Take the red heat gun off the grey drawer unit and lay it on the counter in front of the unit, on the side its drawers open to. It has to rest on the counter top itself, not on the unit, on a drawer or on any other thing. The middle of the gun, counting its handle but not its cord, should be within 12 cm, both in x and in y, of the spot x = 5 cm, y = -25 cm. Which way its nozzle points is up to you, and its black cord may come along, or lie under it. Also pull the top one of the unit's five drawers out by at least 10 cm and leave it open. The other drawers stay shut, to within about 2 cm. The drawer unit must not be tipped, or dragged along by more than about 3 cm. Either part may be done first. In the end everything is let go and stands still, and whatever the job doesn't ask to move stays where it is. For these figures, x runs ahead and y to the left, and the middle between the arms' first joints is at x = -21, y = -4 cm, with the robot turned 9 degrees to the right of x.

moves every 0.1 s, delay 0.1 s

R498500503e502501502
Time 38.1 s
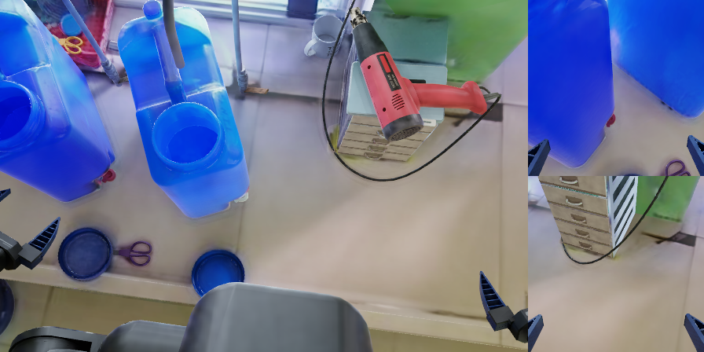C575 R607730271480558579597501524102e584684162 L402734297540557572588498453102e408708193

R491501513501498503500e507506508
R481500528501496505500e515511518
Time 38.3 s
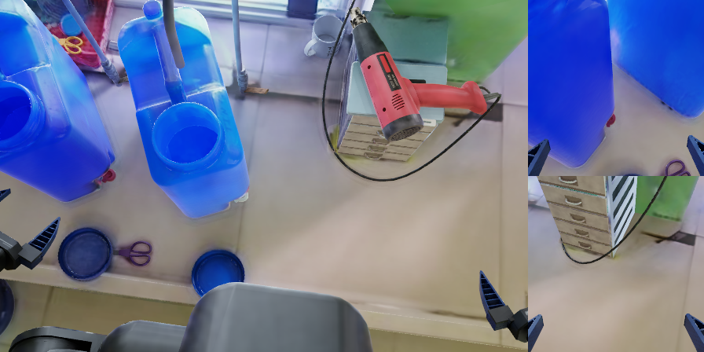C575 R607730272479558579597502524102e585685163 L402734297540557572588498453102e408708193

R473499540501494507500e522515527
R464495550502491507500e527517536
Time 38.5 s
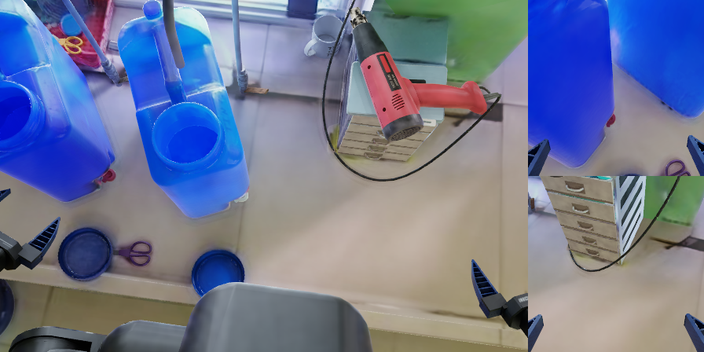C575 R603731278475557578596506527102e588687167 L402734297540557572588498453102e408708193

R459492555502490507500e529516544
R454488558501490506500e530513551
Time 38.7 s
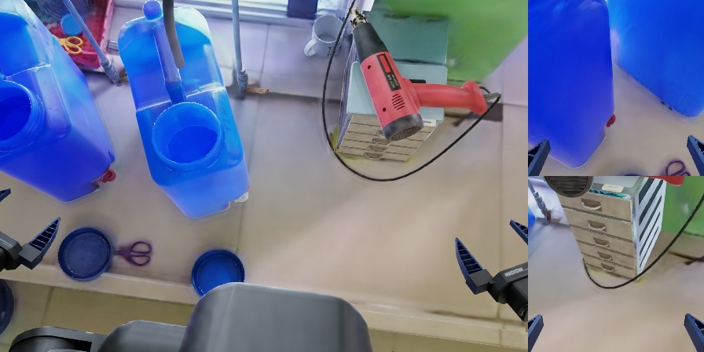C575 R596730289467555577594511532102e594690174 L402734297540557572588498453102e408708193

R452484558500490504500e530508557
R451479556501489501500e528502561
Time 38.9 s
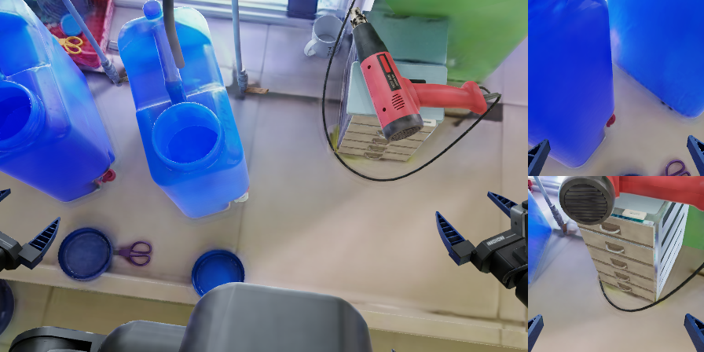C575 R587728301460553574591516538102e601693184 L402734297540557572588498453102e408708193

R454476552501490499500e526495562
R459474548500493497500e522487561
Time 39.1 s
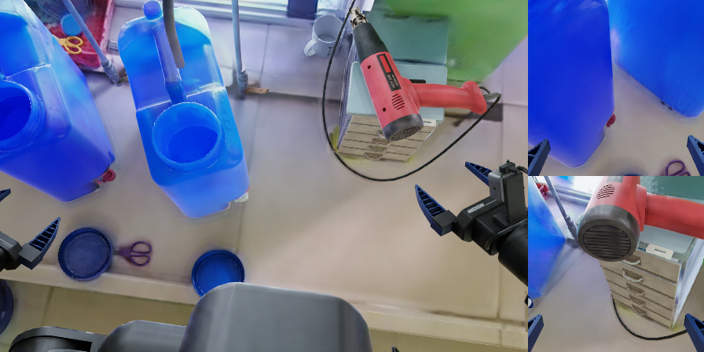C575 R577724312455553571588516544102e606693196 L402734297540557572588498453102e408708193

R465472544501495495500e519480558
R472470540502496493500e515475553
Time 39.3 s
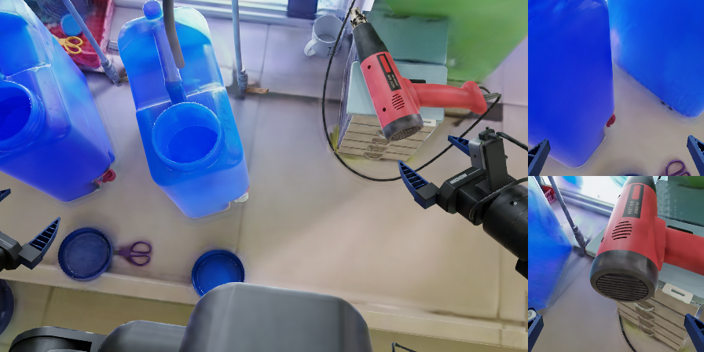C575 R570719321453555569587515547102e611690208 L402734297540557572588498453102e408708193

R480470535502498493500e511472546
R487470530503500493500e508471538
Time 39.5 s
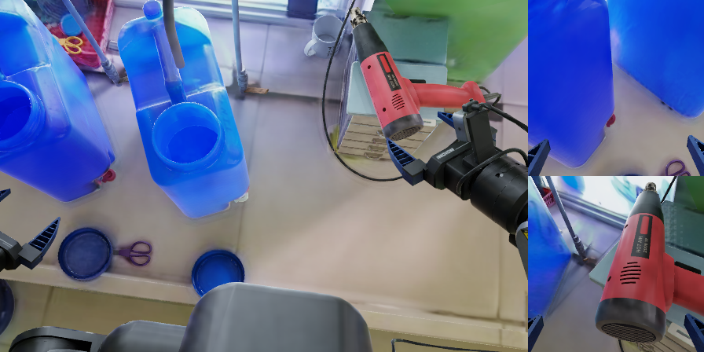C575 R565713329454556569587511549102e614685218 L402734297540557572588498453102e408708193

R493473526503502493500e506473530
R496476521503502494500e504476523
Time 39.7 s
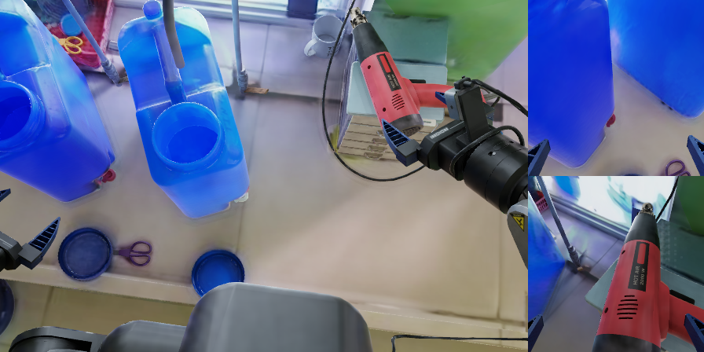C575 R563708335458557570588506548102e616679225 L402734297540557572588498453102e408708193

R498481515503501496500e502481516
R500488509502501497500e501489508
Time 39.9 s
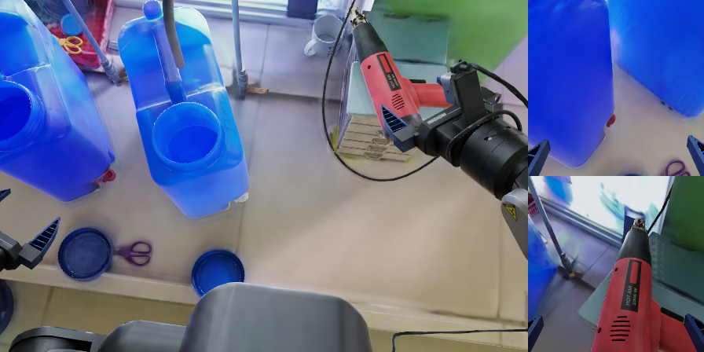C575 R563703339461557572588502547102e617675229 L402734297540557572588498453102e408708193

R501495504e500495504
hold
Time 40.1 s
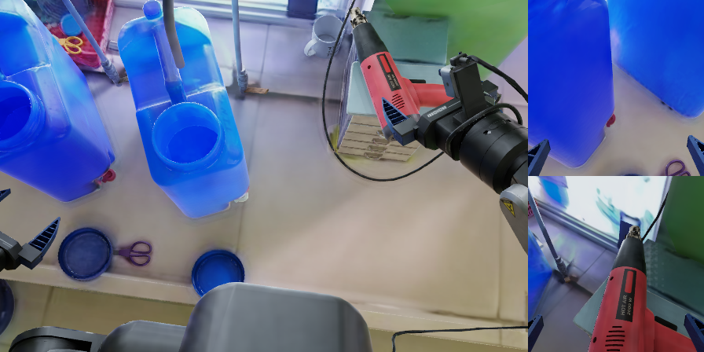C575 R563701340462557573589500546102e617673231 L402734297540557572588498453102e408708193

hold
hold
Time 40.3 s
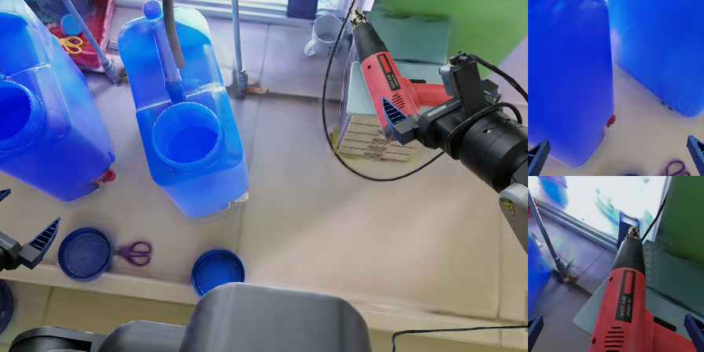C575 R563701340463557573589500546102e617673231 L402734297540557572588498453102e408708193

hold
R499505503497501499500
R498510507495503498500
R496510510494503498500
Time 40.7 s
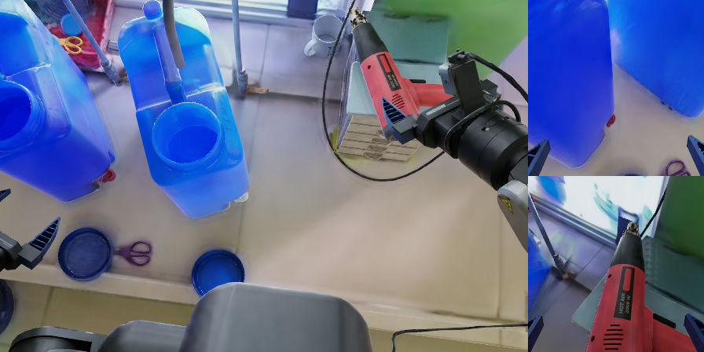C575 R563703341464560572590500544102e616672233 L402734297540557572588498453102e408708193

R495510509494502498500
R496510510495502498500
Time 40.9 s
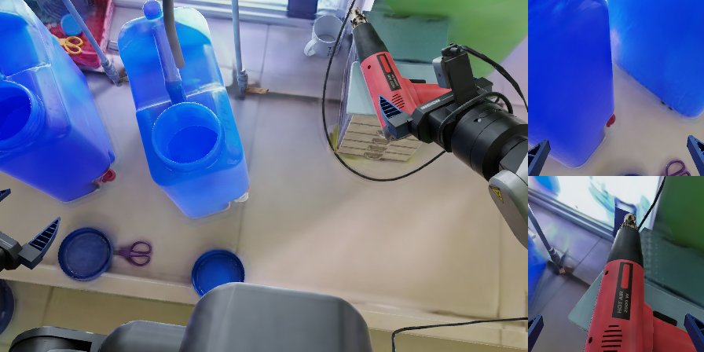C575 R562705343467564570591500542102e615673237 L402734297540557572588498453102e408708193

R496507507497502498500
R496507506496502498500
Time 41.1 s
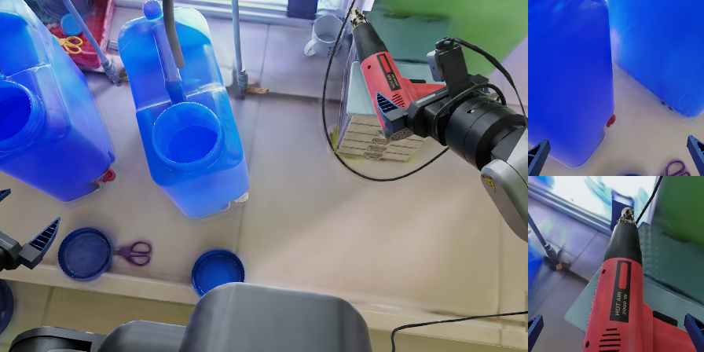C575 R562707344469567568591500541102e614673241 L402734297540557572588498453102e408708193

R496509507495502498500
R496510510494502498500
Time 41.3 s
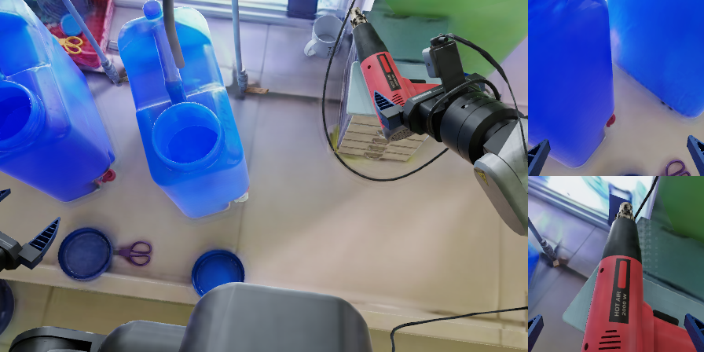C575 R562709345472569566592500539102e612673244 L402734297540557572588498453102e408708193

R495511510494502498500
R495510510495503498500
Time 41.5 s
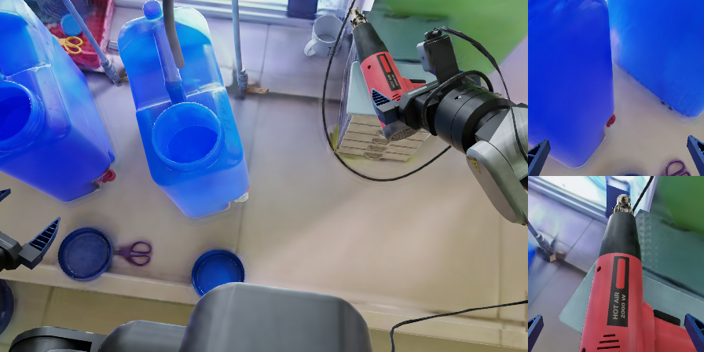C575 R561711347474573563593500538102e610674248 L402734297540557572588498453102e408708193

R496507506496502499500
R496507506496502498500
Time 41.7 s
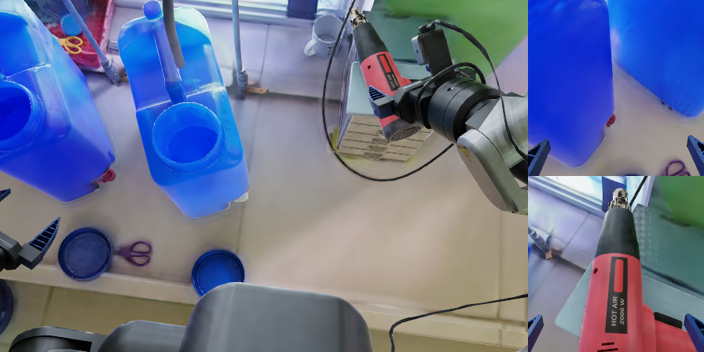C575 R561713349476575561593500536102e608674251 L402734297540557572588498453102e408708193

R496510507495502498500
R495512508494502498500e489492518
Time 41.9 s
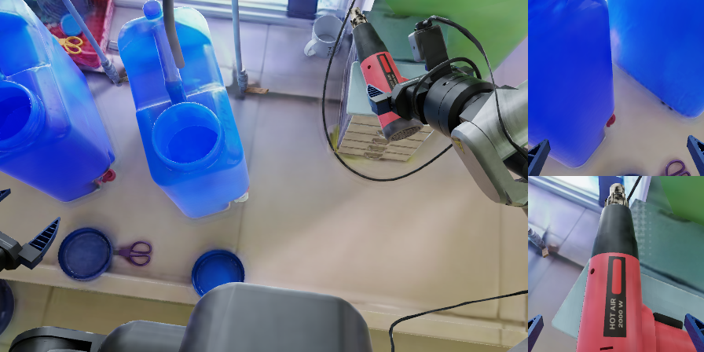C575 R560715350478578559594500534102e607674254 L402734297540557572588498453102e408708193

R496512509494503497500e489489518
R496511509494503497500
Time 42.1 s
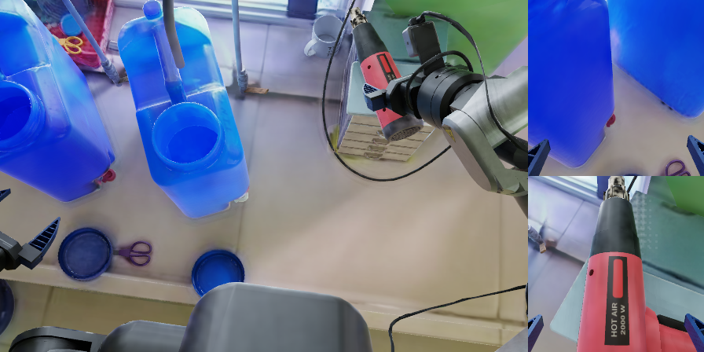C575 R560717352481581556595500532102e604672257 L402734297540557572588498453102e408708193

R496507506496501499500
R497507505
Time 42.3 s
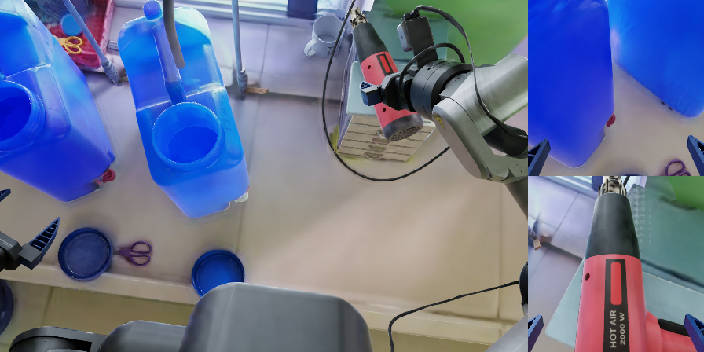C575 R559719353483583553595500530102e602671260 L402734297540557572588498453102e408708193

R497510505
R497512505e497496504
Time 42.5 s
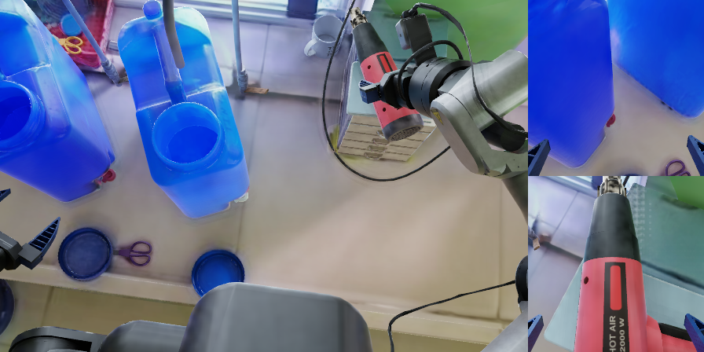C575 R559721354483583553595500530102e601671261 L402734297540557572588498453102e408708193

R497511505499500500500e498494504
R500509505
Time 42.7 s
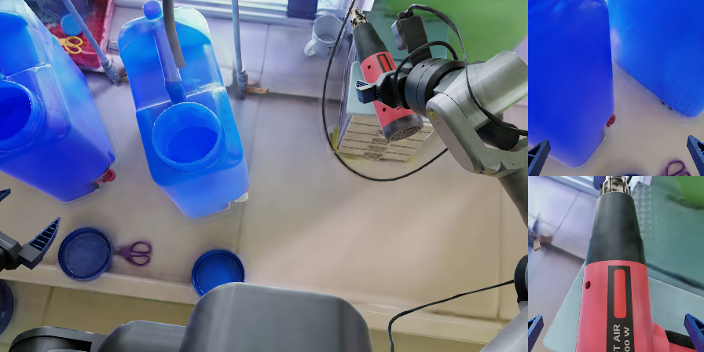C575 R558723355483583552595500531102e601671262 L402734297540557572588498453102e408708193

R497507505
R497507503
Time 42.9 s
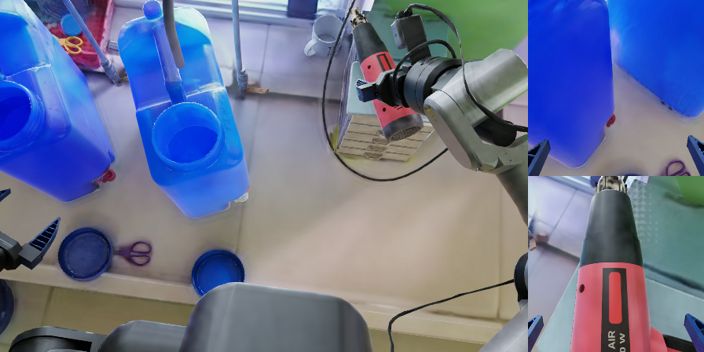C575 R559725356483584552595500530102e600671263 L402734297540557572588498453102e408708193

R498506503
R498506503
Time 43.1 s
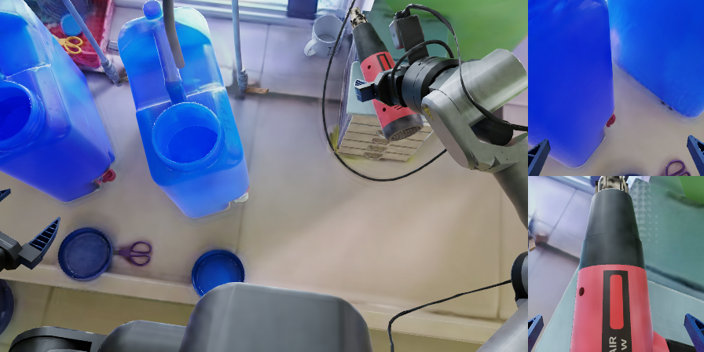C575 R558726357483584552595500530102e600671263 L402734297540557572588498453102e408708193

R498507502
R498507502
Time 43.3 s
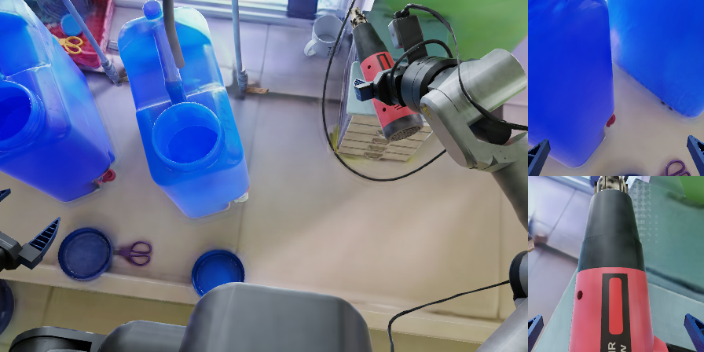C575 R558727357483584552595500530102e599672264 L402734297540557572588498453102e408708193

R498507501
R498507501
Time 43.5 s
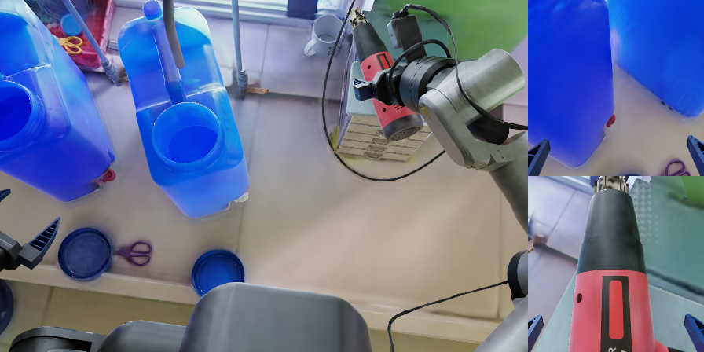C575 R558728358483584552595500530102e599672264 L402734297540557572588498453102e408708193

R499506501
R499506501e499498502
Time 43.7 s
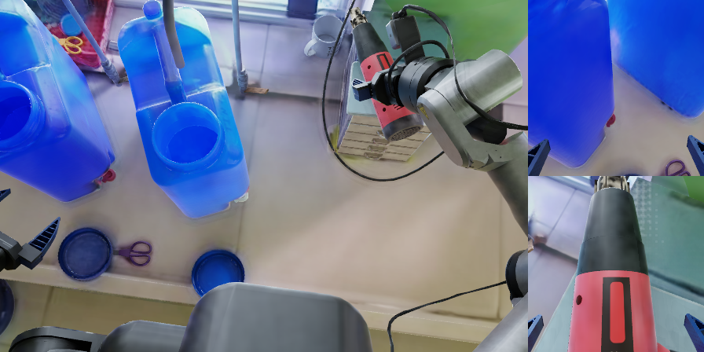C575 R558729358483584552595500530102e598672264 L402734297540557572588498453102e408708193

R499506501e499498502
R500503501
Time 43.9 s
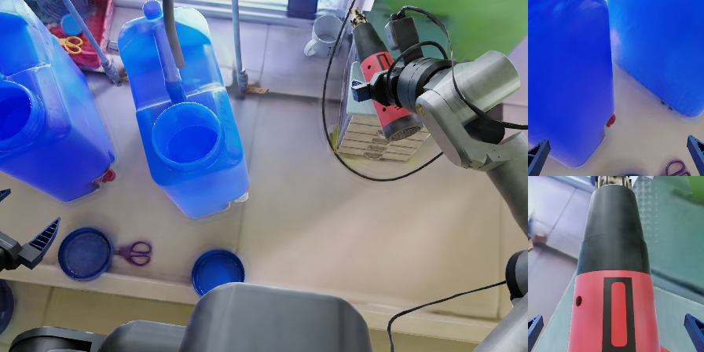C575 R557730358483584552595500530102e598672264 L402734297540557572588498453102e408708193

R499503502
R499503502
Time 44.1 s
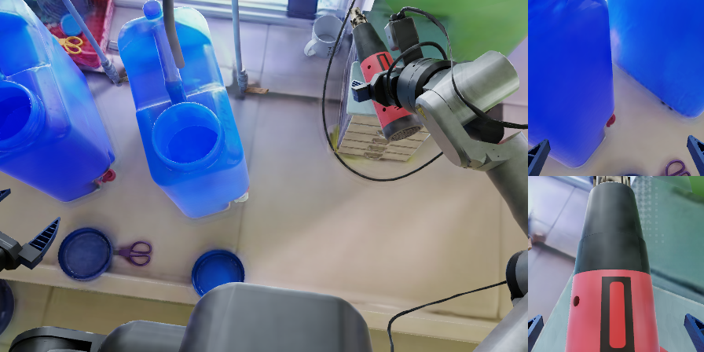C575 R558731358483584552595500530102e598672264 L402734297540557572588498453102e408708193

R498504502
R498504502
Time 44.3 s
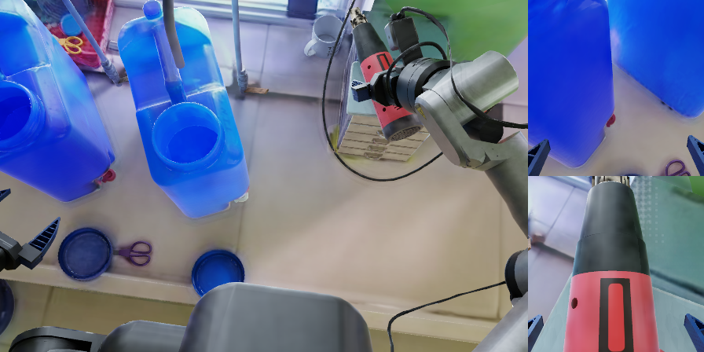C575 R558731359483584552595500530102e598672264 L402734297540557572588498453102e408708193

R498504501
R498504501
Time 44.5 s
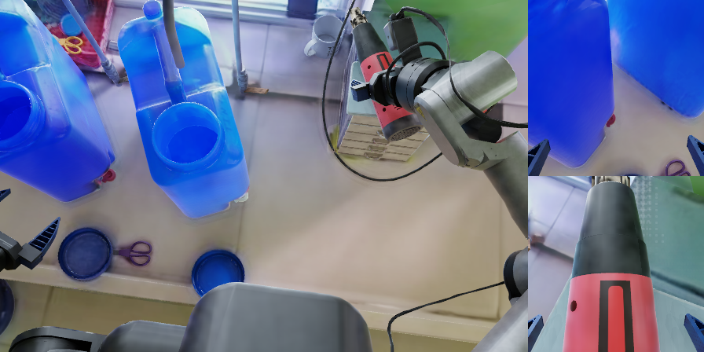C575 R558732359483584552595500530102e598673265 L402734297540557572588498453102e408708193

R498504501
R499503500
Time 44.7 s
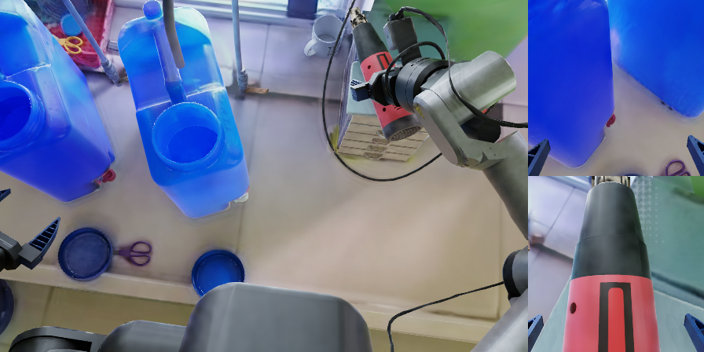C575 R557732359483584552595500530102e598673265 L402734297540557572588498453102e408708193

hold
hold
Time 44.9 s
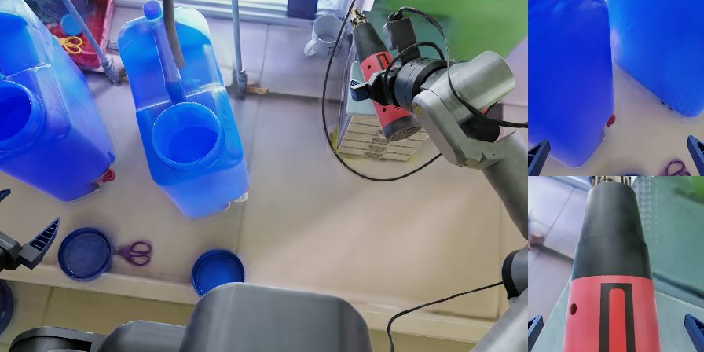C575 R557732360483584552595500530102e597673265 L402734297540557572588498453102e408708193

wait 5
R499500500500500499460
R499500500500500499460
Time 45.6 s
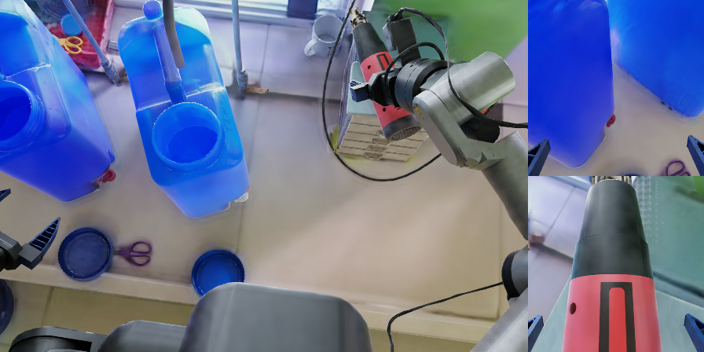C575 R557733360483584552595500530096e597673265 L402734297540557572588498453102e408708193

R499500500500500500460
R499499500500500500460
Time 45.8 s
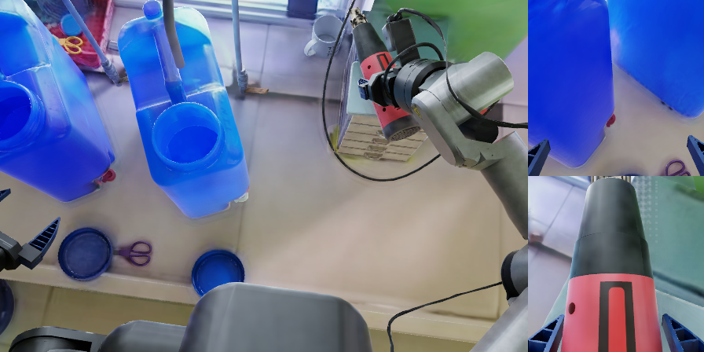C575 R557733359484584552595500530065e597673265 L402734297540557572588498453102e408708193

R499498500500500500460
R499498500500500500460
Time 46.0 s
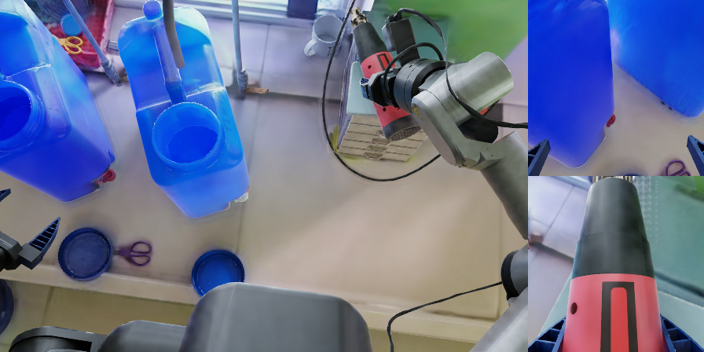C575 R557733359484584552595500530061e597673265 L402734297540557572588498453102e408708193

R499499500500500500460
R499493500
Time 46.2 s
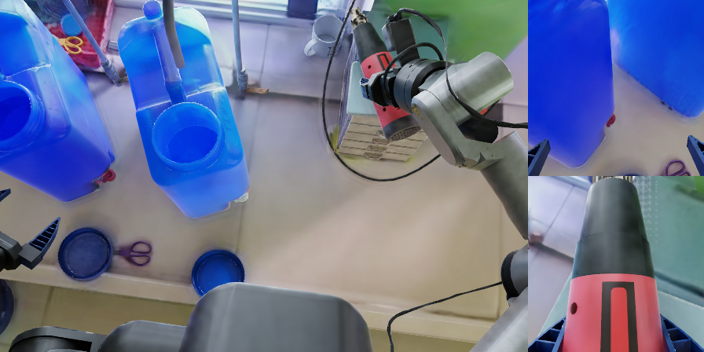C575 R557733359484584552595500530061e597673265 L402734297540557572588498453102e408708193

R499486500
R499481501
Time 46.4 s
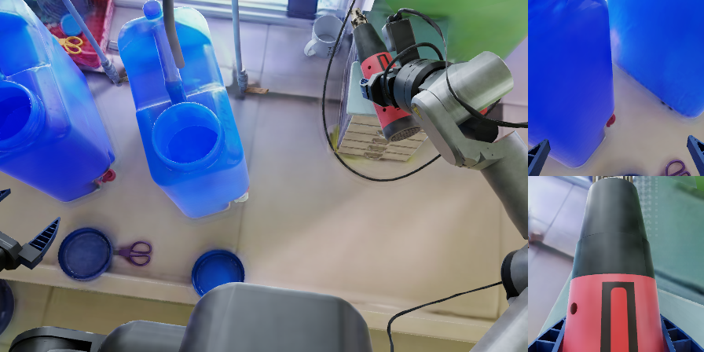C575 R557733359484584551595500530061e597673265 L402734297540557572588498453102e408708193

R500477505
R500477505
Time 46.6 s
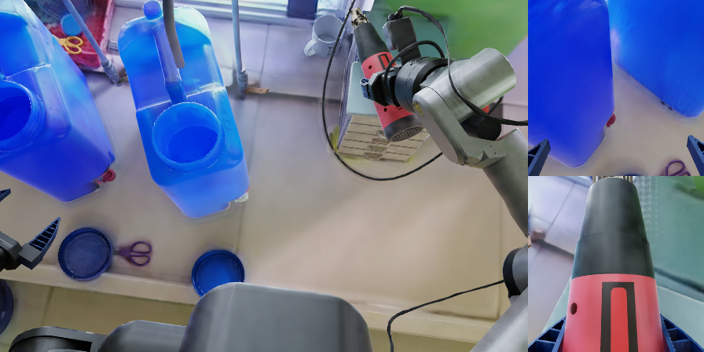C575 R557730358484585551595500530061e597672265 L402734297540557572588498453102e408708193

R500483504
R500483504
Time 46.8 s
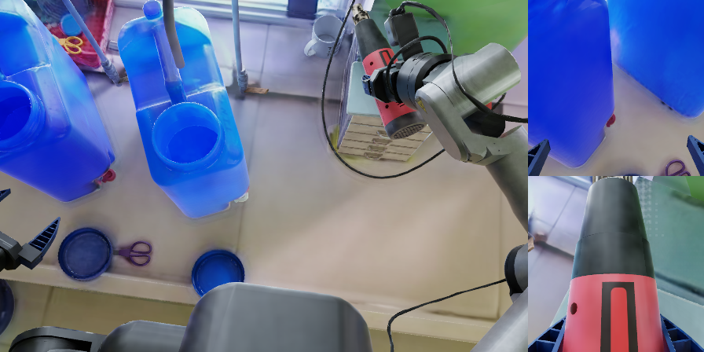C575 R557728359484585551595500530061e597671266 L402734297540557572588498453102e408708193

R499481502
R499476504
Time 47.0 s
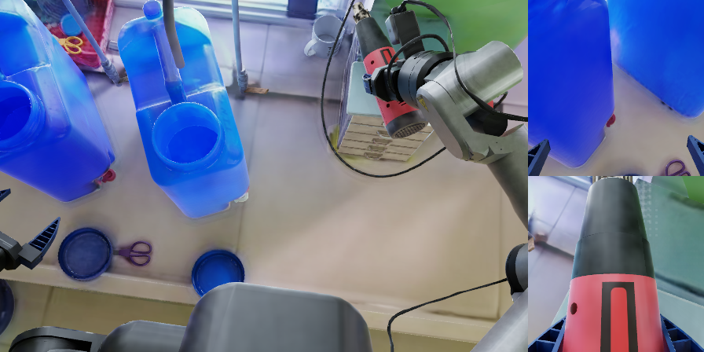C575 R557726358484585550595500530061e598670266 L402734297540557572588498453102e408708193

R499476504
R499477504
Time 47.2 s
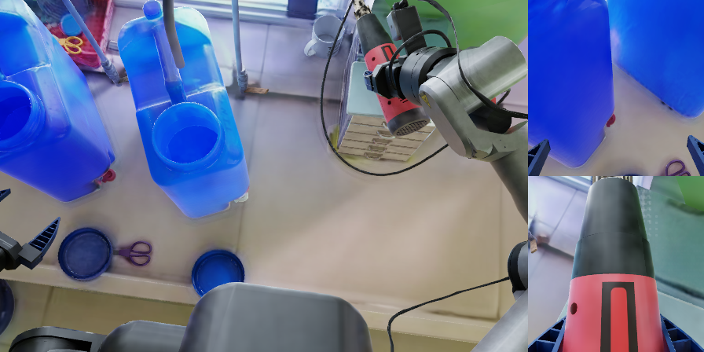C575 R557723358484585551595500530061e598668266 L402734297540557572588498453102e408708193

R500483503e502486501
R500489503e502489500
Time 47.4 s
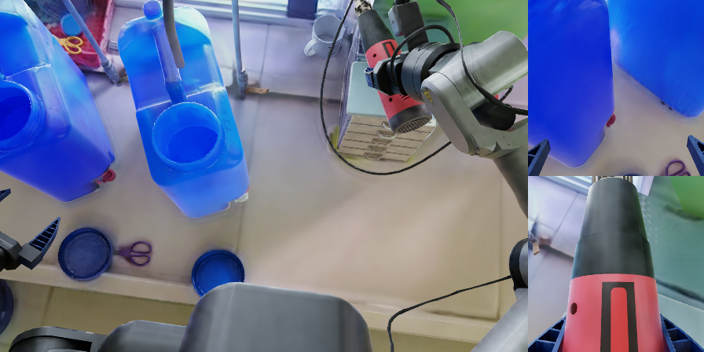C575 R557720359484585551595501530061e598667266 L402734297540557572588498453102e408708193

R501493503
R499494503
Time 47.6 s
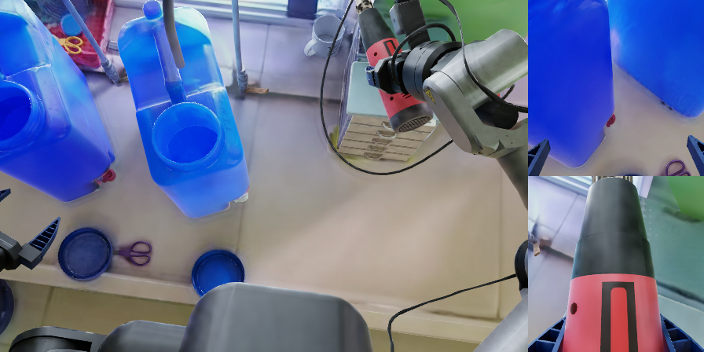C575 R557719359484585551595500530061e598665266 L402734297540557572588498453102e408708193

R499493503
R500495502
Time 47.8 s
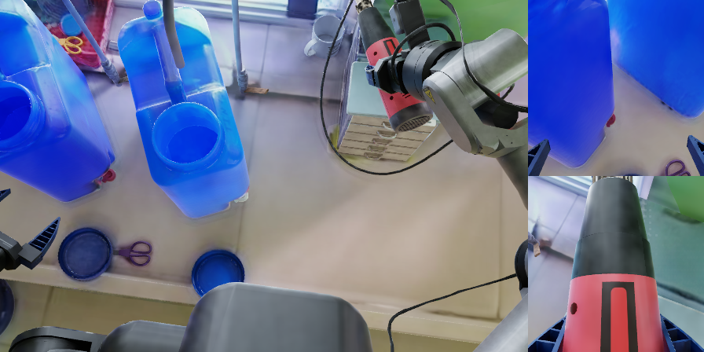C575 R557719359484584551595500530061e598665266 L402734297540557572588498453102e408708193

R500496502
R500496502
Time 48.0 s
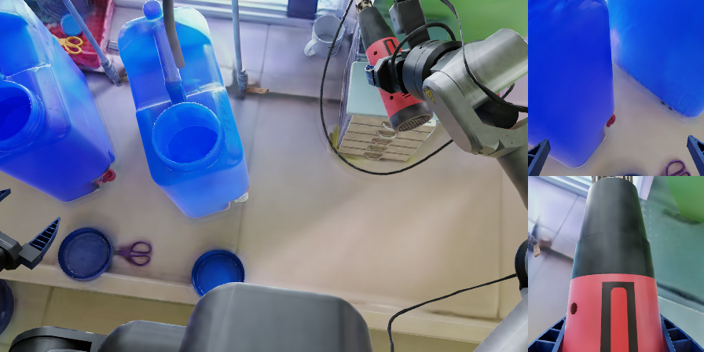C575 R557719359484584551595500530061e598665266 L402734297540557572588498453102e408708193

R500496502
R500496502
R500497502
R500497501
R500497501
R500497501
R500497501
R500497501
R500498501
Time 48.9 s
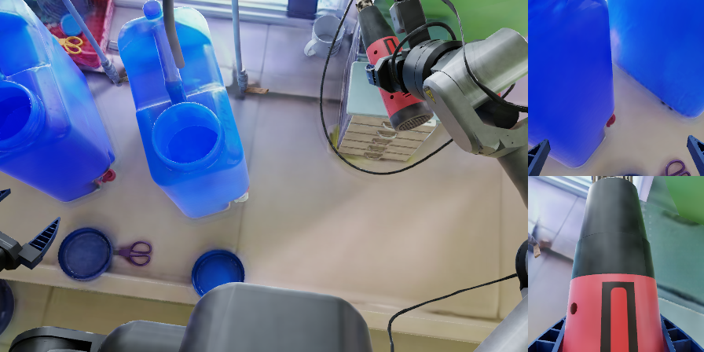C575 R557718359484584552595500530061e598665266 L402734297540557572588498453102e408708193

hold
hold
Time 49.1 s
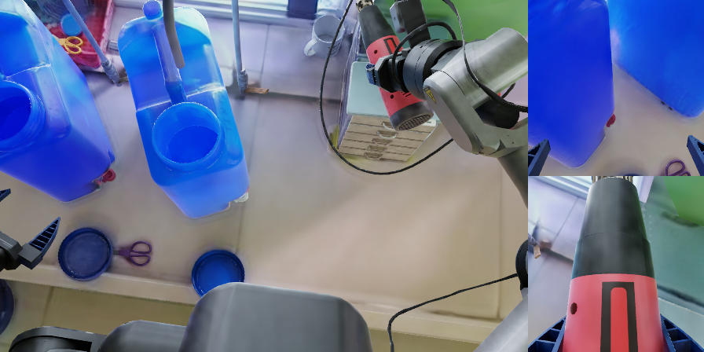C575 R557718359484584552595500530061e598665266 L402734297540557572588498453102e408708193

hold
R500500498e502501498
R500503490500497501490e508504492
R501508478500494502490e516507483
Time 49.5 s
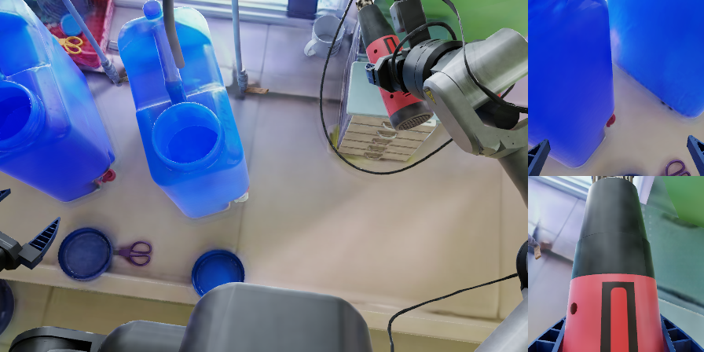C575 R557717359483584552595500531061e599665265 L402734297540557572588498453102e408708193

R502512466500493502490e523509473
R500512456500491502490e526509467
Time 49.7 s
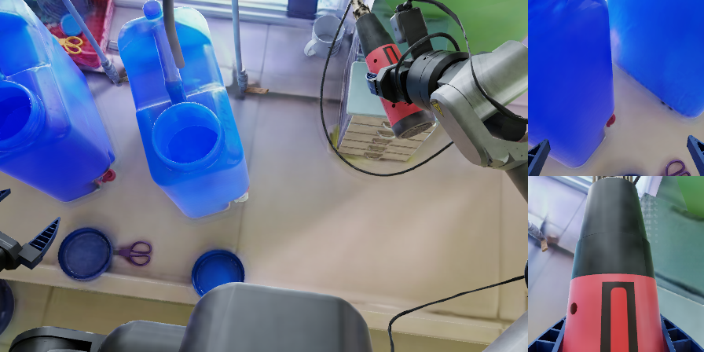C575 R557719354479583552594501535061e603666261 L402734297540557572588498453102e408708193

R497512448500489501490e527506462
R496511443500488500490e525502460
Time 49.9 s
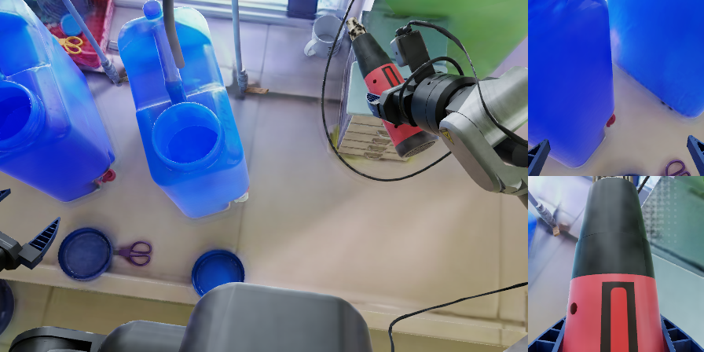C575 R556721345475582551591502542061e608667254 L402734297540557572588498453102e408708193

R494511440500487499490e522498460
R492510440499488498490e518495463
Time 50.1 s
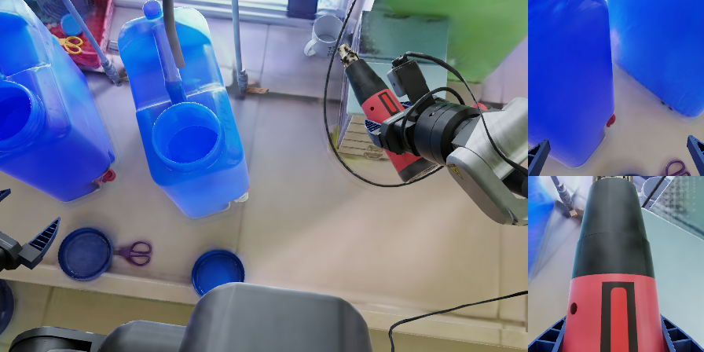C575 R555722333471582549586501550061e612667246 L402734297540557572588498453102e408708193

R491509445498489498490e514493470
R491507456498491498490e509493477
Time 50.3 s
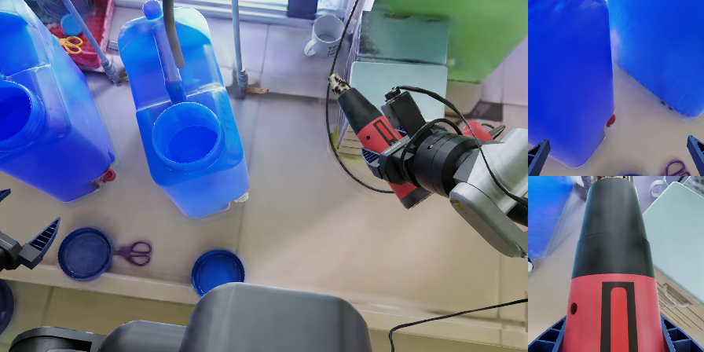C575 R553724322468583546582500557061e616666239 L402734297540557572588498453102e408708193

R495506473498495499490e505495486
R498503488e502498494
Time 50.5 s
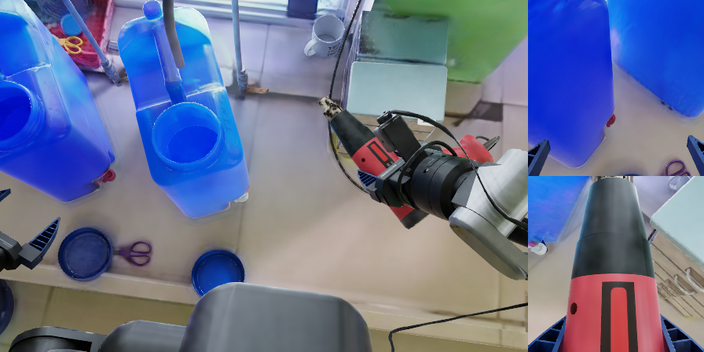C575 R551725314466584543579500562061e617665235 L402734297540557572588498453102e408708193

R500502496
R500502498
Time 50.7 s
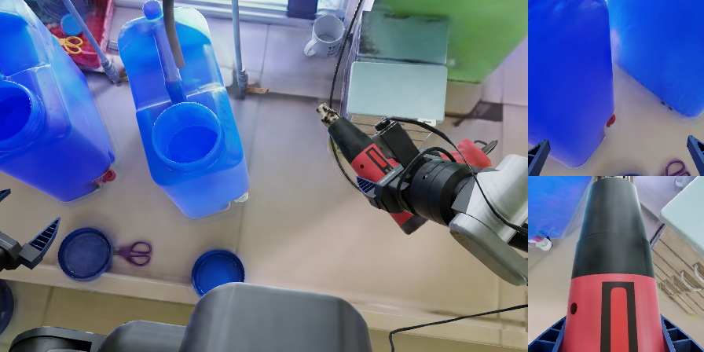C575 R551725313466584542578500563061e617664234 L402734297540557572588498453102e408708193

R500502499
hold
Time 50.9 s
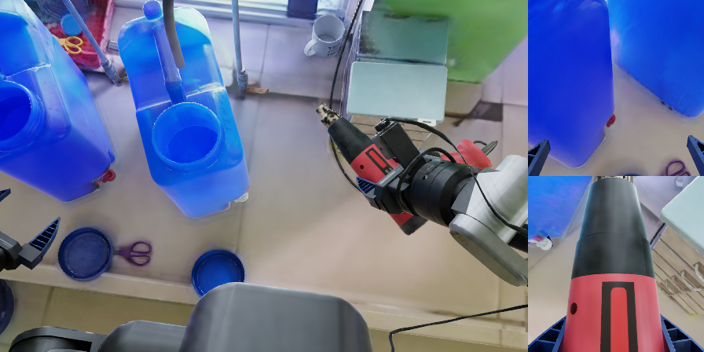C575 R550725312466584542578500563061e617664234 L402734297540557572588498453102e408708193

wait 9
R499507501500499500490e500506499
R498526504501498502490e497521497
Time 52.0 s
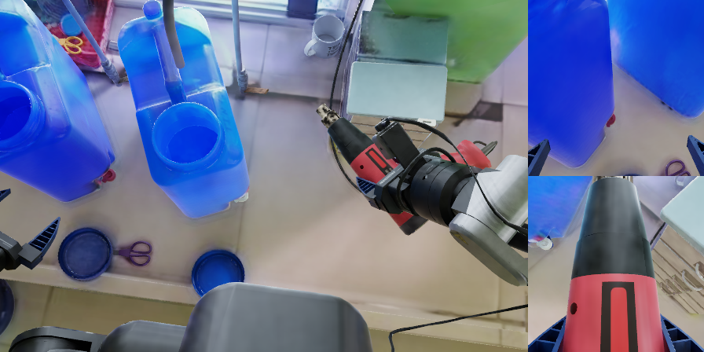C575 R550726312466584542578500563061e617665234 L402734297540557572588498453102e408708193

R498553505501498503490e493541492
R498580498500498503490e487557484
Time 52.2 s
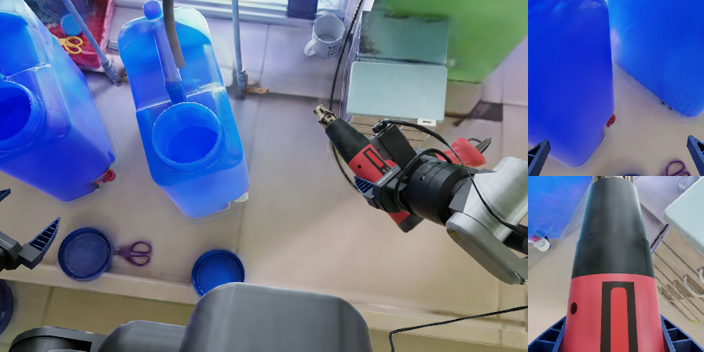C575 R550732314464583543576499565061e616671234 L402734297540557572588498453102e408708193

R495599484499497503490e480566474
R491608467498497502490e473566464
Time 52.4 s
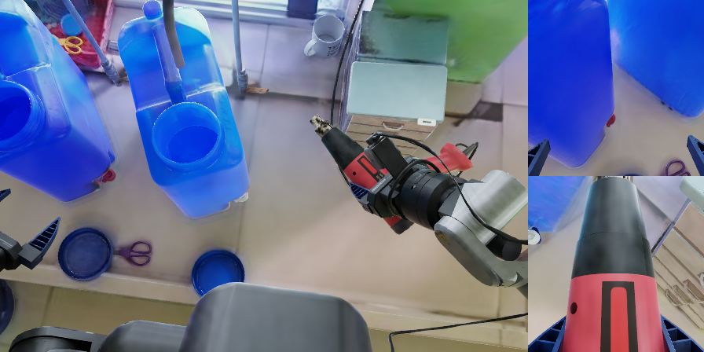C575 R550749314462582544574499567061e613683230 L402734297540557572588498453102e408708193

R487607451496497500490e468559457
R482594443496497499490e466548457
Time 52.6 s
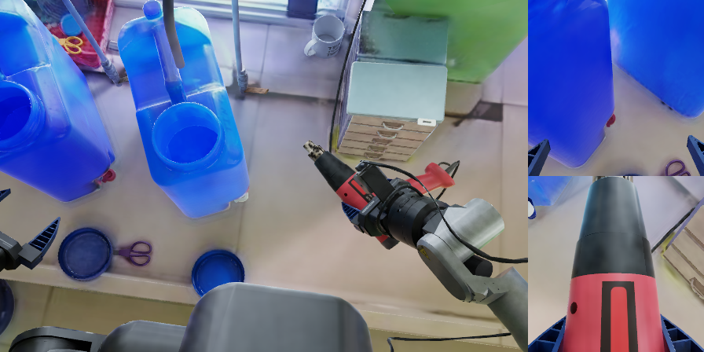C575 R549771308461582542572498569061e607695223 L402734297540557572588498453102e408708193

R481571447497497499490e470534462
R485542462497498500490e480519475
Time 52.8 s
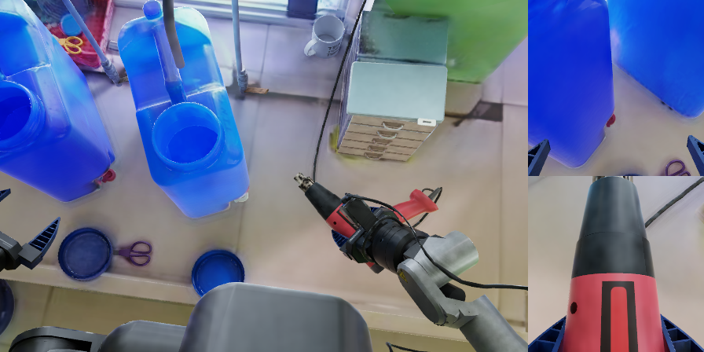C575 R545789297462583540570498571061e601704215 L402734297540557572588498453102e408708193

R492517483e491507489
R496503496
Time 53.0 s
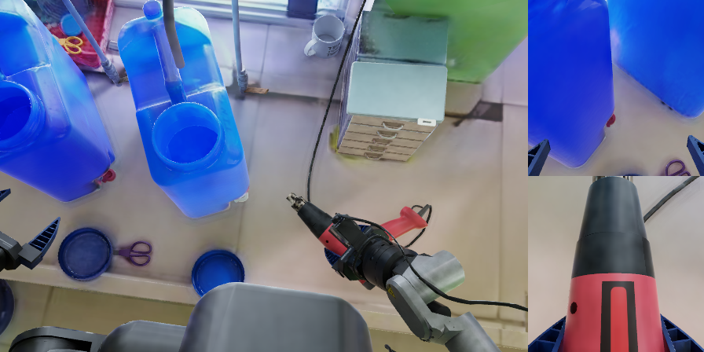C575 R543796291461584538569499572061e597708211 L402734297540557572588498453102e408708193

R498500500
R498499499
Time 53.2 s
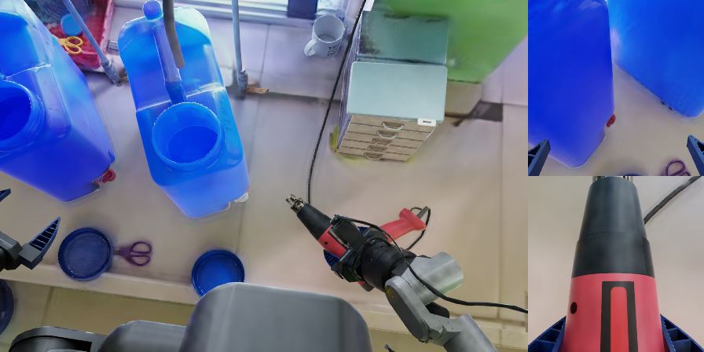C575 R543796291461584538569500572061e597708211 L402734297540557572588498453102e408708193

R498499499
R498499499
R498499499
R498499499
hold
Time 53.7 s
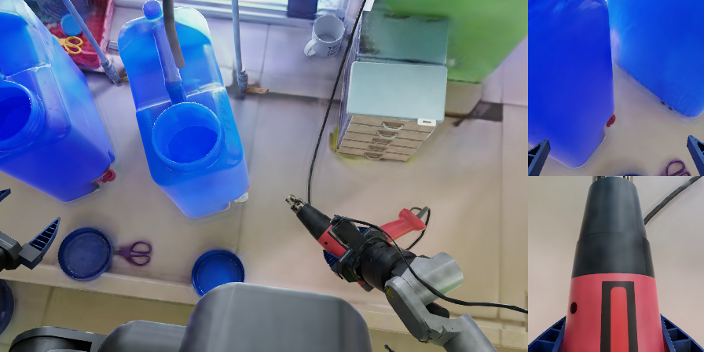C575 R543796291461584538569500572061e597708210 L402734297540557572588498453102e408708193

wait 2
R499503500
R499506500
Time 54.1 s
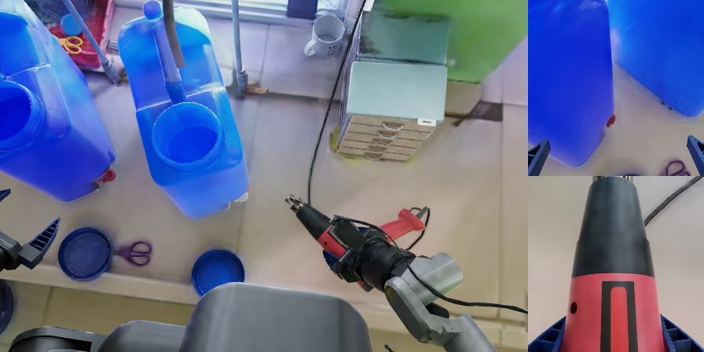C575 R542796290461584538569500572061e597708210 L402734297540557572588498453102e408708193

R500508500
R500506501
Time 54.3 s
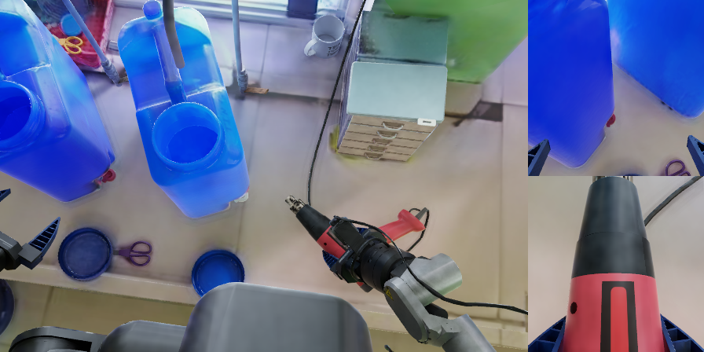C575 R542797290461584538569500572061e596708210 L402734297540557572588498453102e408708193

R500505501
R499505501
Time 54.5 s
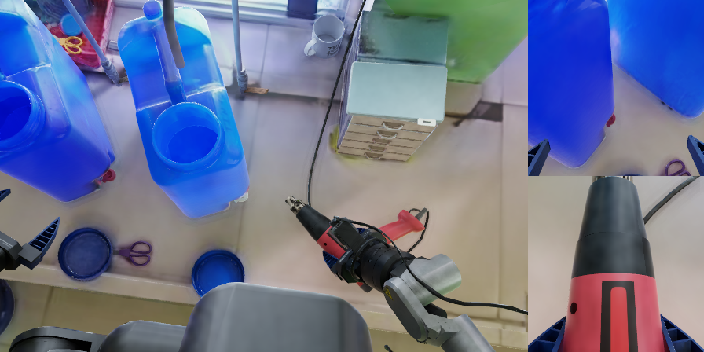C575 R543798290461584538569500572061e596709211 L402734297540557572588498453102e408708193

R499504500
R499503501
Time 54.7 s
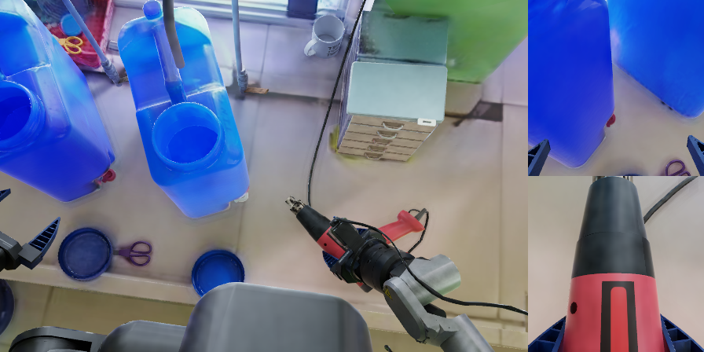C575 R543799290461584538569500572061e596709211 L402734297540557572588498453102e408708193

R499504501
R499504501
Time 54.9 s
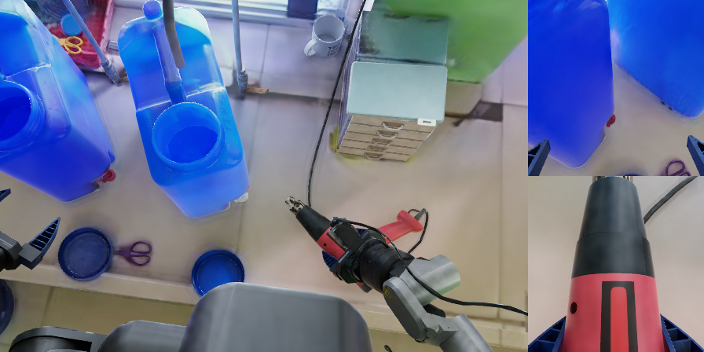C575 R543800290461584538569500572061e595709211 L402734297540557572588498453102e408708193

R499504500
R500504501
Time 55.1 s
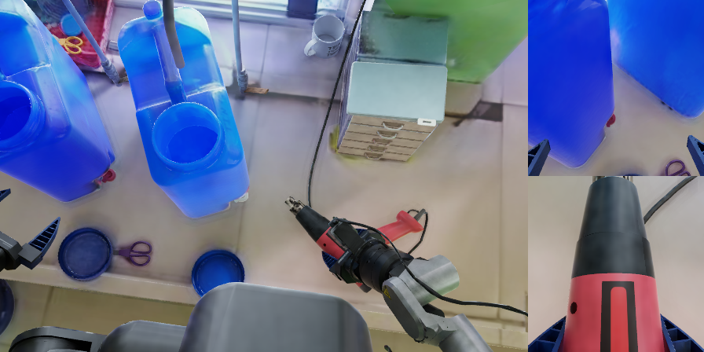C575 R542801290461584538569500572061e595709211 L402734297540557572588498453102e408708193

R500504501
R500504500
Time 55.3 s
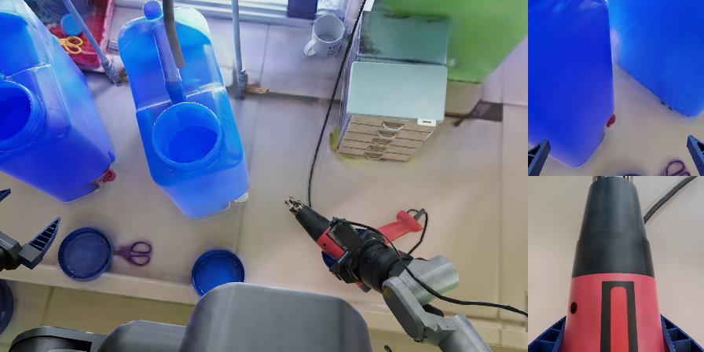C575 R542801290461584538569500572061e595710211 L402734297540557572588498453102e408708193

R499505499
R499505499
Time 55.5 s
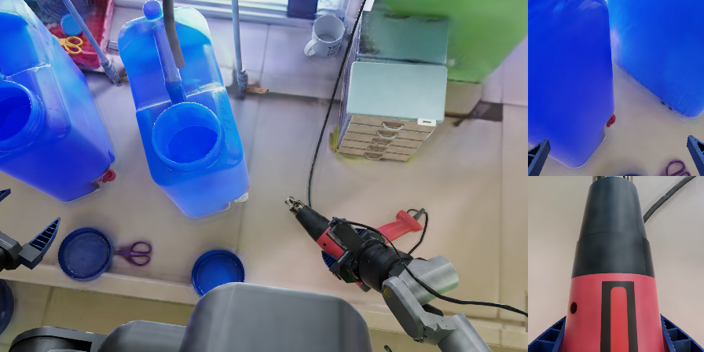C575 R542802291461584538569500572061e595710211 L402734297540557572588498453102e408708193

R500505499
R501504500
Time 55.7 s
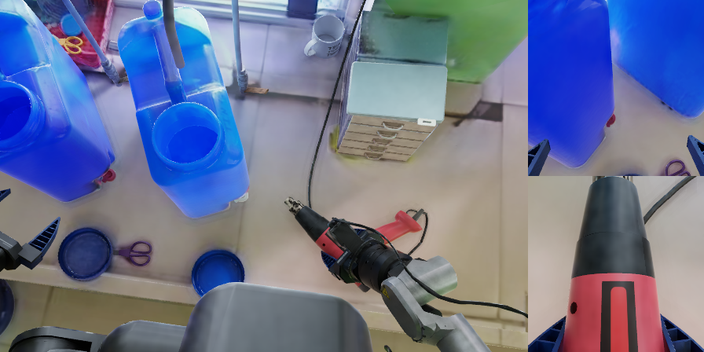C575 R542803291461584538569500572061e594710212 L402734297540557572588498453102e408708193

R500503500
hold
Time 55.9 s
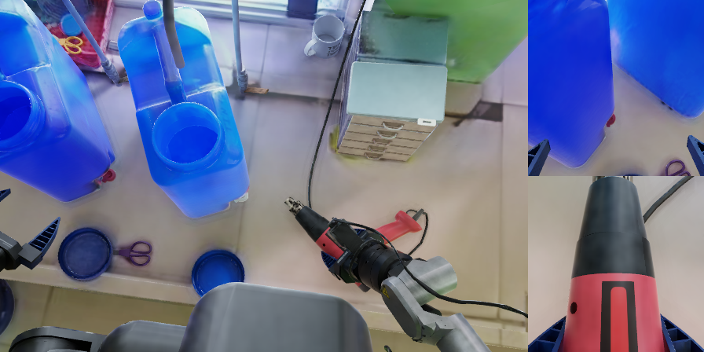C575 R542803291461584538569500572061e594710212 L402734297540557572588498453102e408708193

hold
hold
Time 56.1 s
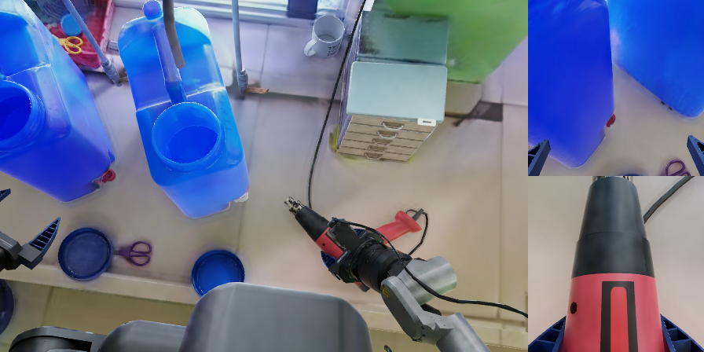C575 R542803291461584538569500572061e594710212 L402734297540557572588498453102e408708193

hold
R501501499500500500532
R501500499500500500532
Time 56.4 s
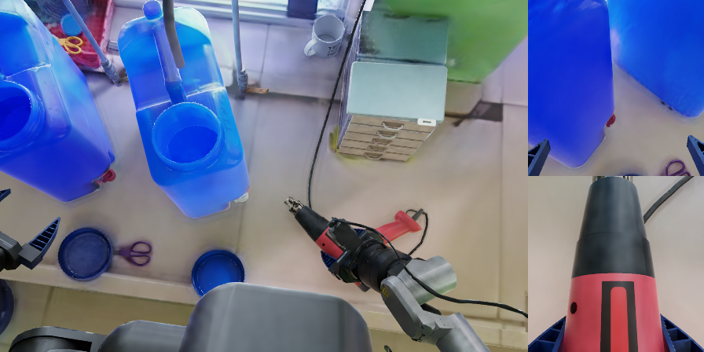C575 R542803291461584538569500572063e594710212 L402734297540557572588498453102e408708193

R501500499500500500527
R501501499500500499508
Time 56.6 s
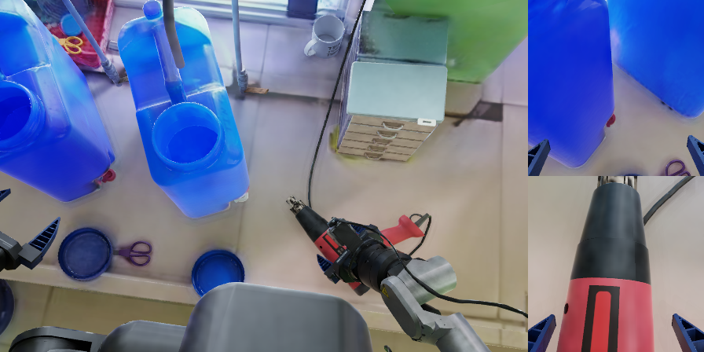C575 R542803291460584538569500572088e594710212 L402734297540557572588498453102e408708193

R502501499
hold
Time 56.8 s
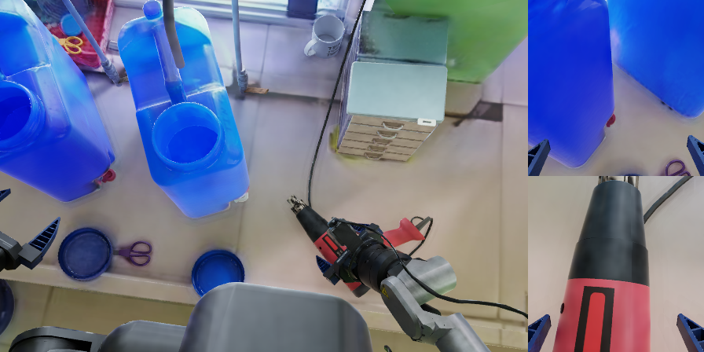C575 R542803291461584538570500572092e594710212 L402734297540557572588498453102e408708193

hold
R501494499
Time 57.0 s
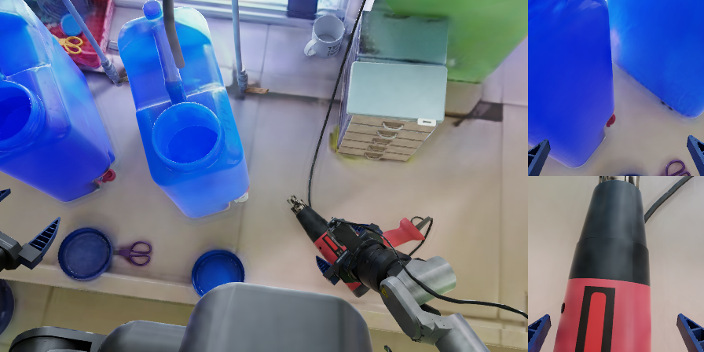C575 R542803291461584538570500572092e594710212 L402734297540557572588498453102e408708193

R501488499
R502485500
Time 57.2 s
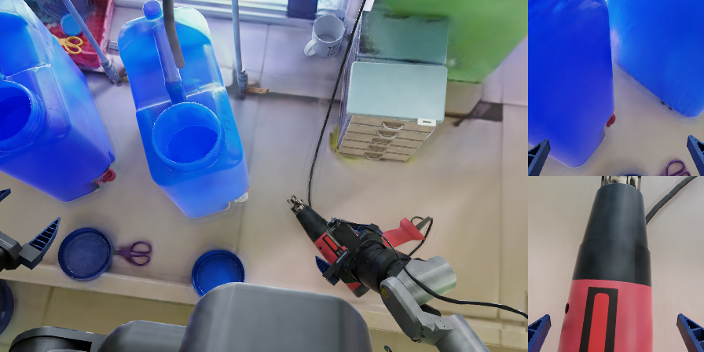C575 R542802290461584538570500572092e594710211 L402734297540557572588498453102e408708193

R502486500
R502486500
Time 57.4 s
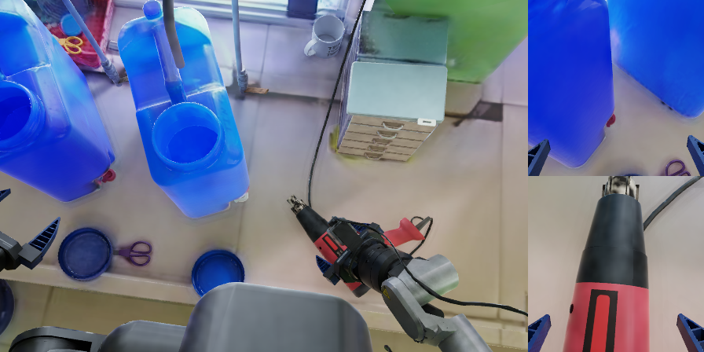C575 R542799290461584538570500572092e595709211 L402734297540557572588498453102e408708193

R502485500
R503490500
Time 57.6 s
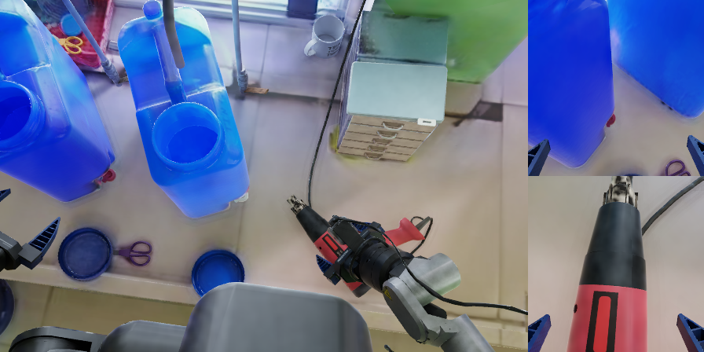C575 R542796290461584538570500572092e596708210 L402734297540557572588498453102e408708193

R503490500
R502488499
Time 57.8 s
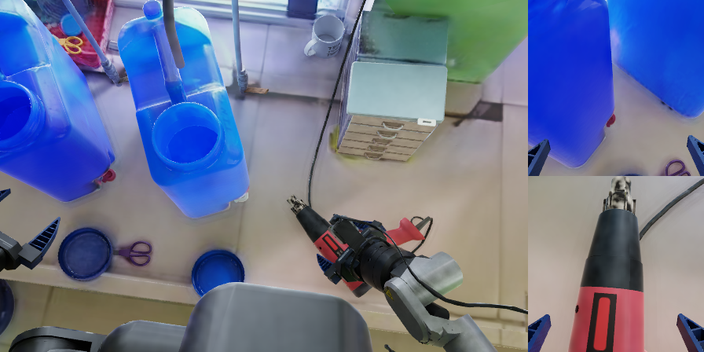C575 R542794291461584538570500572092e597708210 L402734297540557572588498453102e408708193

R501485501
R502486501
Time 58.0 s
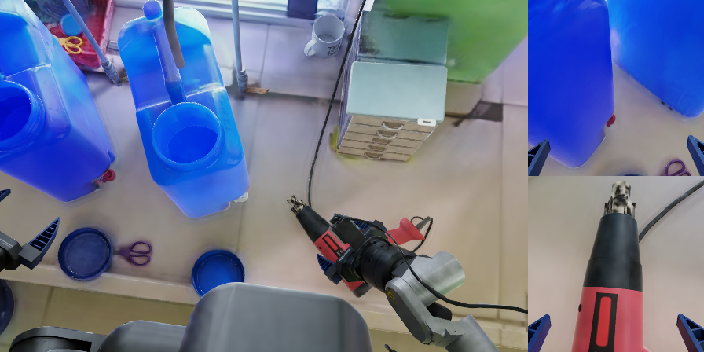C575 R542791290461584538570500572092e598707210 L402734297540557572588498453102e408708193

R503486500
R502485499
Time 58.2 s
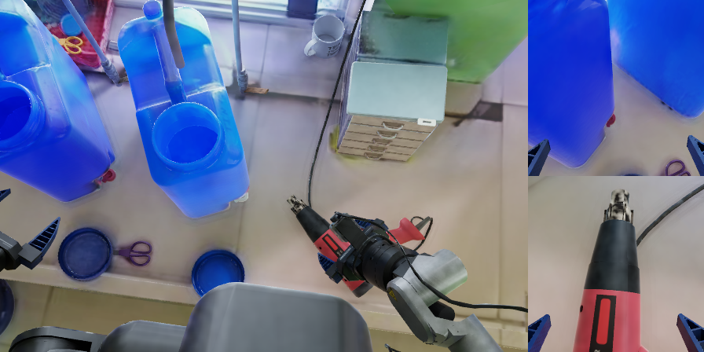C575 R542788291461584538570500572092e599706210 L402734297540557572588498453102e408708193

R501490500
R501496500
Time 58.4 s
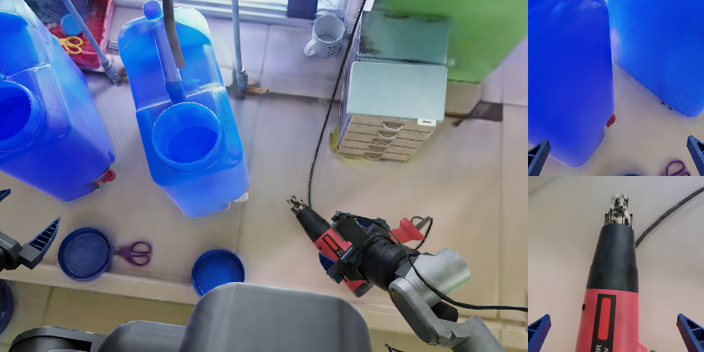C575 R542785291461584538570500572092e600705209 L402734297540557572588498453102e408708193

R502499499
R502500500
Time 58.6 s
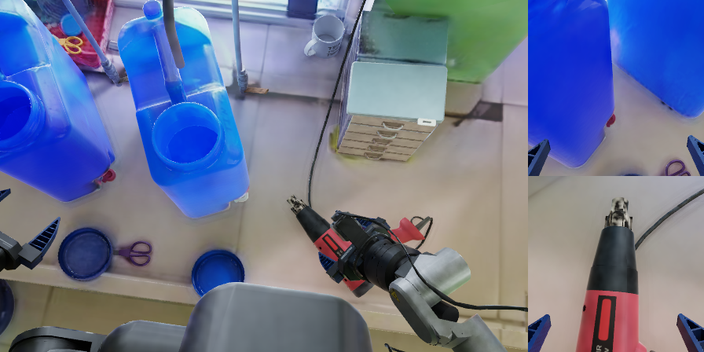C575 R542785291461584538569500572092e600705209 L402734297540557572588498453102e408708193

R502501500
R502501500
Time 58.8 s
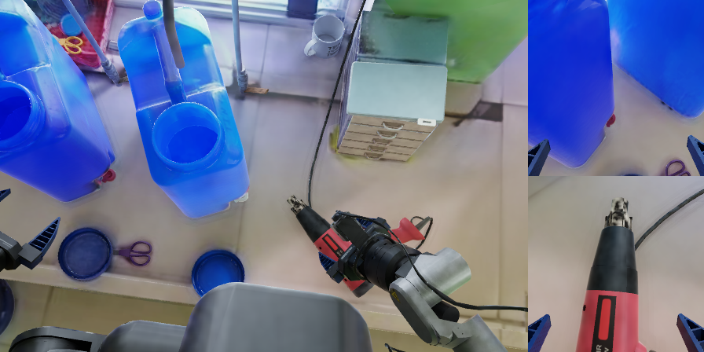C575 R542785291461584538569500572092e600705209 L402734297540557572588498453102e408708193

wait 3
R501500500500500501500e501499500
R498499500499502503500e500500500
R494498502497504506500e497503499
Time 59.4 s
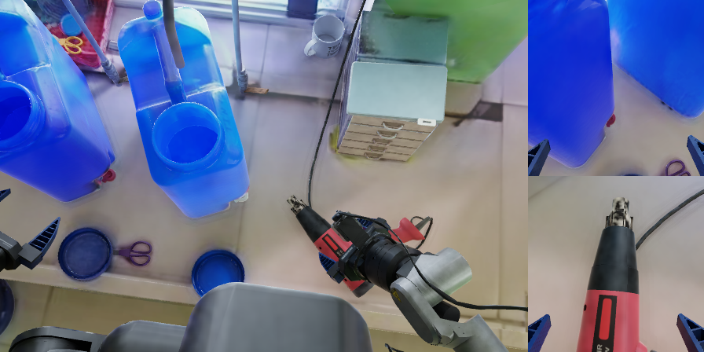C575 R542785290460584538570501572092e600705209 L402734297540557572588498453102e408708193

R490497503496506510500e494505498
R487495505496508512500e493506497
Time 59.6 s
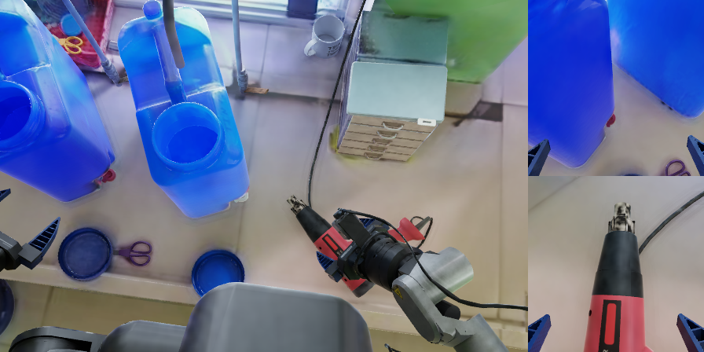C575 R540784291456582537572507569092e600705209 L402734297540557572588498453102e408708193

R486493507495510514500e492507497
R484490510495512518500e491508497
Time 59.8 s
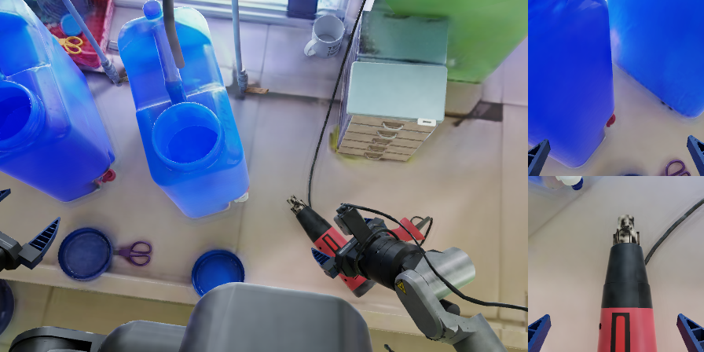C575 R537783292451579537575516565092e598707209 L402734297540557572588498453102e408708193

R485486514495514520500e490509496
R488484517494516521500e488509495
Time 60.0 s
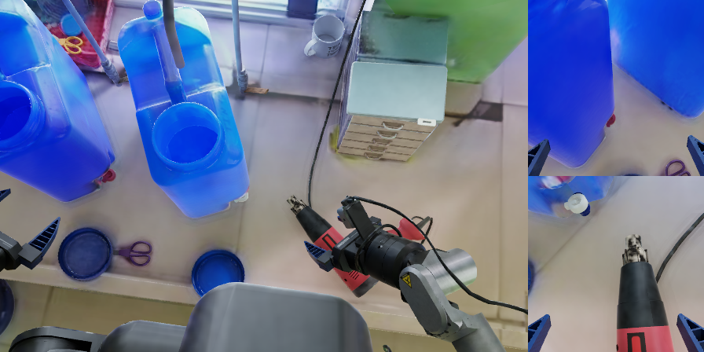C575 R533780294444573539577529557092e596708208 L402734297540557572588498453102e408708193

R490479522495517523500e487510496
R495477525496518524500e486510495
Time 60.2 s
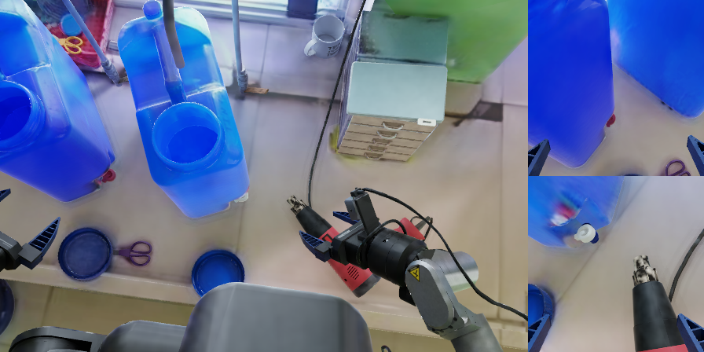C575 R530776298437564543577544547092e594710207 L402734297540557572588498453102e408708193

R501475528496519525500e486510495
R508473531496521526500e486509496
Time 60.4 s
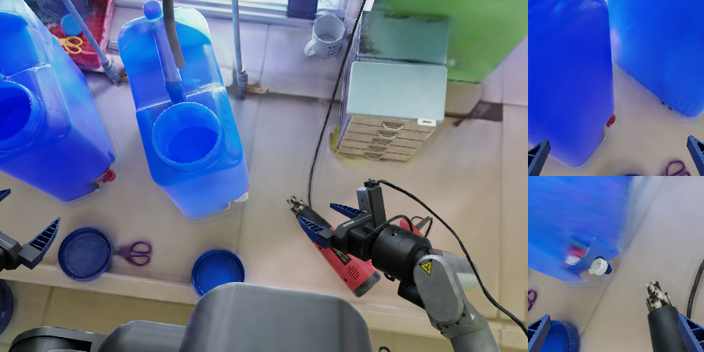C575 R529770303432553550573559535092e591712207 L402734297540557572588498453102e408708193

R515473533496522526500e485509495
R523475532497522525500e485509495
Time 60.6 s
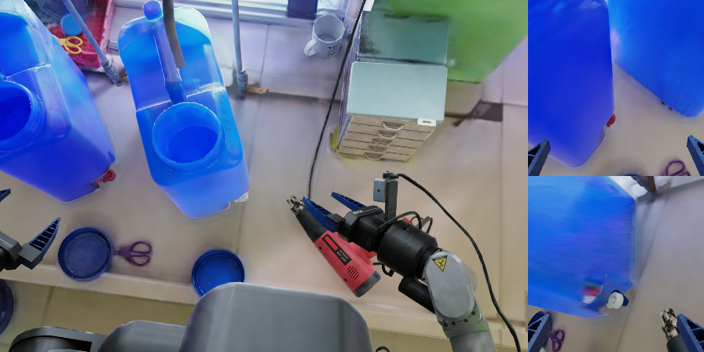C575 R531764310431541560564573523092e588714206 L402734297540557572588498453102e408708193

R530476530498522524500e485508495
R536480527498522524500e486507495
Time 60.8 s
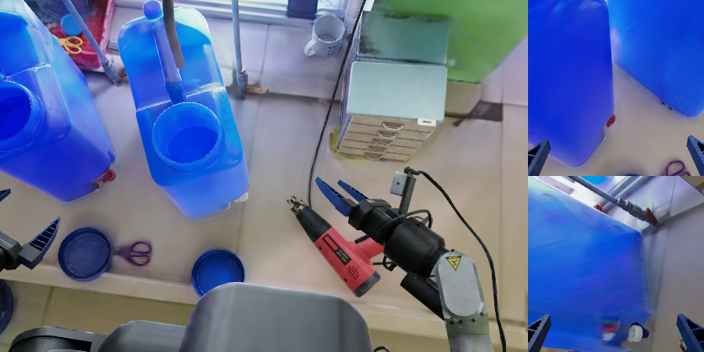C575 R536758317435529570552585513092e585715205 L402734297540557572588498453102e408708193

R540484524498521523500e486507496
R542489520498520521500e487506496
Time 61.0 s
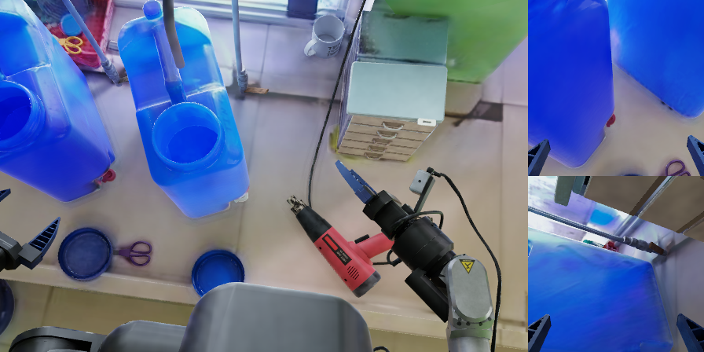C575 R544753322442519579537593506092e583717204 L402734297540557572588498453102e408708193

R543491516498519519500e488505496
R541495511498517516500e489504496
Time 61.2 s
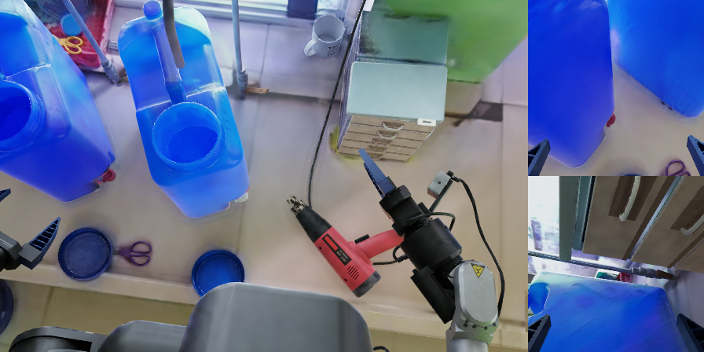C575 R553750326451511587523597501092e580718204 L402734297540557572588498453102e408708193

R537497507499515514500e490503496
R530500504499512511500e492503497
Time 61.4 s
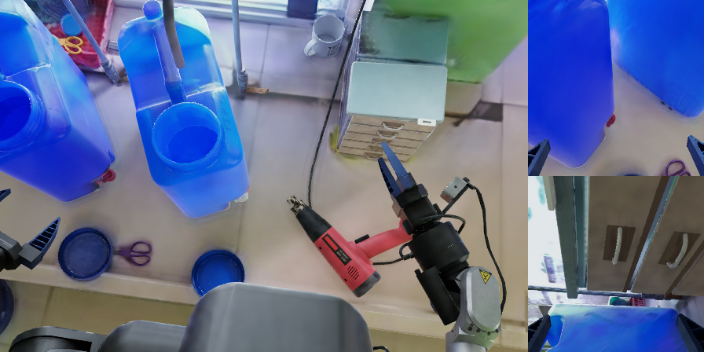C575 R561749328461506592512599498092e578719203 L402734297540557572588498453102e408708193

R522502502499509508500e494502498
R513501501499505505500e496501499
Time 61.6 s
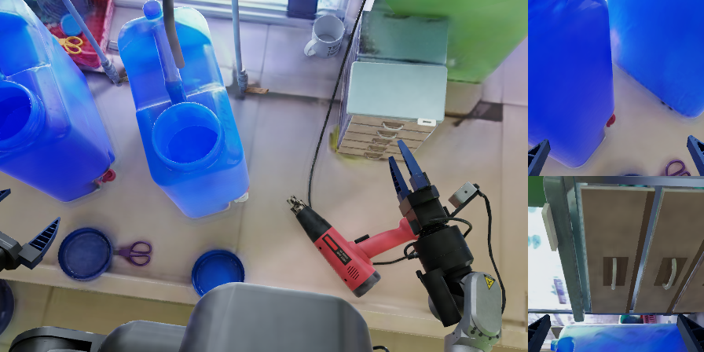C575 R566749329468504594504600497092e577719203 L402734297540557572588498453102e408708193

R505502500e498501499
hold
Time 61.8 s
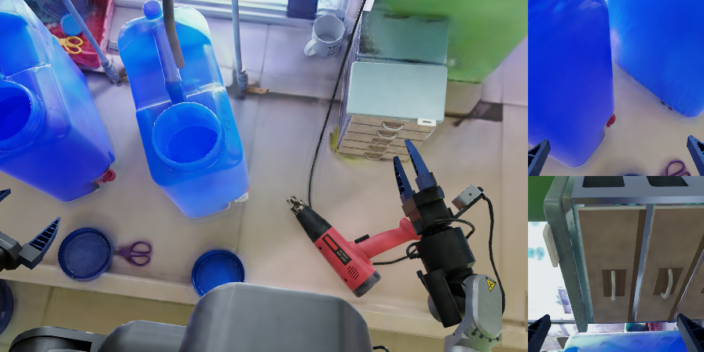C575 R569749329470504595501600497092e576719202 L402734297540557572588498453102e408708193

hold
hold
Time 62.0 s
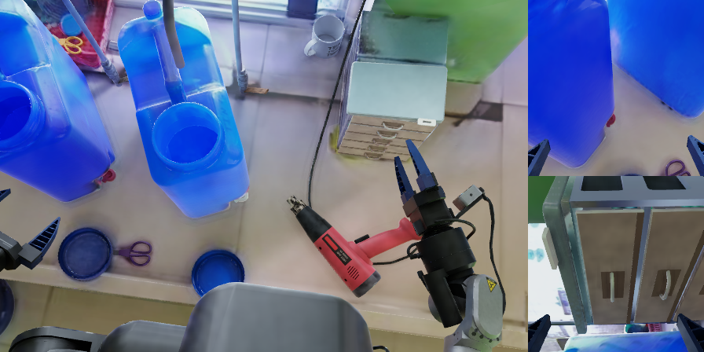C575 R569749329470504595501600496092e576719202 L402734297540557572588498453102e408708193

hold
R498500504500500500460
R497500509500500500460
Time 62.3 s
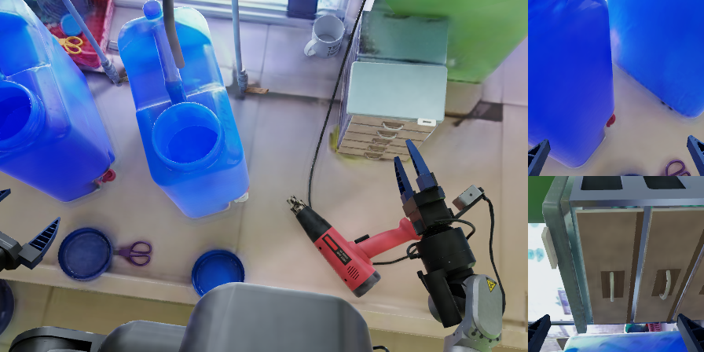C575 R569749329470504595501600496085e576720203 L402734297540557572588498453102e408708193

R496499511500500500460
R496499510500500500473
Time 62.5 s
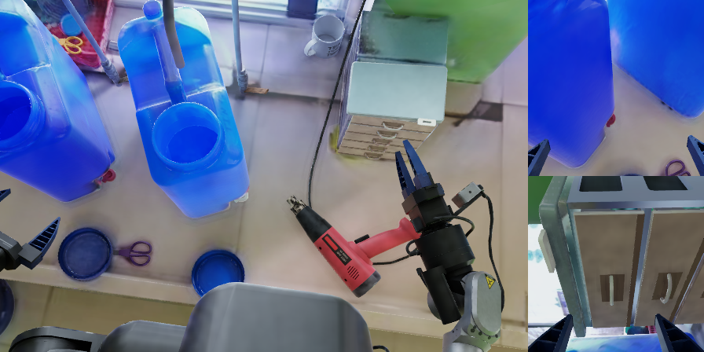C575 R569749331470504595501600496053e576720204 L402734297540557572588498453102e408708193

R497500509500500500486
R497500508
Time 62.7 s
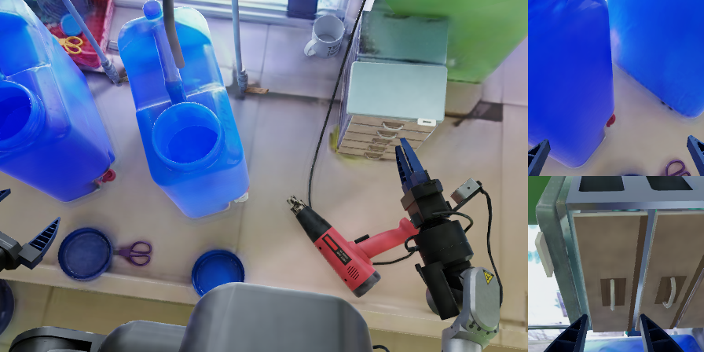C575 R568749332470504595501600496036e576720205 L402734297540557572588498453102e408708193

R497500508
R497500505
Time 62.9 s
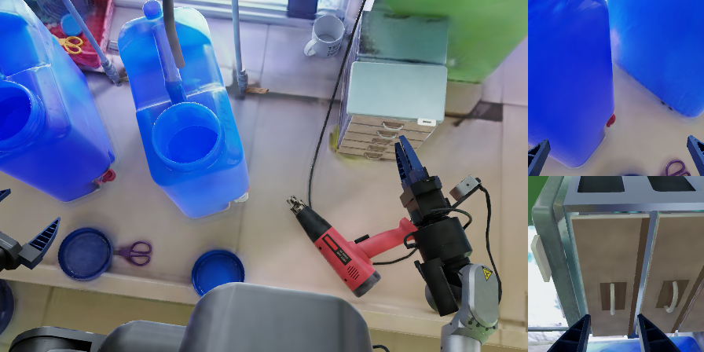C575 R568749334471504595501600496034e576720207 L402734297540557572588498453102e408708193

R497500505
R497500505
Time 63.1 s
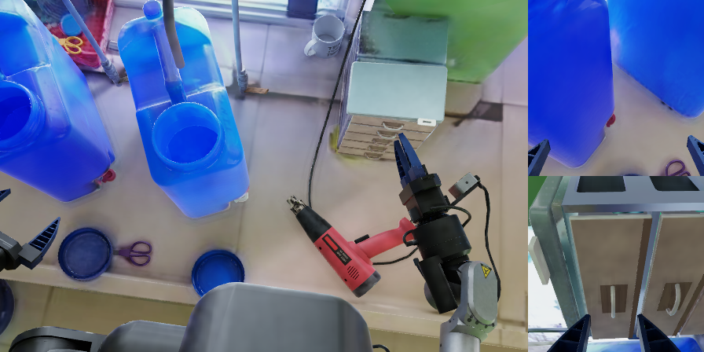C575 R567749335471504595501600496034e576720208 L402734297540557572588498453102e408708193

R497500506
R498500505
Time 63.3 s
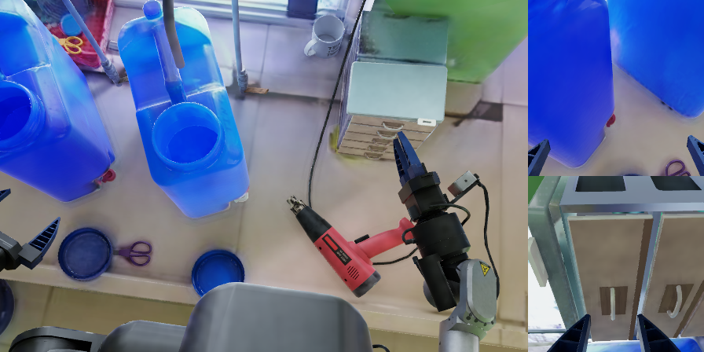C575 R567749336471504595501600496034e576720208 L402734297540557572588498453102e408708193

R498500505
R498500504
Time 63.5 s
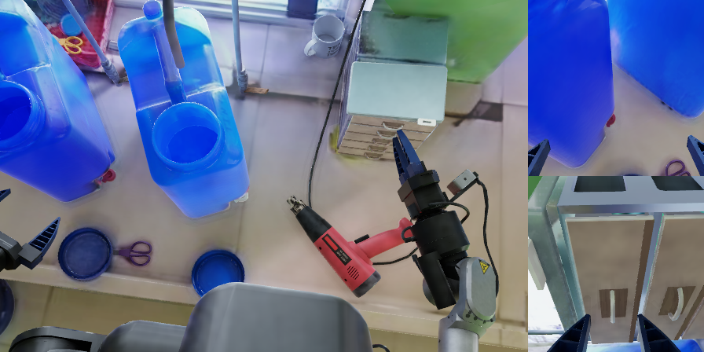C575 R567749337471504595501600496034e576721209 L402734297540557572588498453102e408708193

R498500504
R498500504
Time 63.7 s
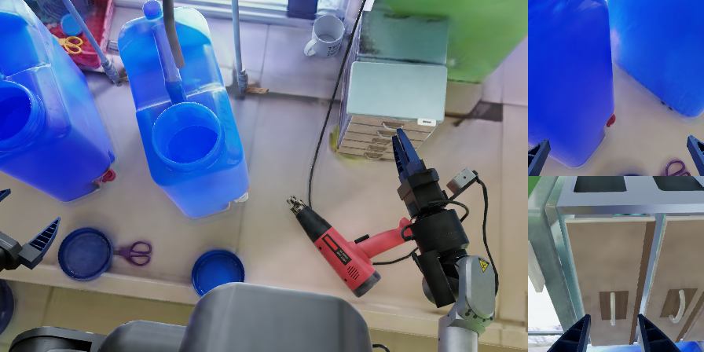C575 R567749337470504595501600496034e576721210 L402734297540557572588498453102e408708193

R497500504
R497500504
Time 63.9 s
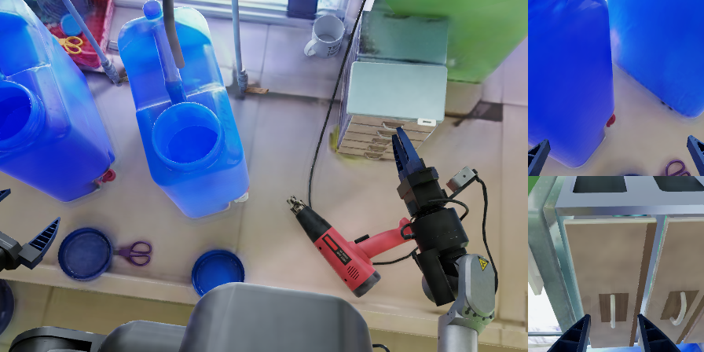C575 R567749338471504595501600496034e576721210 L402734297540557572588498453102e408708193

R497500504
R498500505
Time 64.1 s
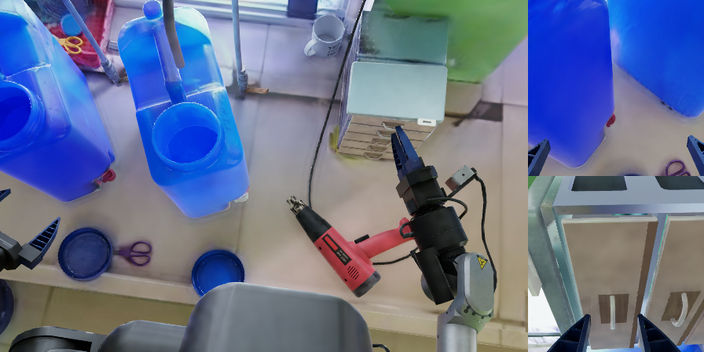C575 R566749339471504595501600496034e576721211 L402734297540557572588498453102e408708193

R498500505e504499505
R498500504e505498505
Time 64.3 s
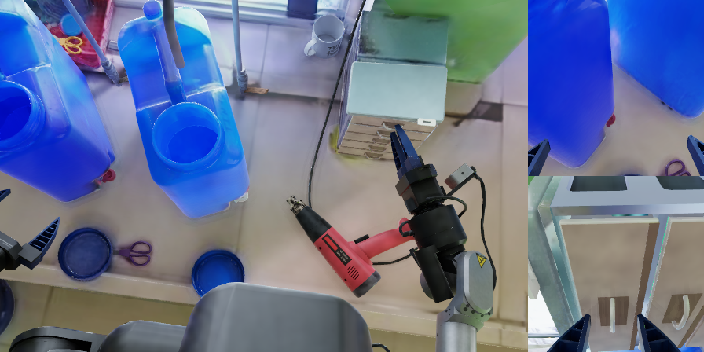C575 R566749339471504596501600496034e576721212 L402734297540557572588498453102e408708193

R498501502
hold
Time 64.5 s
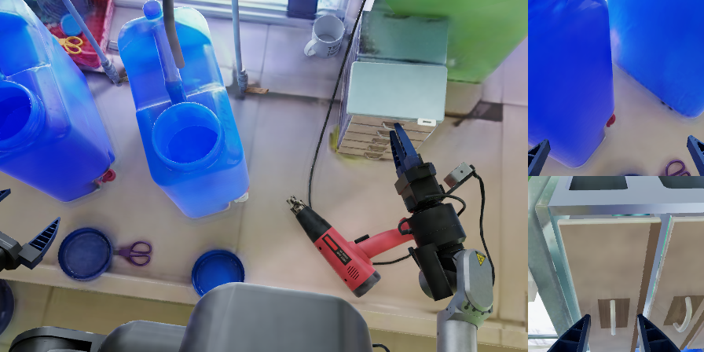C575 R566749340471504595501600496034e577721212 L402734297540557572588498453102e408708193

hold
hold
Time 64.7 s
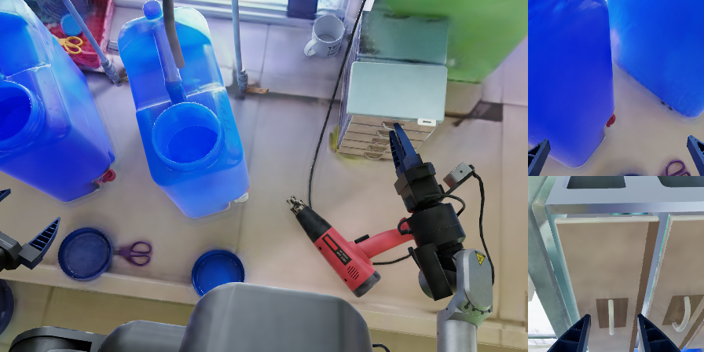C575 R565749340470504595501600496034e577721212 L402734297540557572588498453102e408708193

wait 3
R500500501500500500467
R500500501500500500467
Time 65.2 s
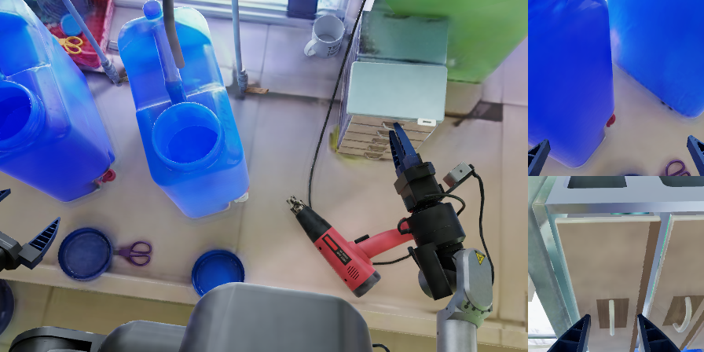C575 R565749340470504595501600496027e577721212 L402734297540557572588498453102e408708193

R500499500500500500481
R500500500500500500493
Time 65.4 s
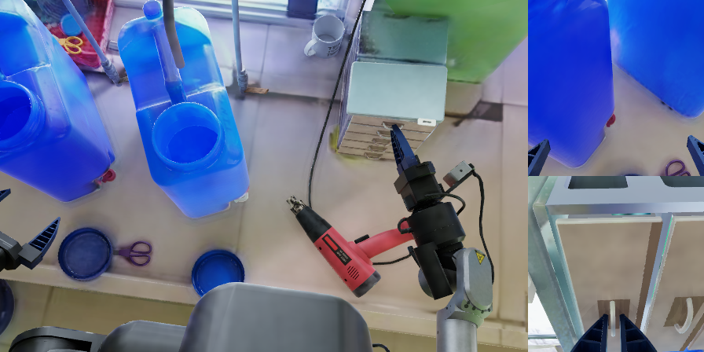C575 R565749340470504595501600496008e577720213 L402734297540557572588498453102e408708193

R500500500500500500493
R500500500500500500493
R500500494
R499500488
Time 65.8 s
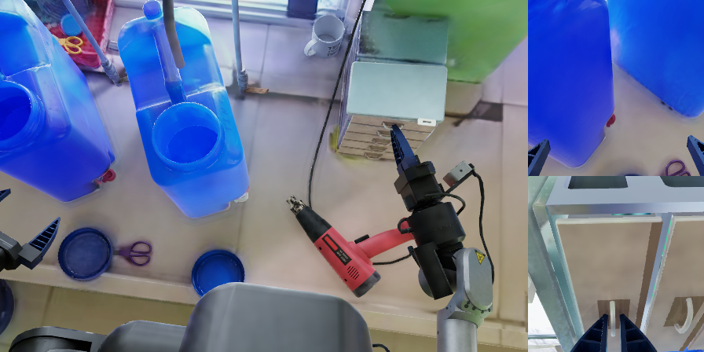C575 R565749340470504595501600496008e577720212 L402734297540557572588498453102e408708193

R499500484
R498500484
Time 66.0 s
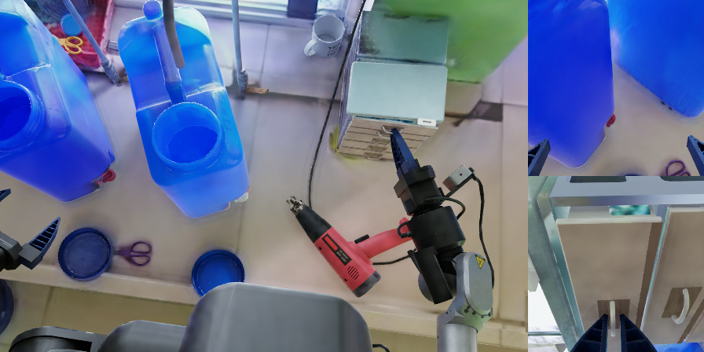C575 R565749338470504595501600496008e577720210 L402734297540557572588498453102e408708193

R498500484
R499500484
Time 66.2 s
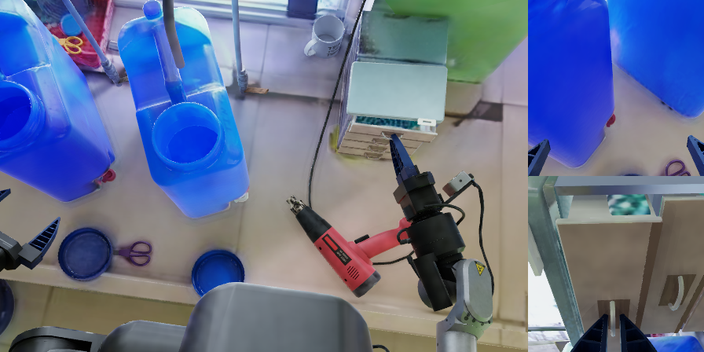C575 R565749335470504595501600496008e576720207 L402734297540557572588498453102e408708193

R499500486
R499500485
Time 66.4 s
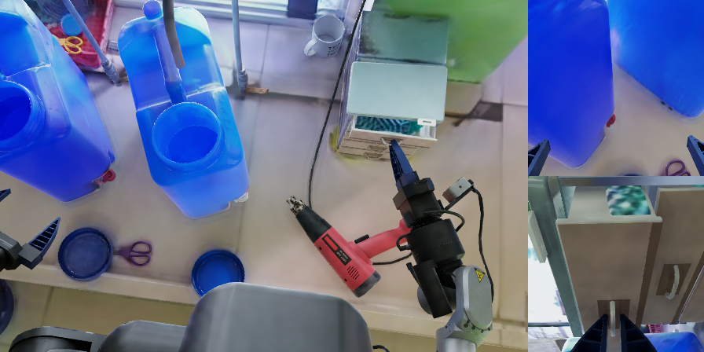C575 R564749332470504595501600496008e576720204 L402734297540557572588498453102e408708193

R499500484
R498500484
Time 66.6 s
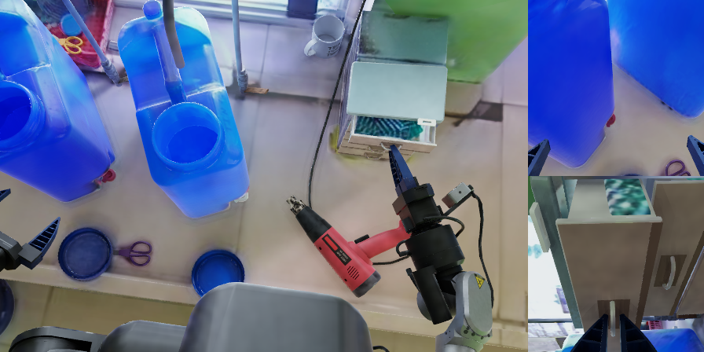C575 R564749329470504595501600496008e575720202 L402734297540557572588498453102e408708193

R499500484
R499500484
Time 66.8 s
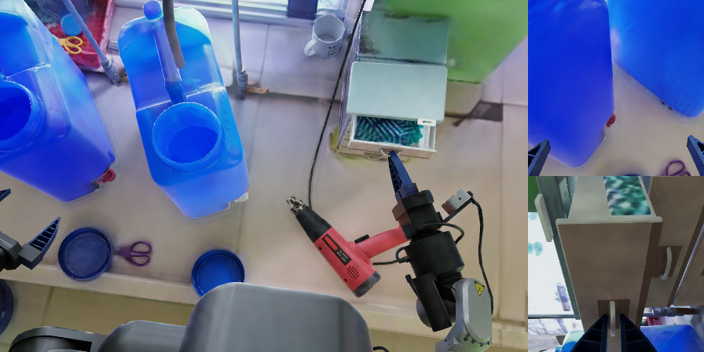C575 R564749326470504595501600496008e574719199 L402734297540557572588498453102e408708193

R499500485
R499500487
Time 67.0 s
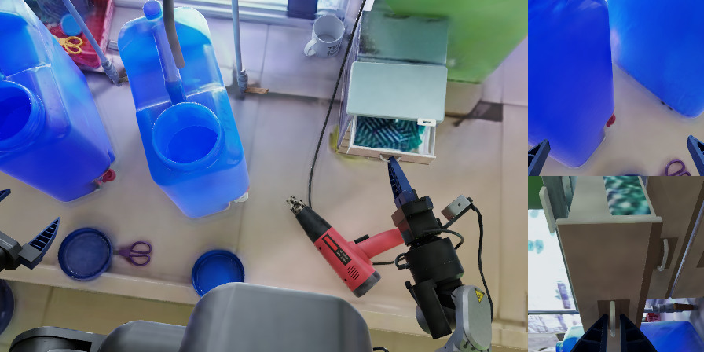C575 R563749323470504595501600496008e574719197 L402734297540557572588498453102e408708193

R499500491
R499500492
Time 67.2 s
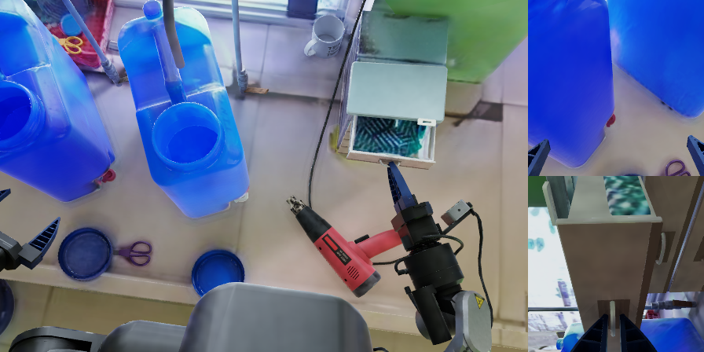C575 R563749321470504595501600496008e573718195 L402734297540557572588498453102e408708193

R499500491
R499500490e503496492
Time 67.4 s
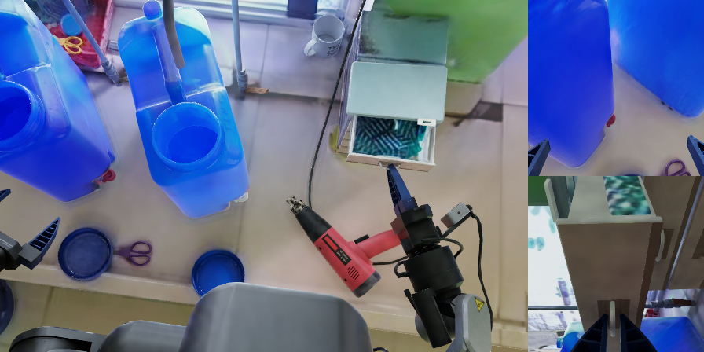C575 R563749320470504595501600496008e573718194 L402734297540557572588498453102e408708193

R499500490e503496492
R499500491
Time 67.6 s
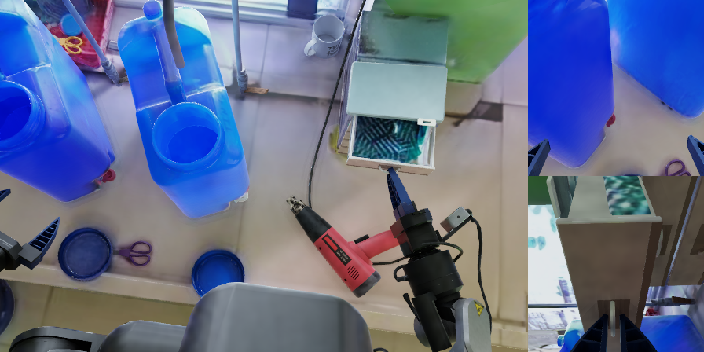C575 R563749318471504595501600496008e573717192 L402734297540557572588498453102e408708193

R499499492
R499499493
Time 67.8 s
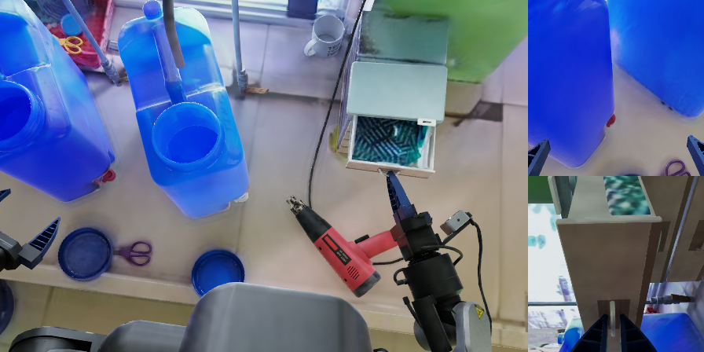C575 R562750317470504595501600496008e573717191 L402734297540557572588498453102e408708193

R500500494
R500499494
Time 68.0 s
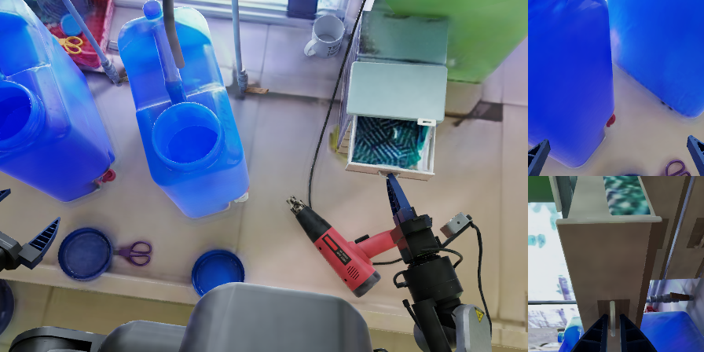C575 R562750316470504595501600496008e573717190 L402734297540557572588498453102e408708193

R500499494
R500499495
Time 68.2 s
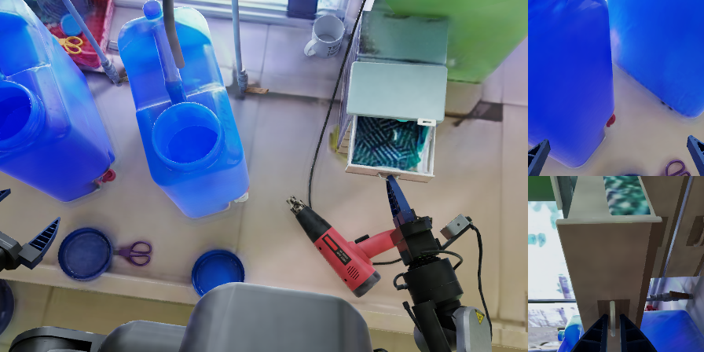C575 R562750315470504595501600496008e573716189 L402734297540557572588498453102e408708193

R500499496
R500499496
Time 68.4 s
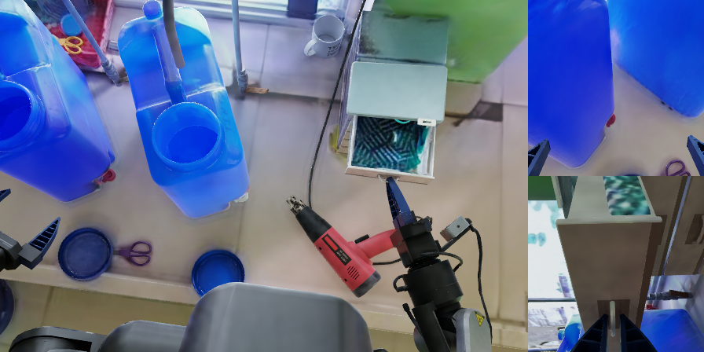C575 R562750314470504595501600496008e573716189 L402734297540557572588498453102e408708193

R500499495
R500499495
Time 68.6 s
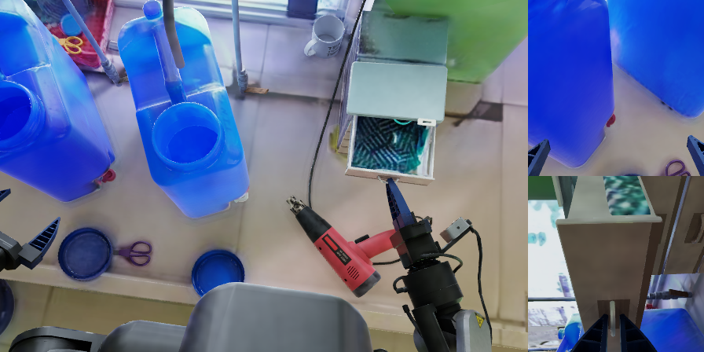C575 R562750313470504595501600496008e573716188 L402734297540557572588498453102e408708193

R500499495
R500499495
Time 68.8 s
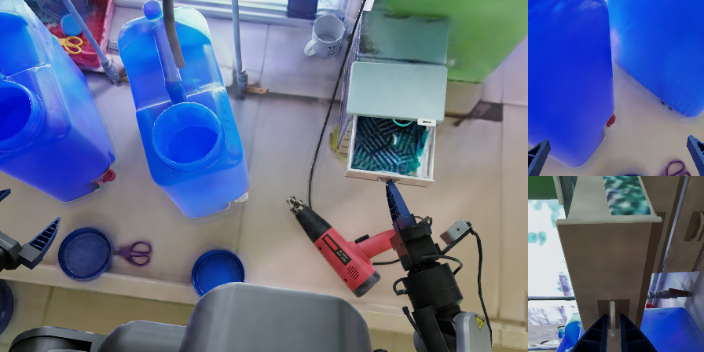C575 R562750313470504595501600496008e572716187 L402734297540557572588498453102e408708193

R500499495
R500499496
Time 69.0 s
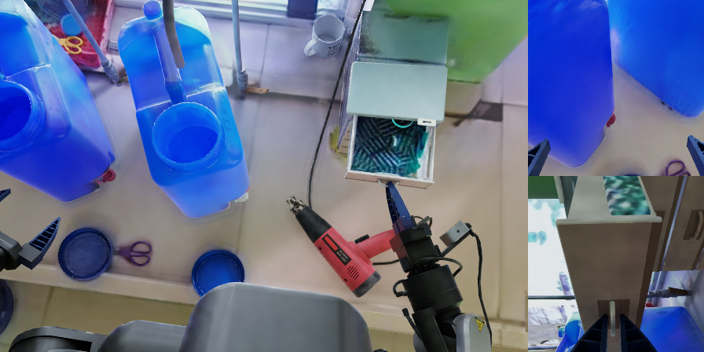C575 R562750312470504595501600496008e572715187 L402734297540557572588498453102e408708193

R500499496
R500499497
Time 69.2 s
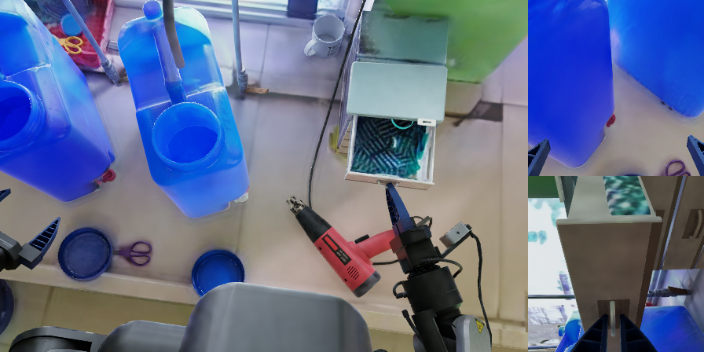C575 R562750311470504595501600496008e572715186 L402734297540557572588498453102e408708193

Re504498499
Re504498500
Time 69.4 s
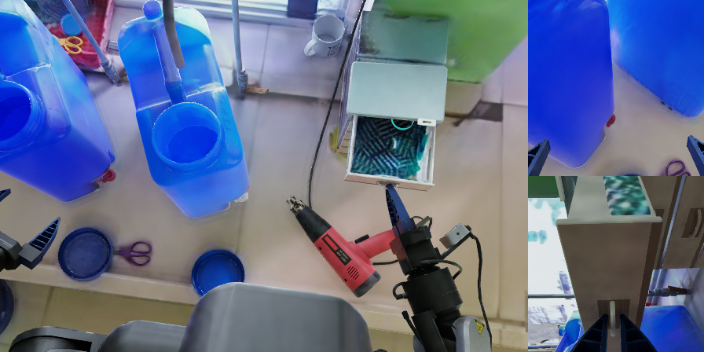C575 R562750311470504595501600496008e572715186 L402734297540557572588498453102e408708193

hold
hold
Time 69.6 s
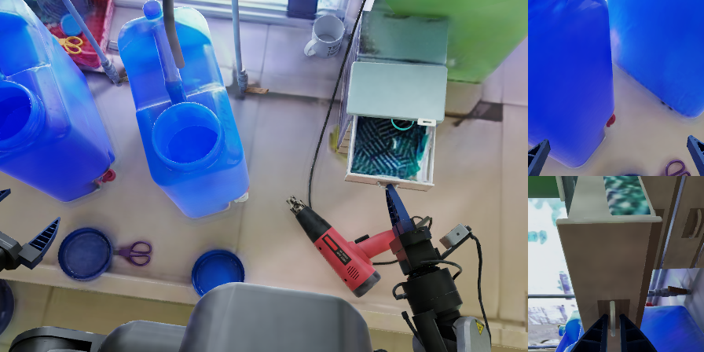C575 R562750311470504595501600496008e573715186 L402734297540557572588498453102e408708193

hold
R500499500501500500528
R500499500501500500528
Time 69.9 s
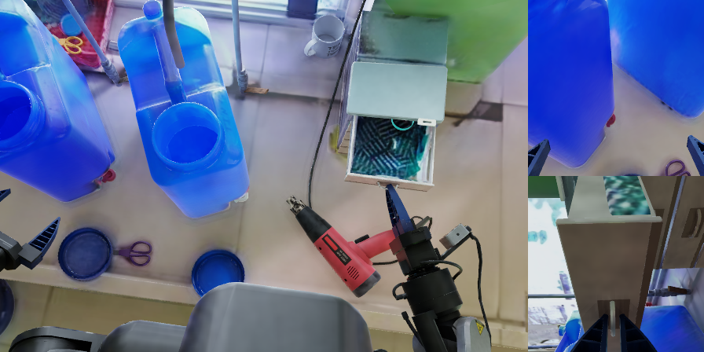C575 R561749311470504595501600496011e573715186 L402734297540557572588498453102e408708193

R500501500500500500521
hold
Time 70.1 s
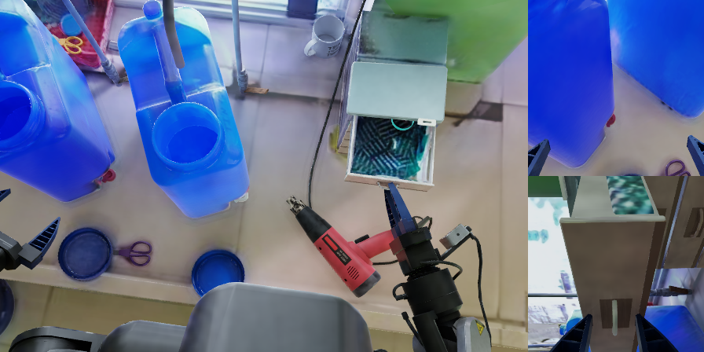C575 R561749310470503595501600497033e573715186 L402734297540557572588498453102e408708193

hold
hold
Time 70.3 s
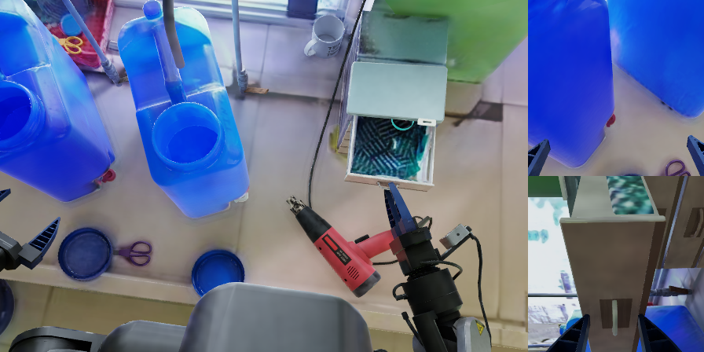C575 R561749310470503595501600497035e572715186 L402734297540557572588498453102e408708193

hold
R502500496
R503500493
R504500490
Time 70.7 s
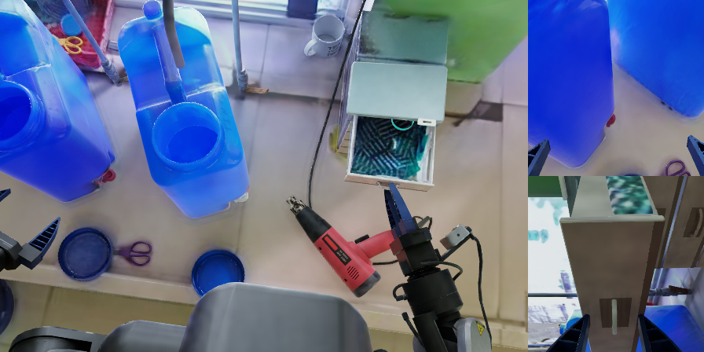C575 R562749310470503595501600497035e572715185 L402734297540557572588498453102e408708193

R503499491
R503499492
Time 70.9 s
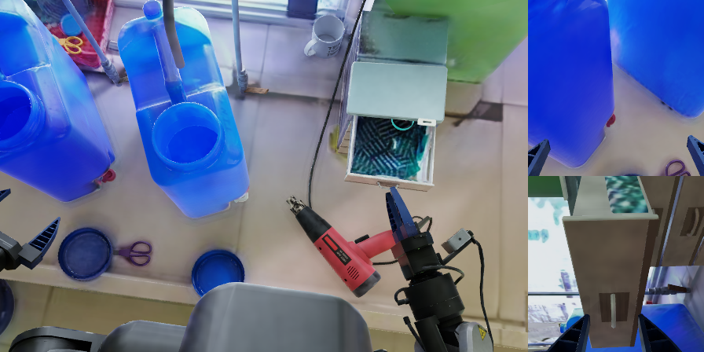C575 R562749308470504595501600497035e572714184 L402734297540557572588498453102e408708193

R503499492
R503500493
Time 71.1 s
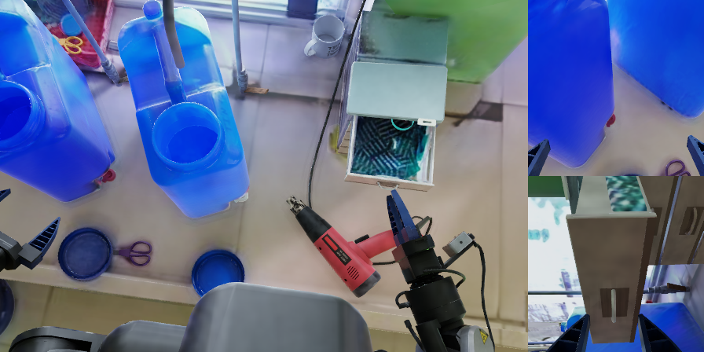C575 R563749307470504595501600497035e572713183 L402734297540557572588498453102e408708193

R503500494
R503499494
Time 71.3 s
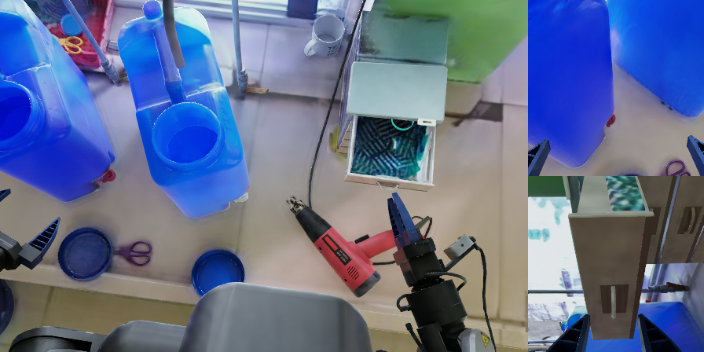C575 R563749305470503595501600497035e572713182 L402734297540557572588498453102e408708193

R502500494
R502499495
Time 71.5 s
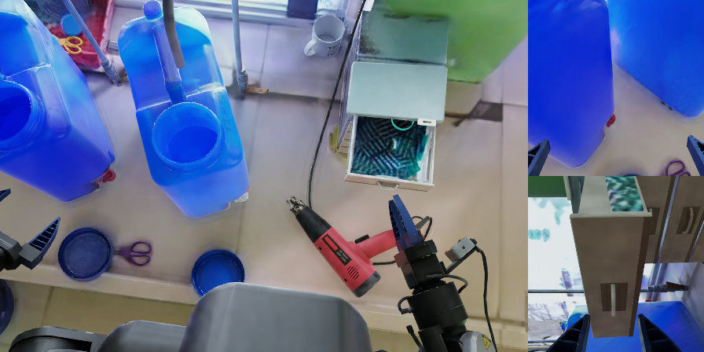C575 R563749304470504595501600497035e572713182 L402734297540557572588498453102e408708193

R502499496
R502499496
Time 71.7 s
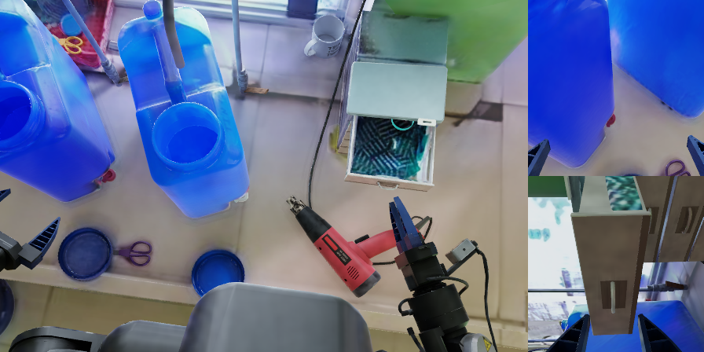C575 R564749303470504595501600497035e572712181 L402734297540557572588498453102e408708193

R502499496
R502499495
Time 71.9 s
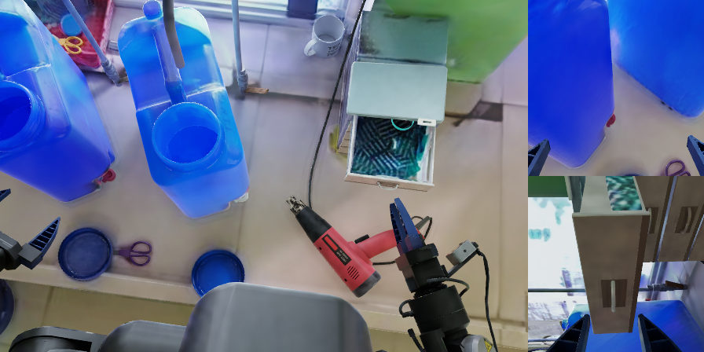C575 R564749303470504595501600497035e572712181 L402734297540557572588498453102e408708193

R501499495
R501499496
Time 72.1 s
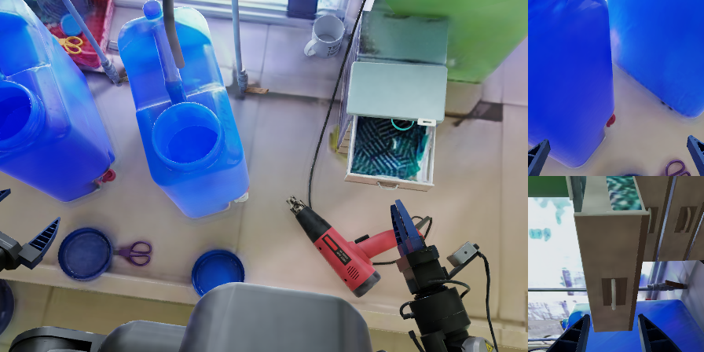C575 R564749302470504595501600497035e572712180 L402734297540557572588498453102e408708193

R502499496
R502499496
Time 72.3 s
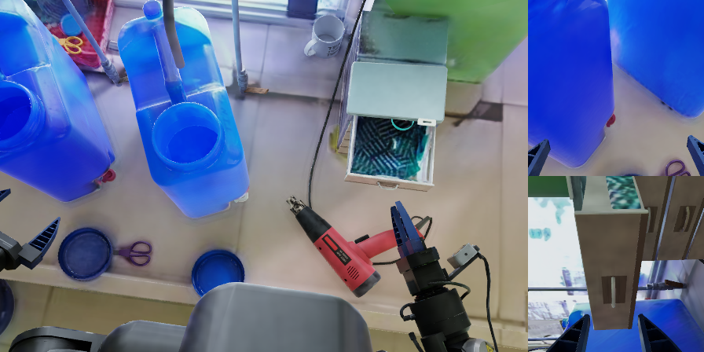C575 R564749301470504595501600497035e572712180 L402734297540557572588498453102e408708193

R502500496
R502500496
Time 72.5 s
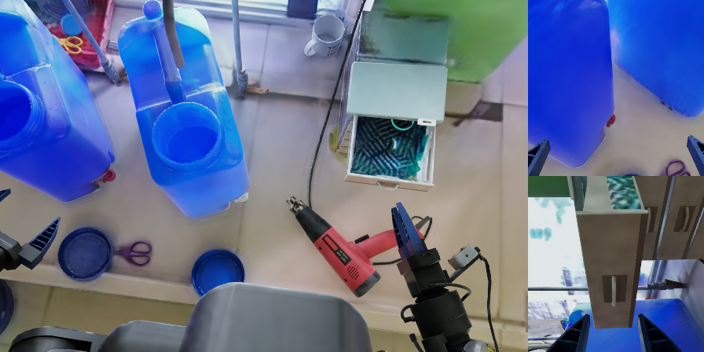C575 R565749301470503595501600497035e572711179 L402734297540557572588498453102e408708193

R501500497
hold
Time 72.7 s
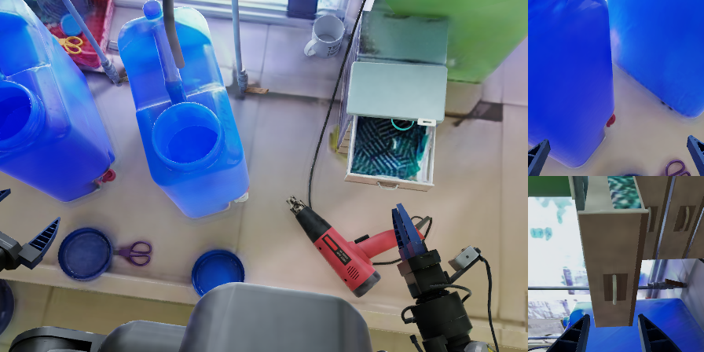C575 R565749300470503595501600497035e572711179 L402734297540557572588498453102e408708193

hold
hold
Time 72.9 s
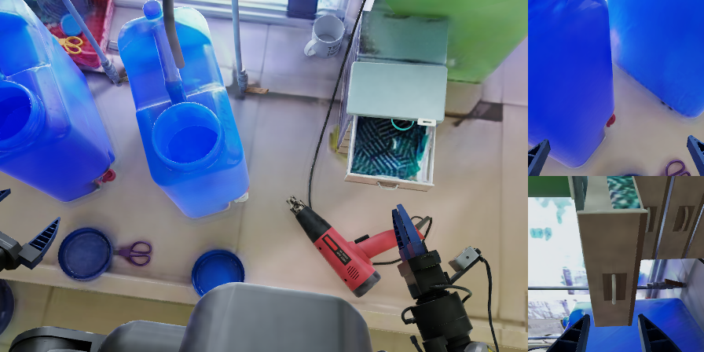C575 R565749300470503595501600497035e572711179 L402734297540557572588498453102e408708193

hold
hold
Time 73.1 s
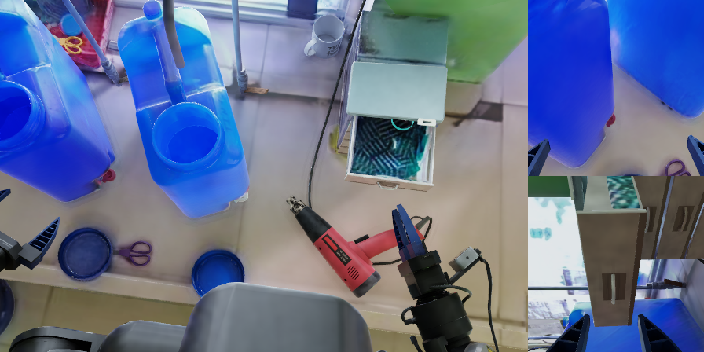C575 R565749300470504595501600497035e572711179 L402734297540557572588498453102e408708193

hold
hold
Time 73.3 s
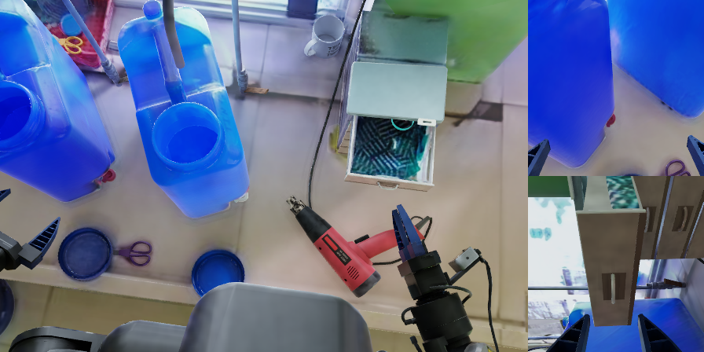C575 R565749300470504595501600497035e572711179 L402734297540557572588498453102e408708193

hold
hold
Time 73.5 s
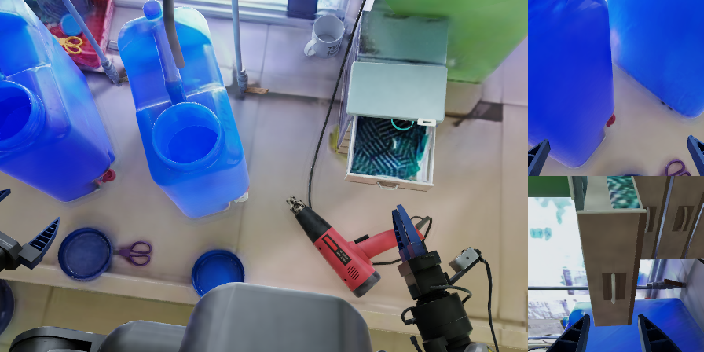C575 R565749300470504595501600497035e571711179 L402734297540557572588498453102e408708193

hold
hold
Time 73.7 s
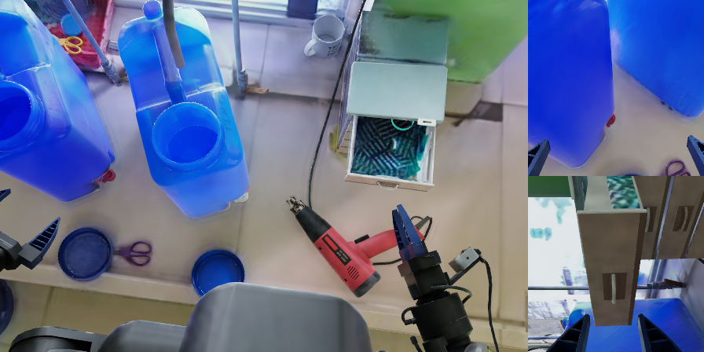C575 R565749300470504595501600497035e571711179 L402734297540557572588498453102e408708193

hold
hold
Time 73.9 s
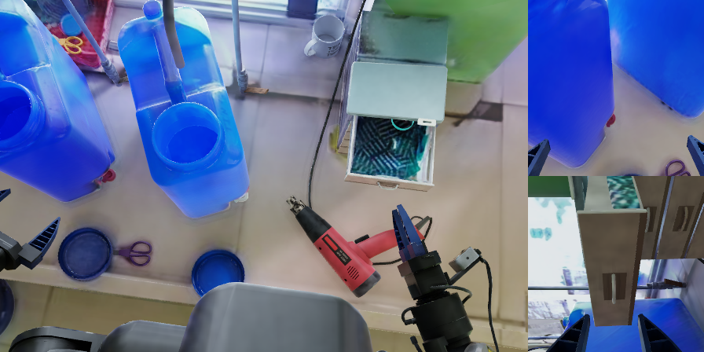C575 R565749300470504595501600497035e571711179 L402734297540557572588498453102e408708193

done
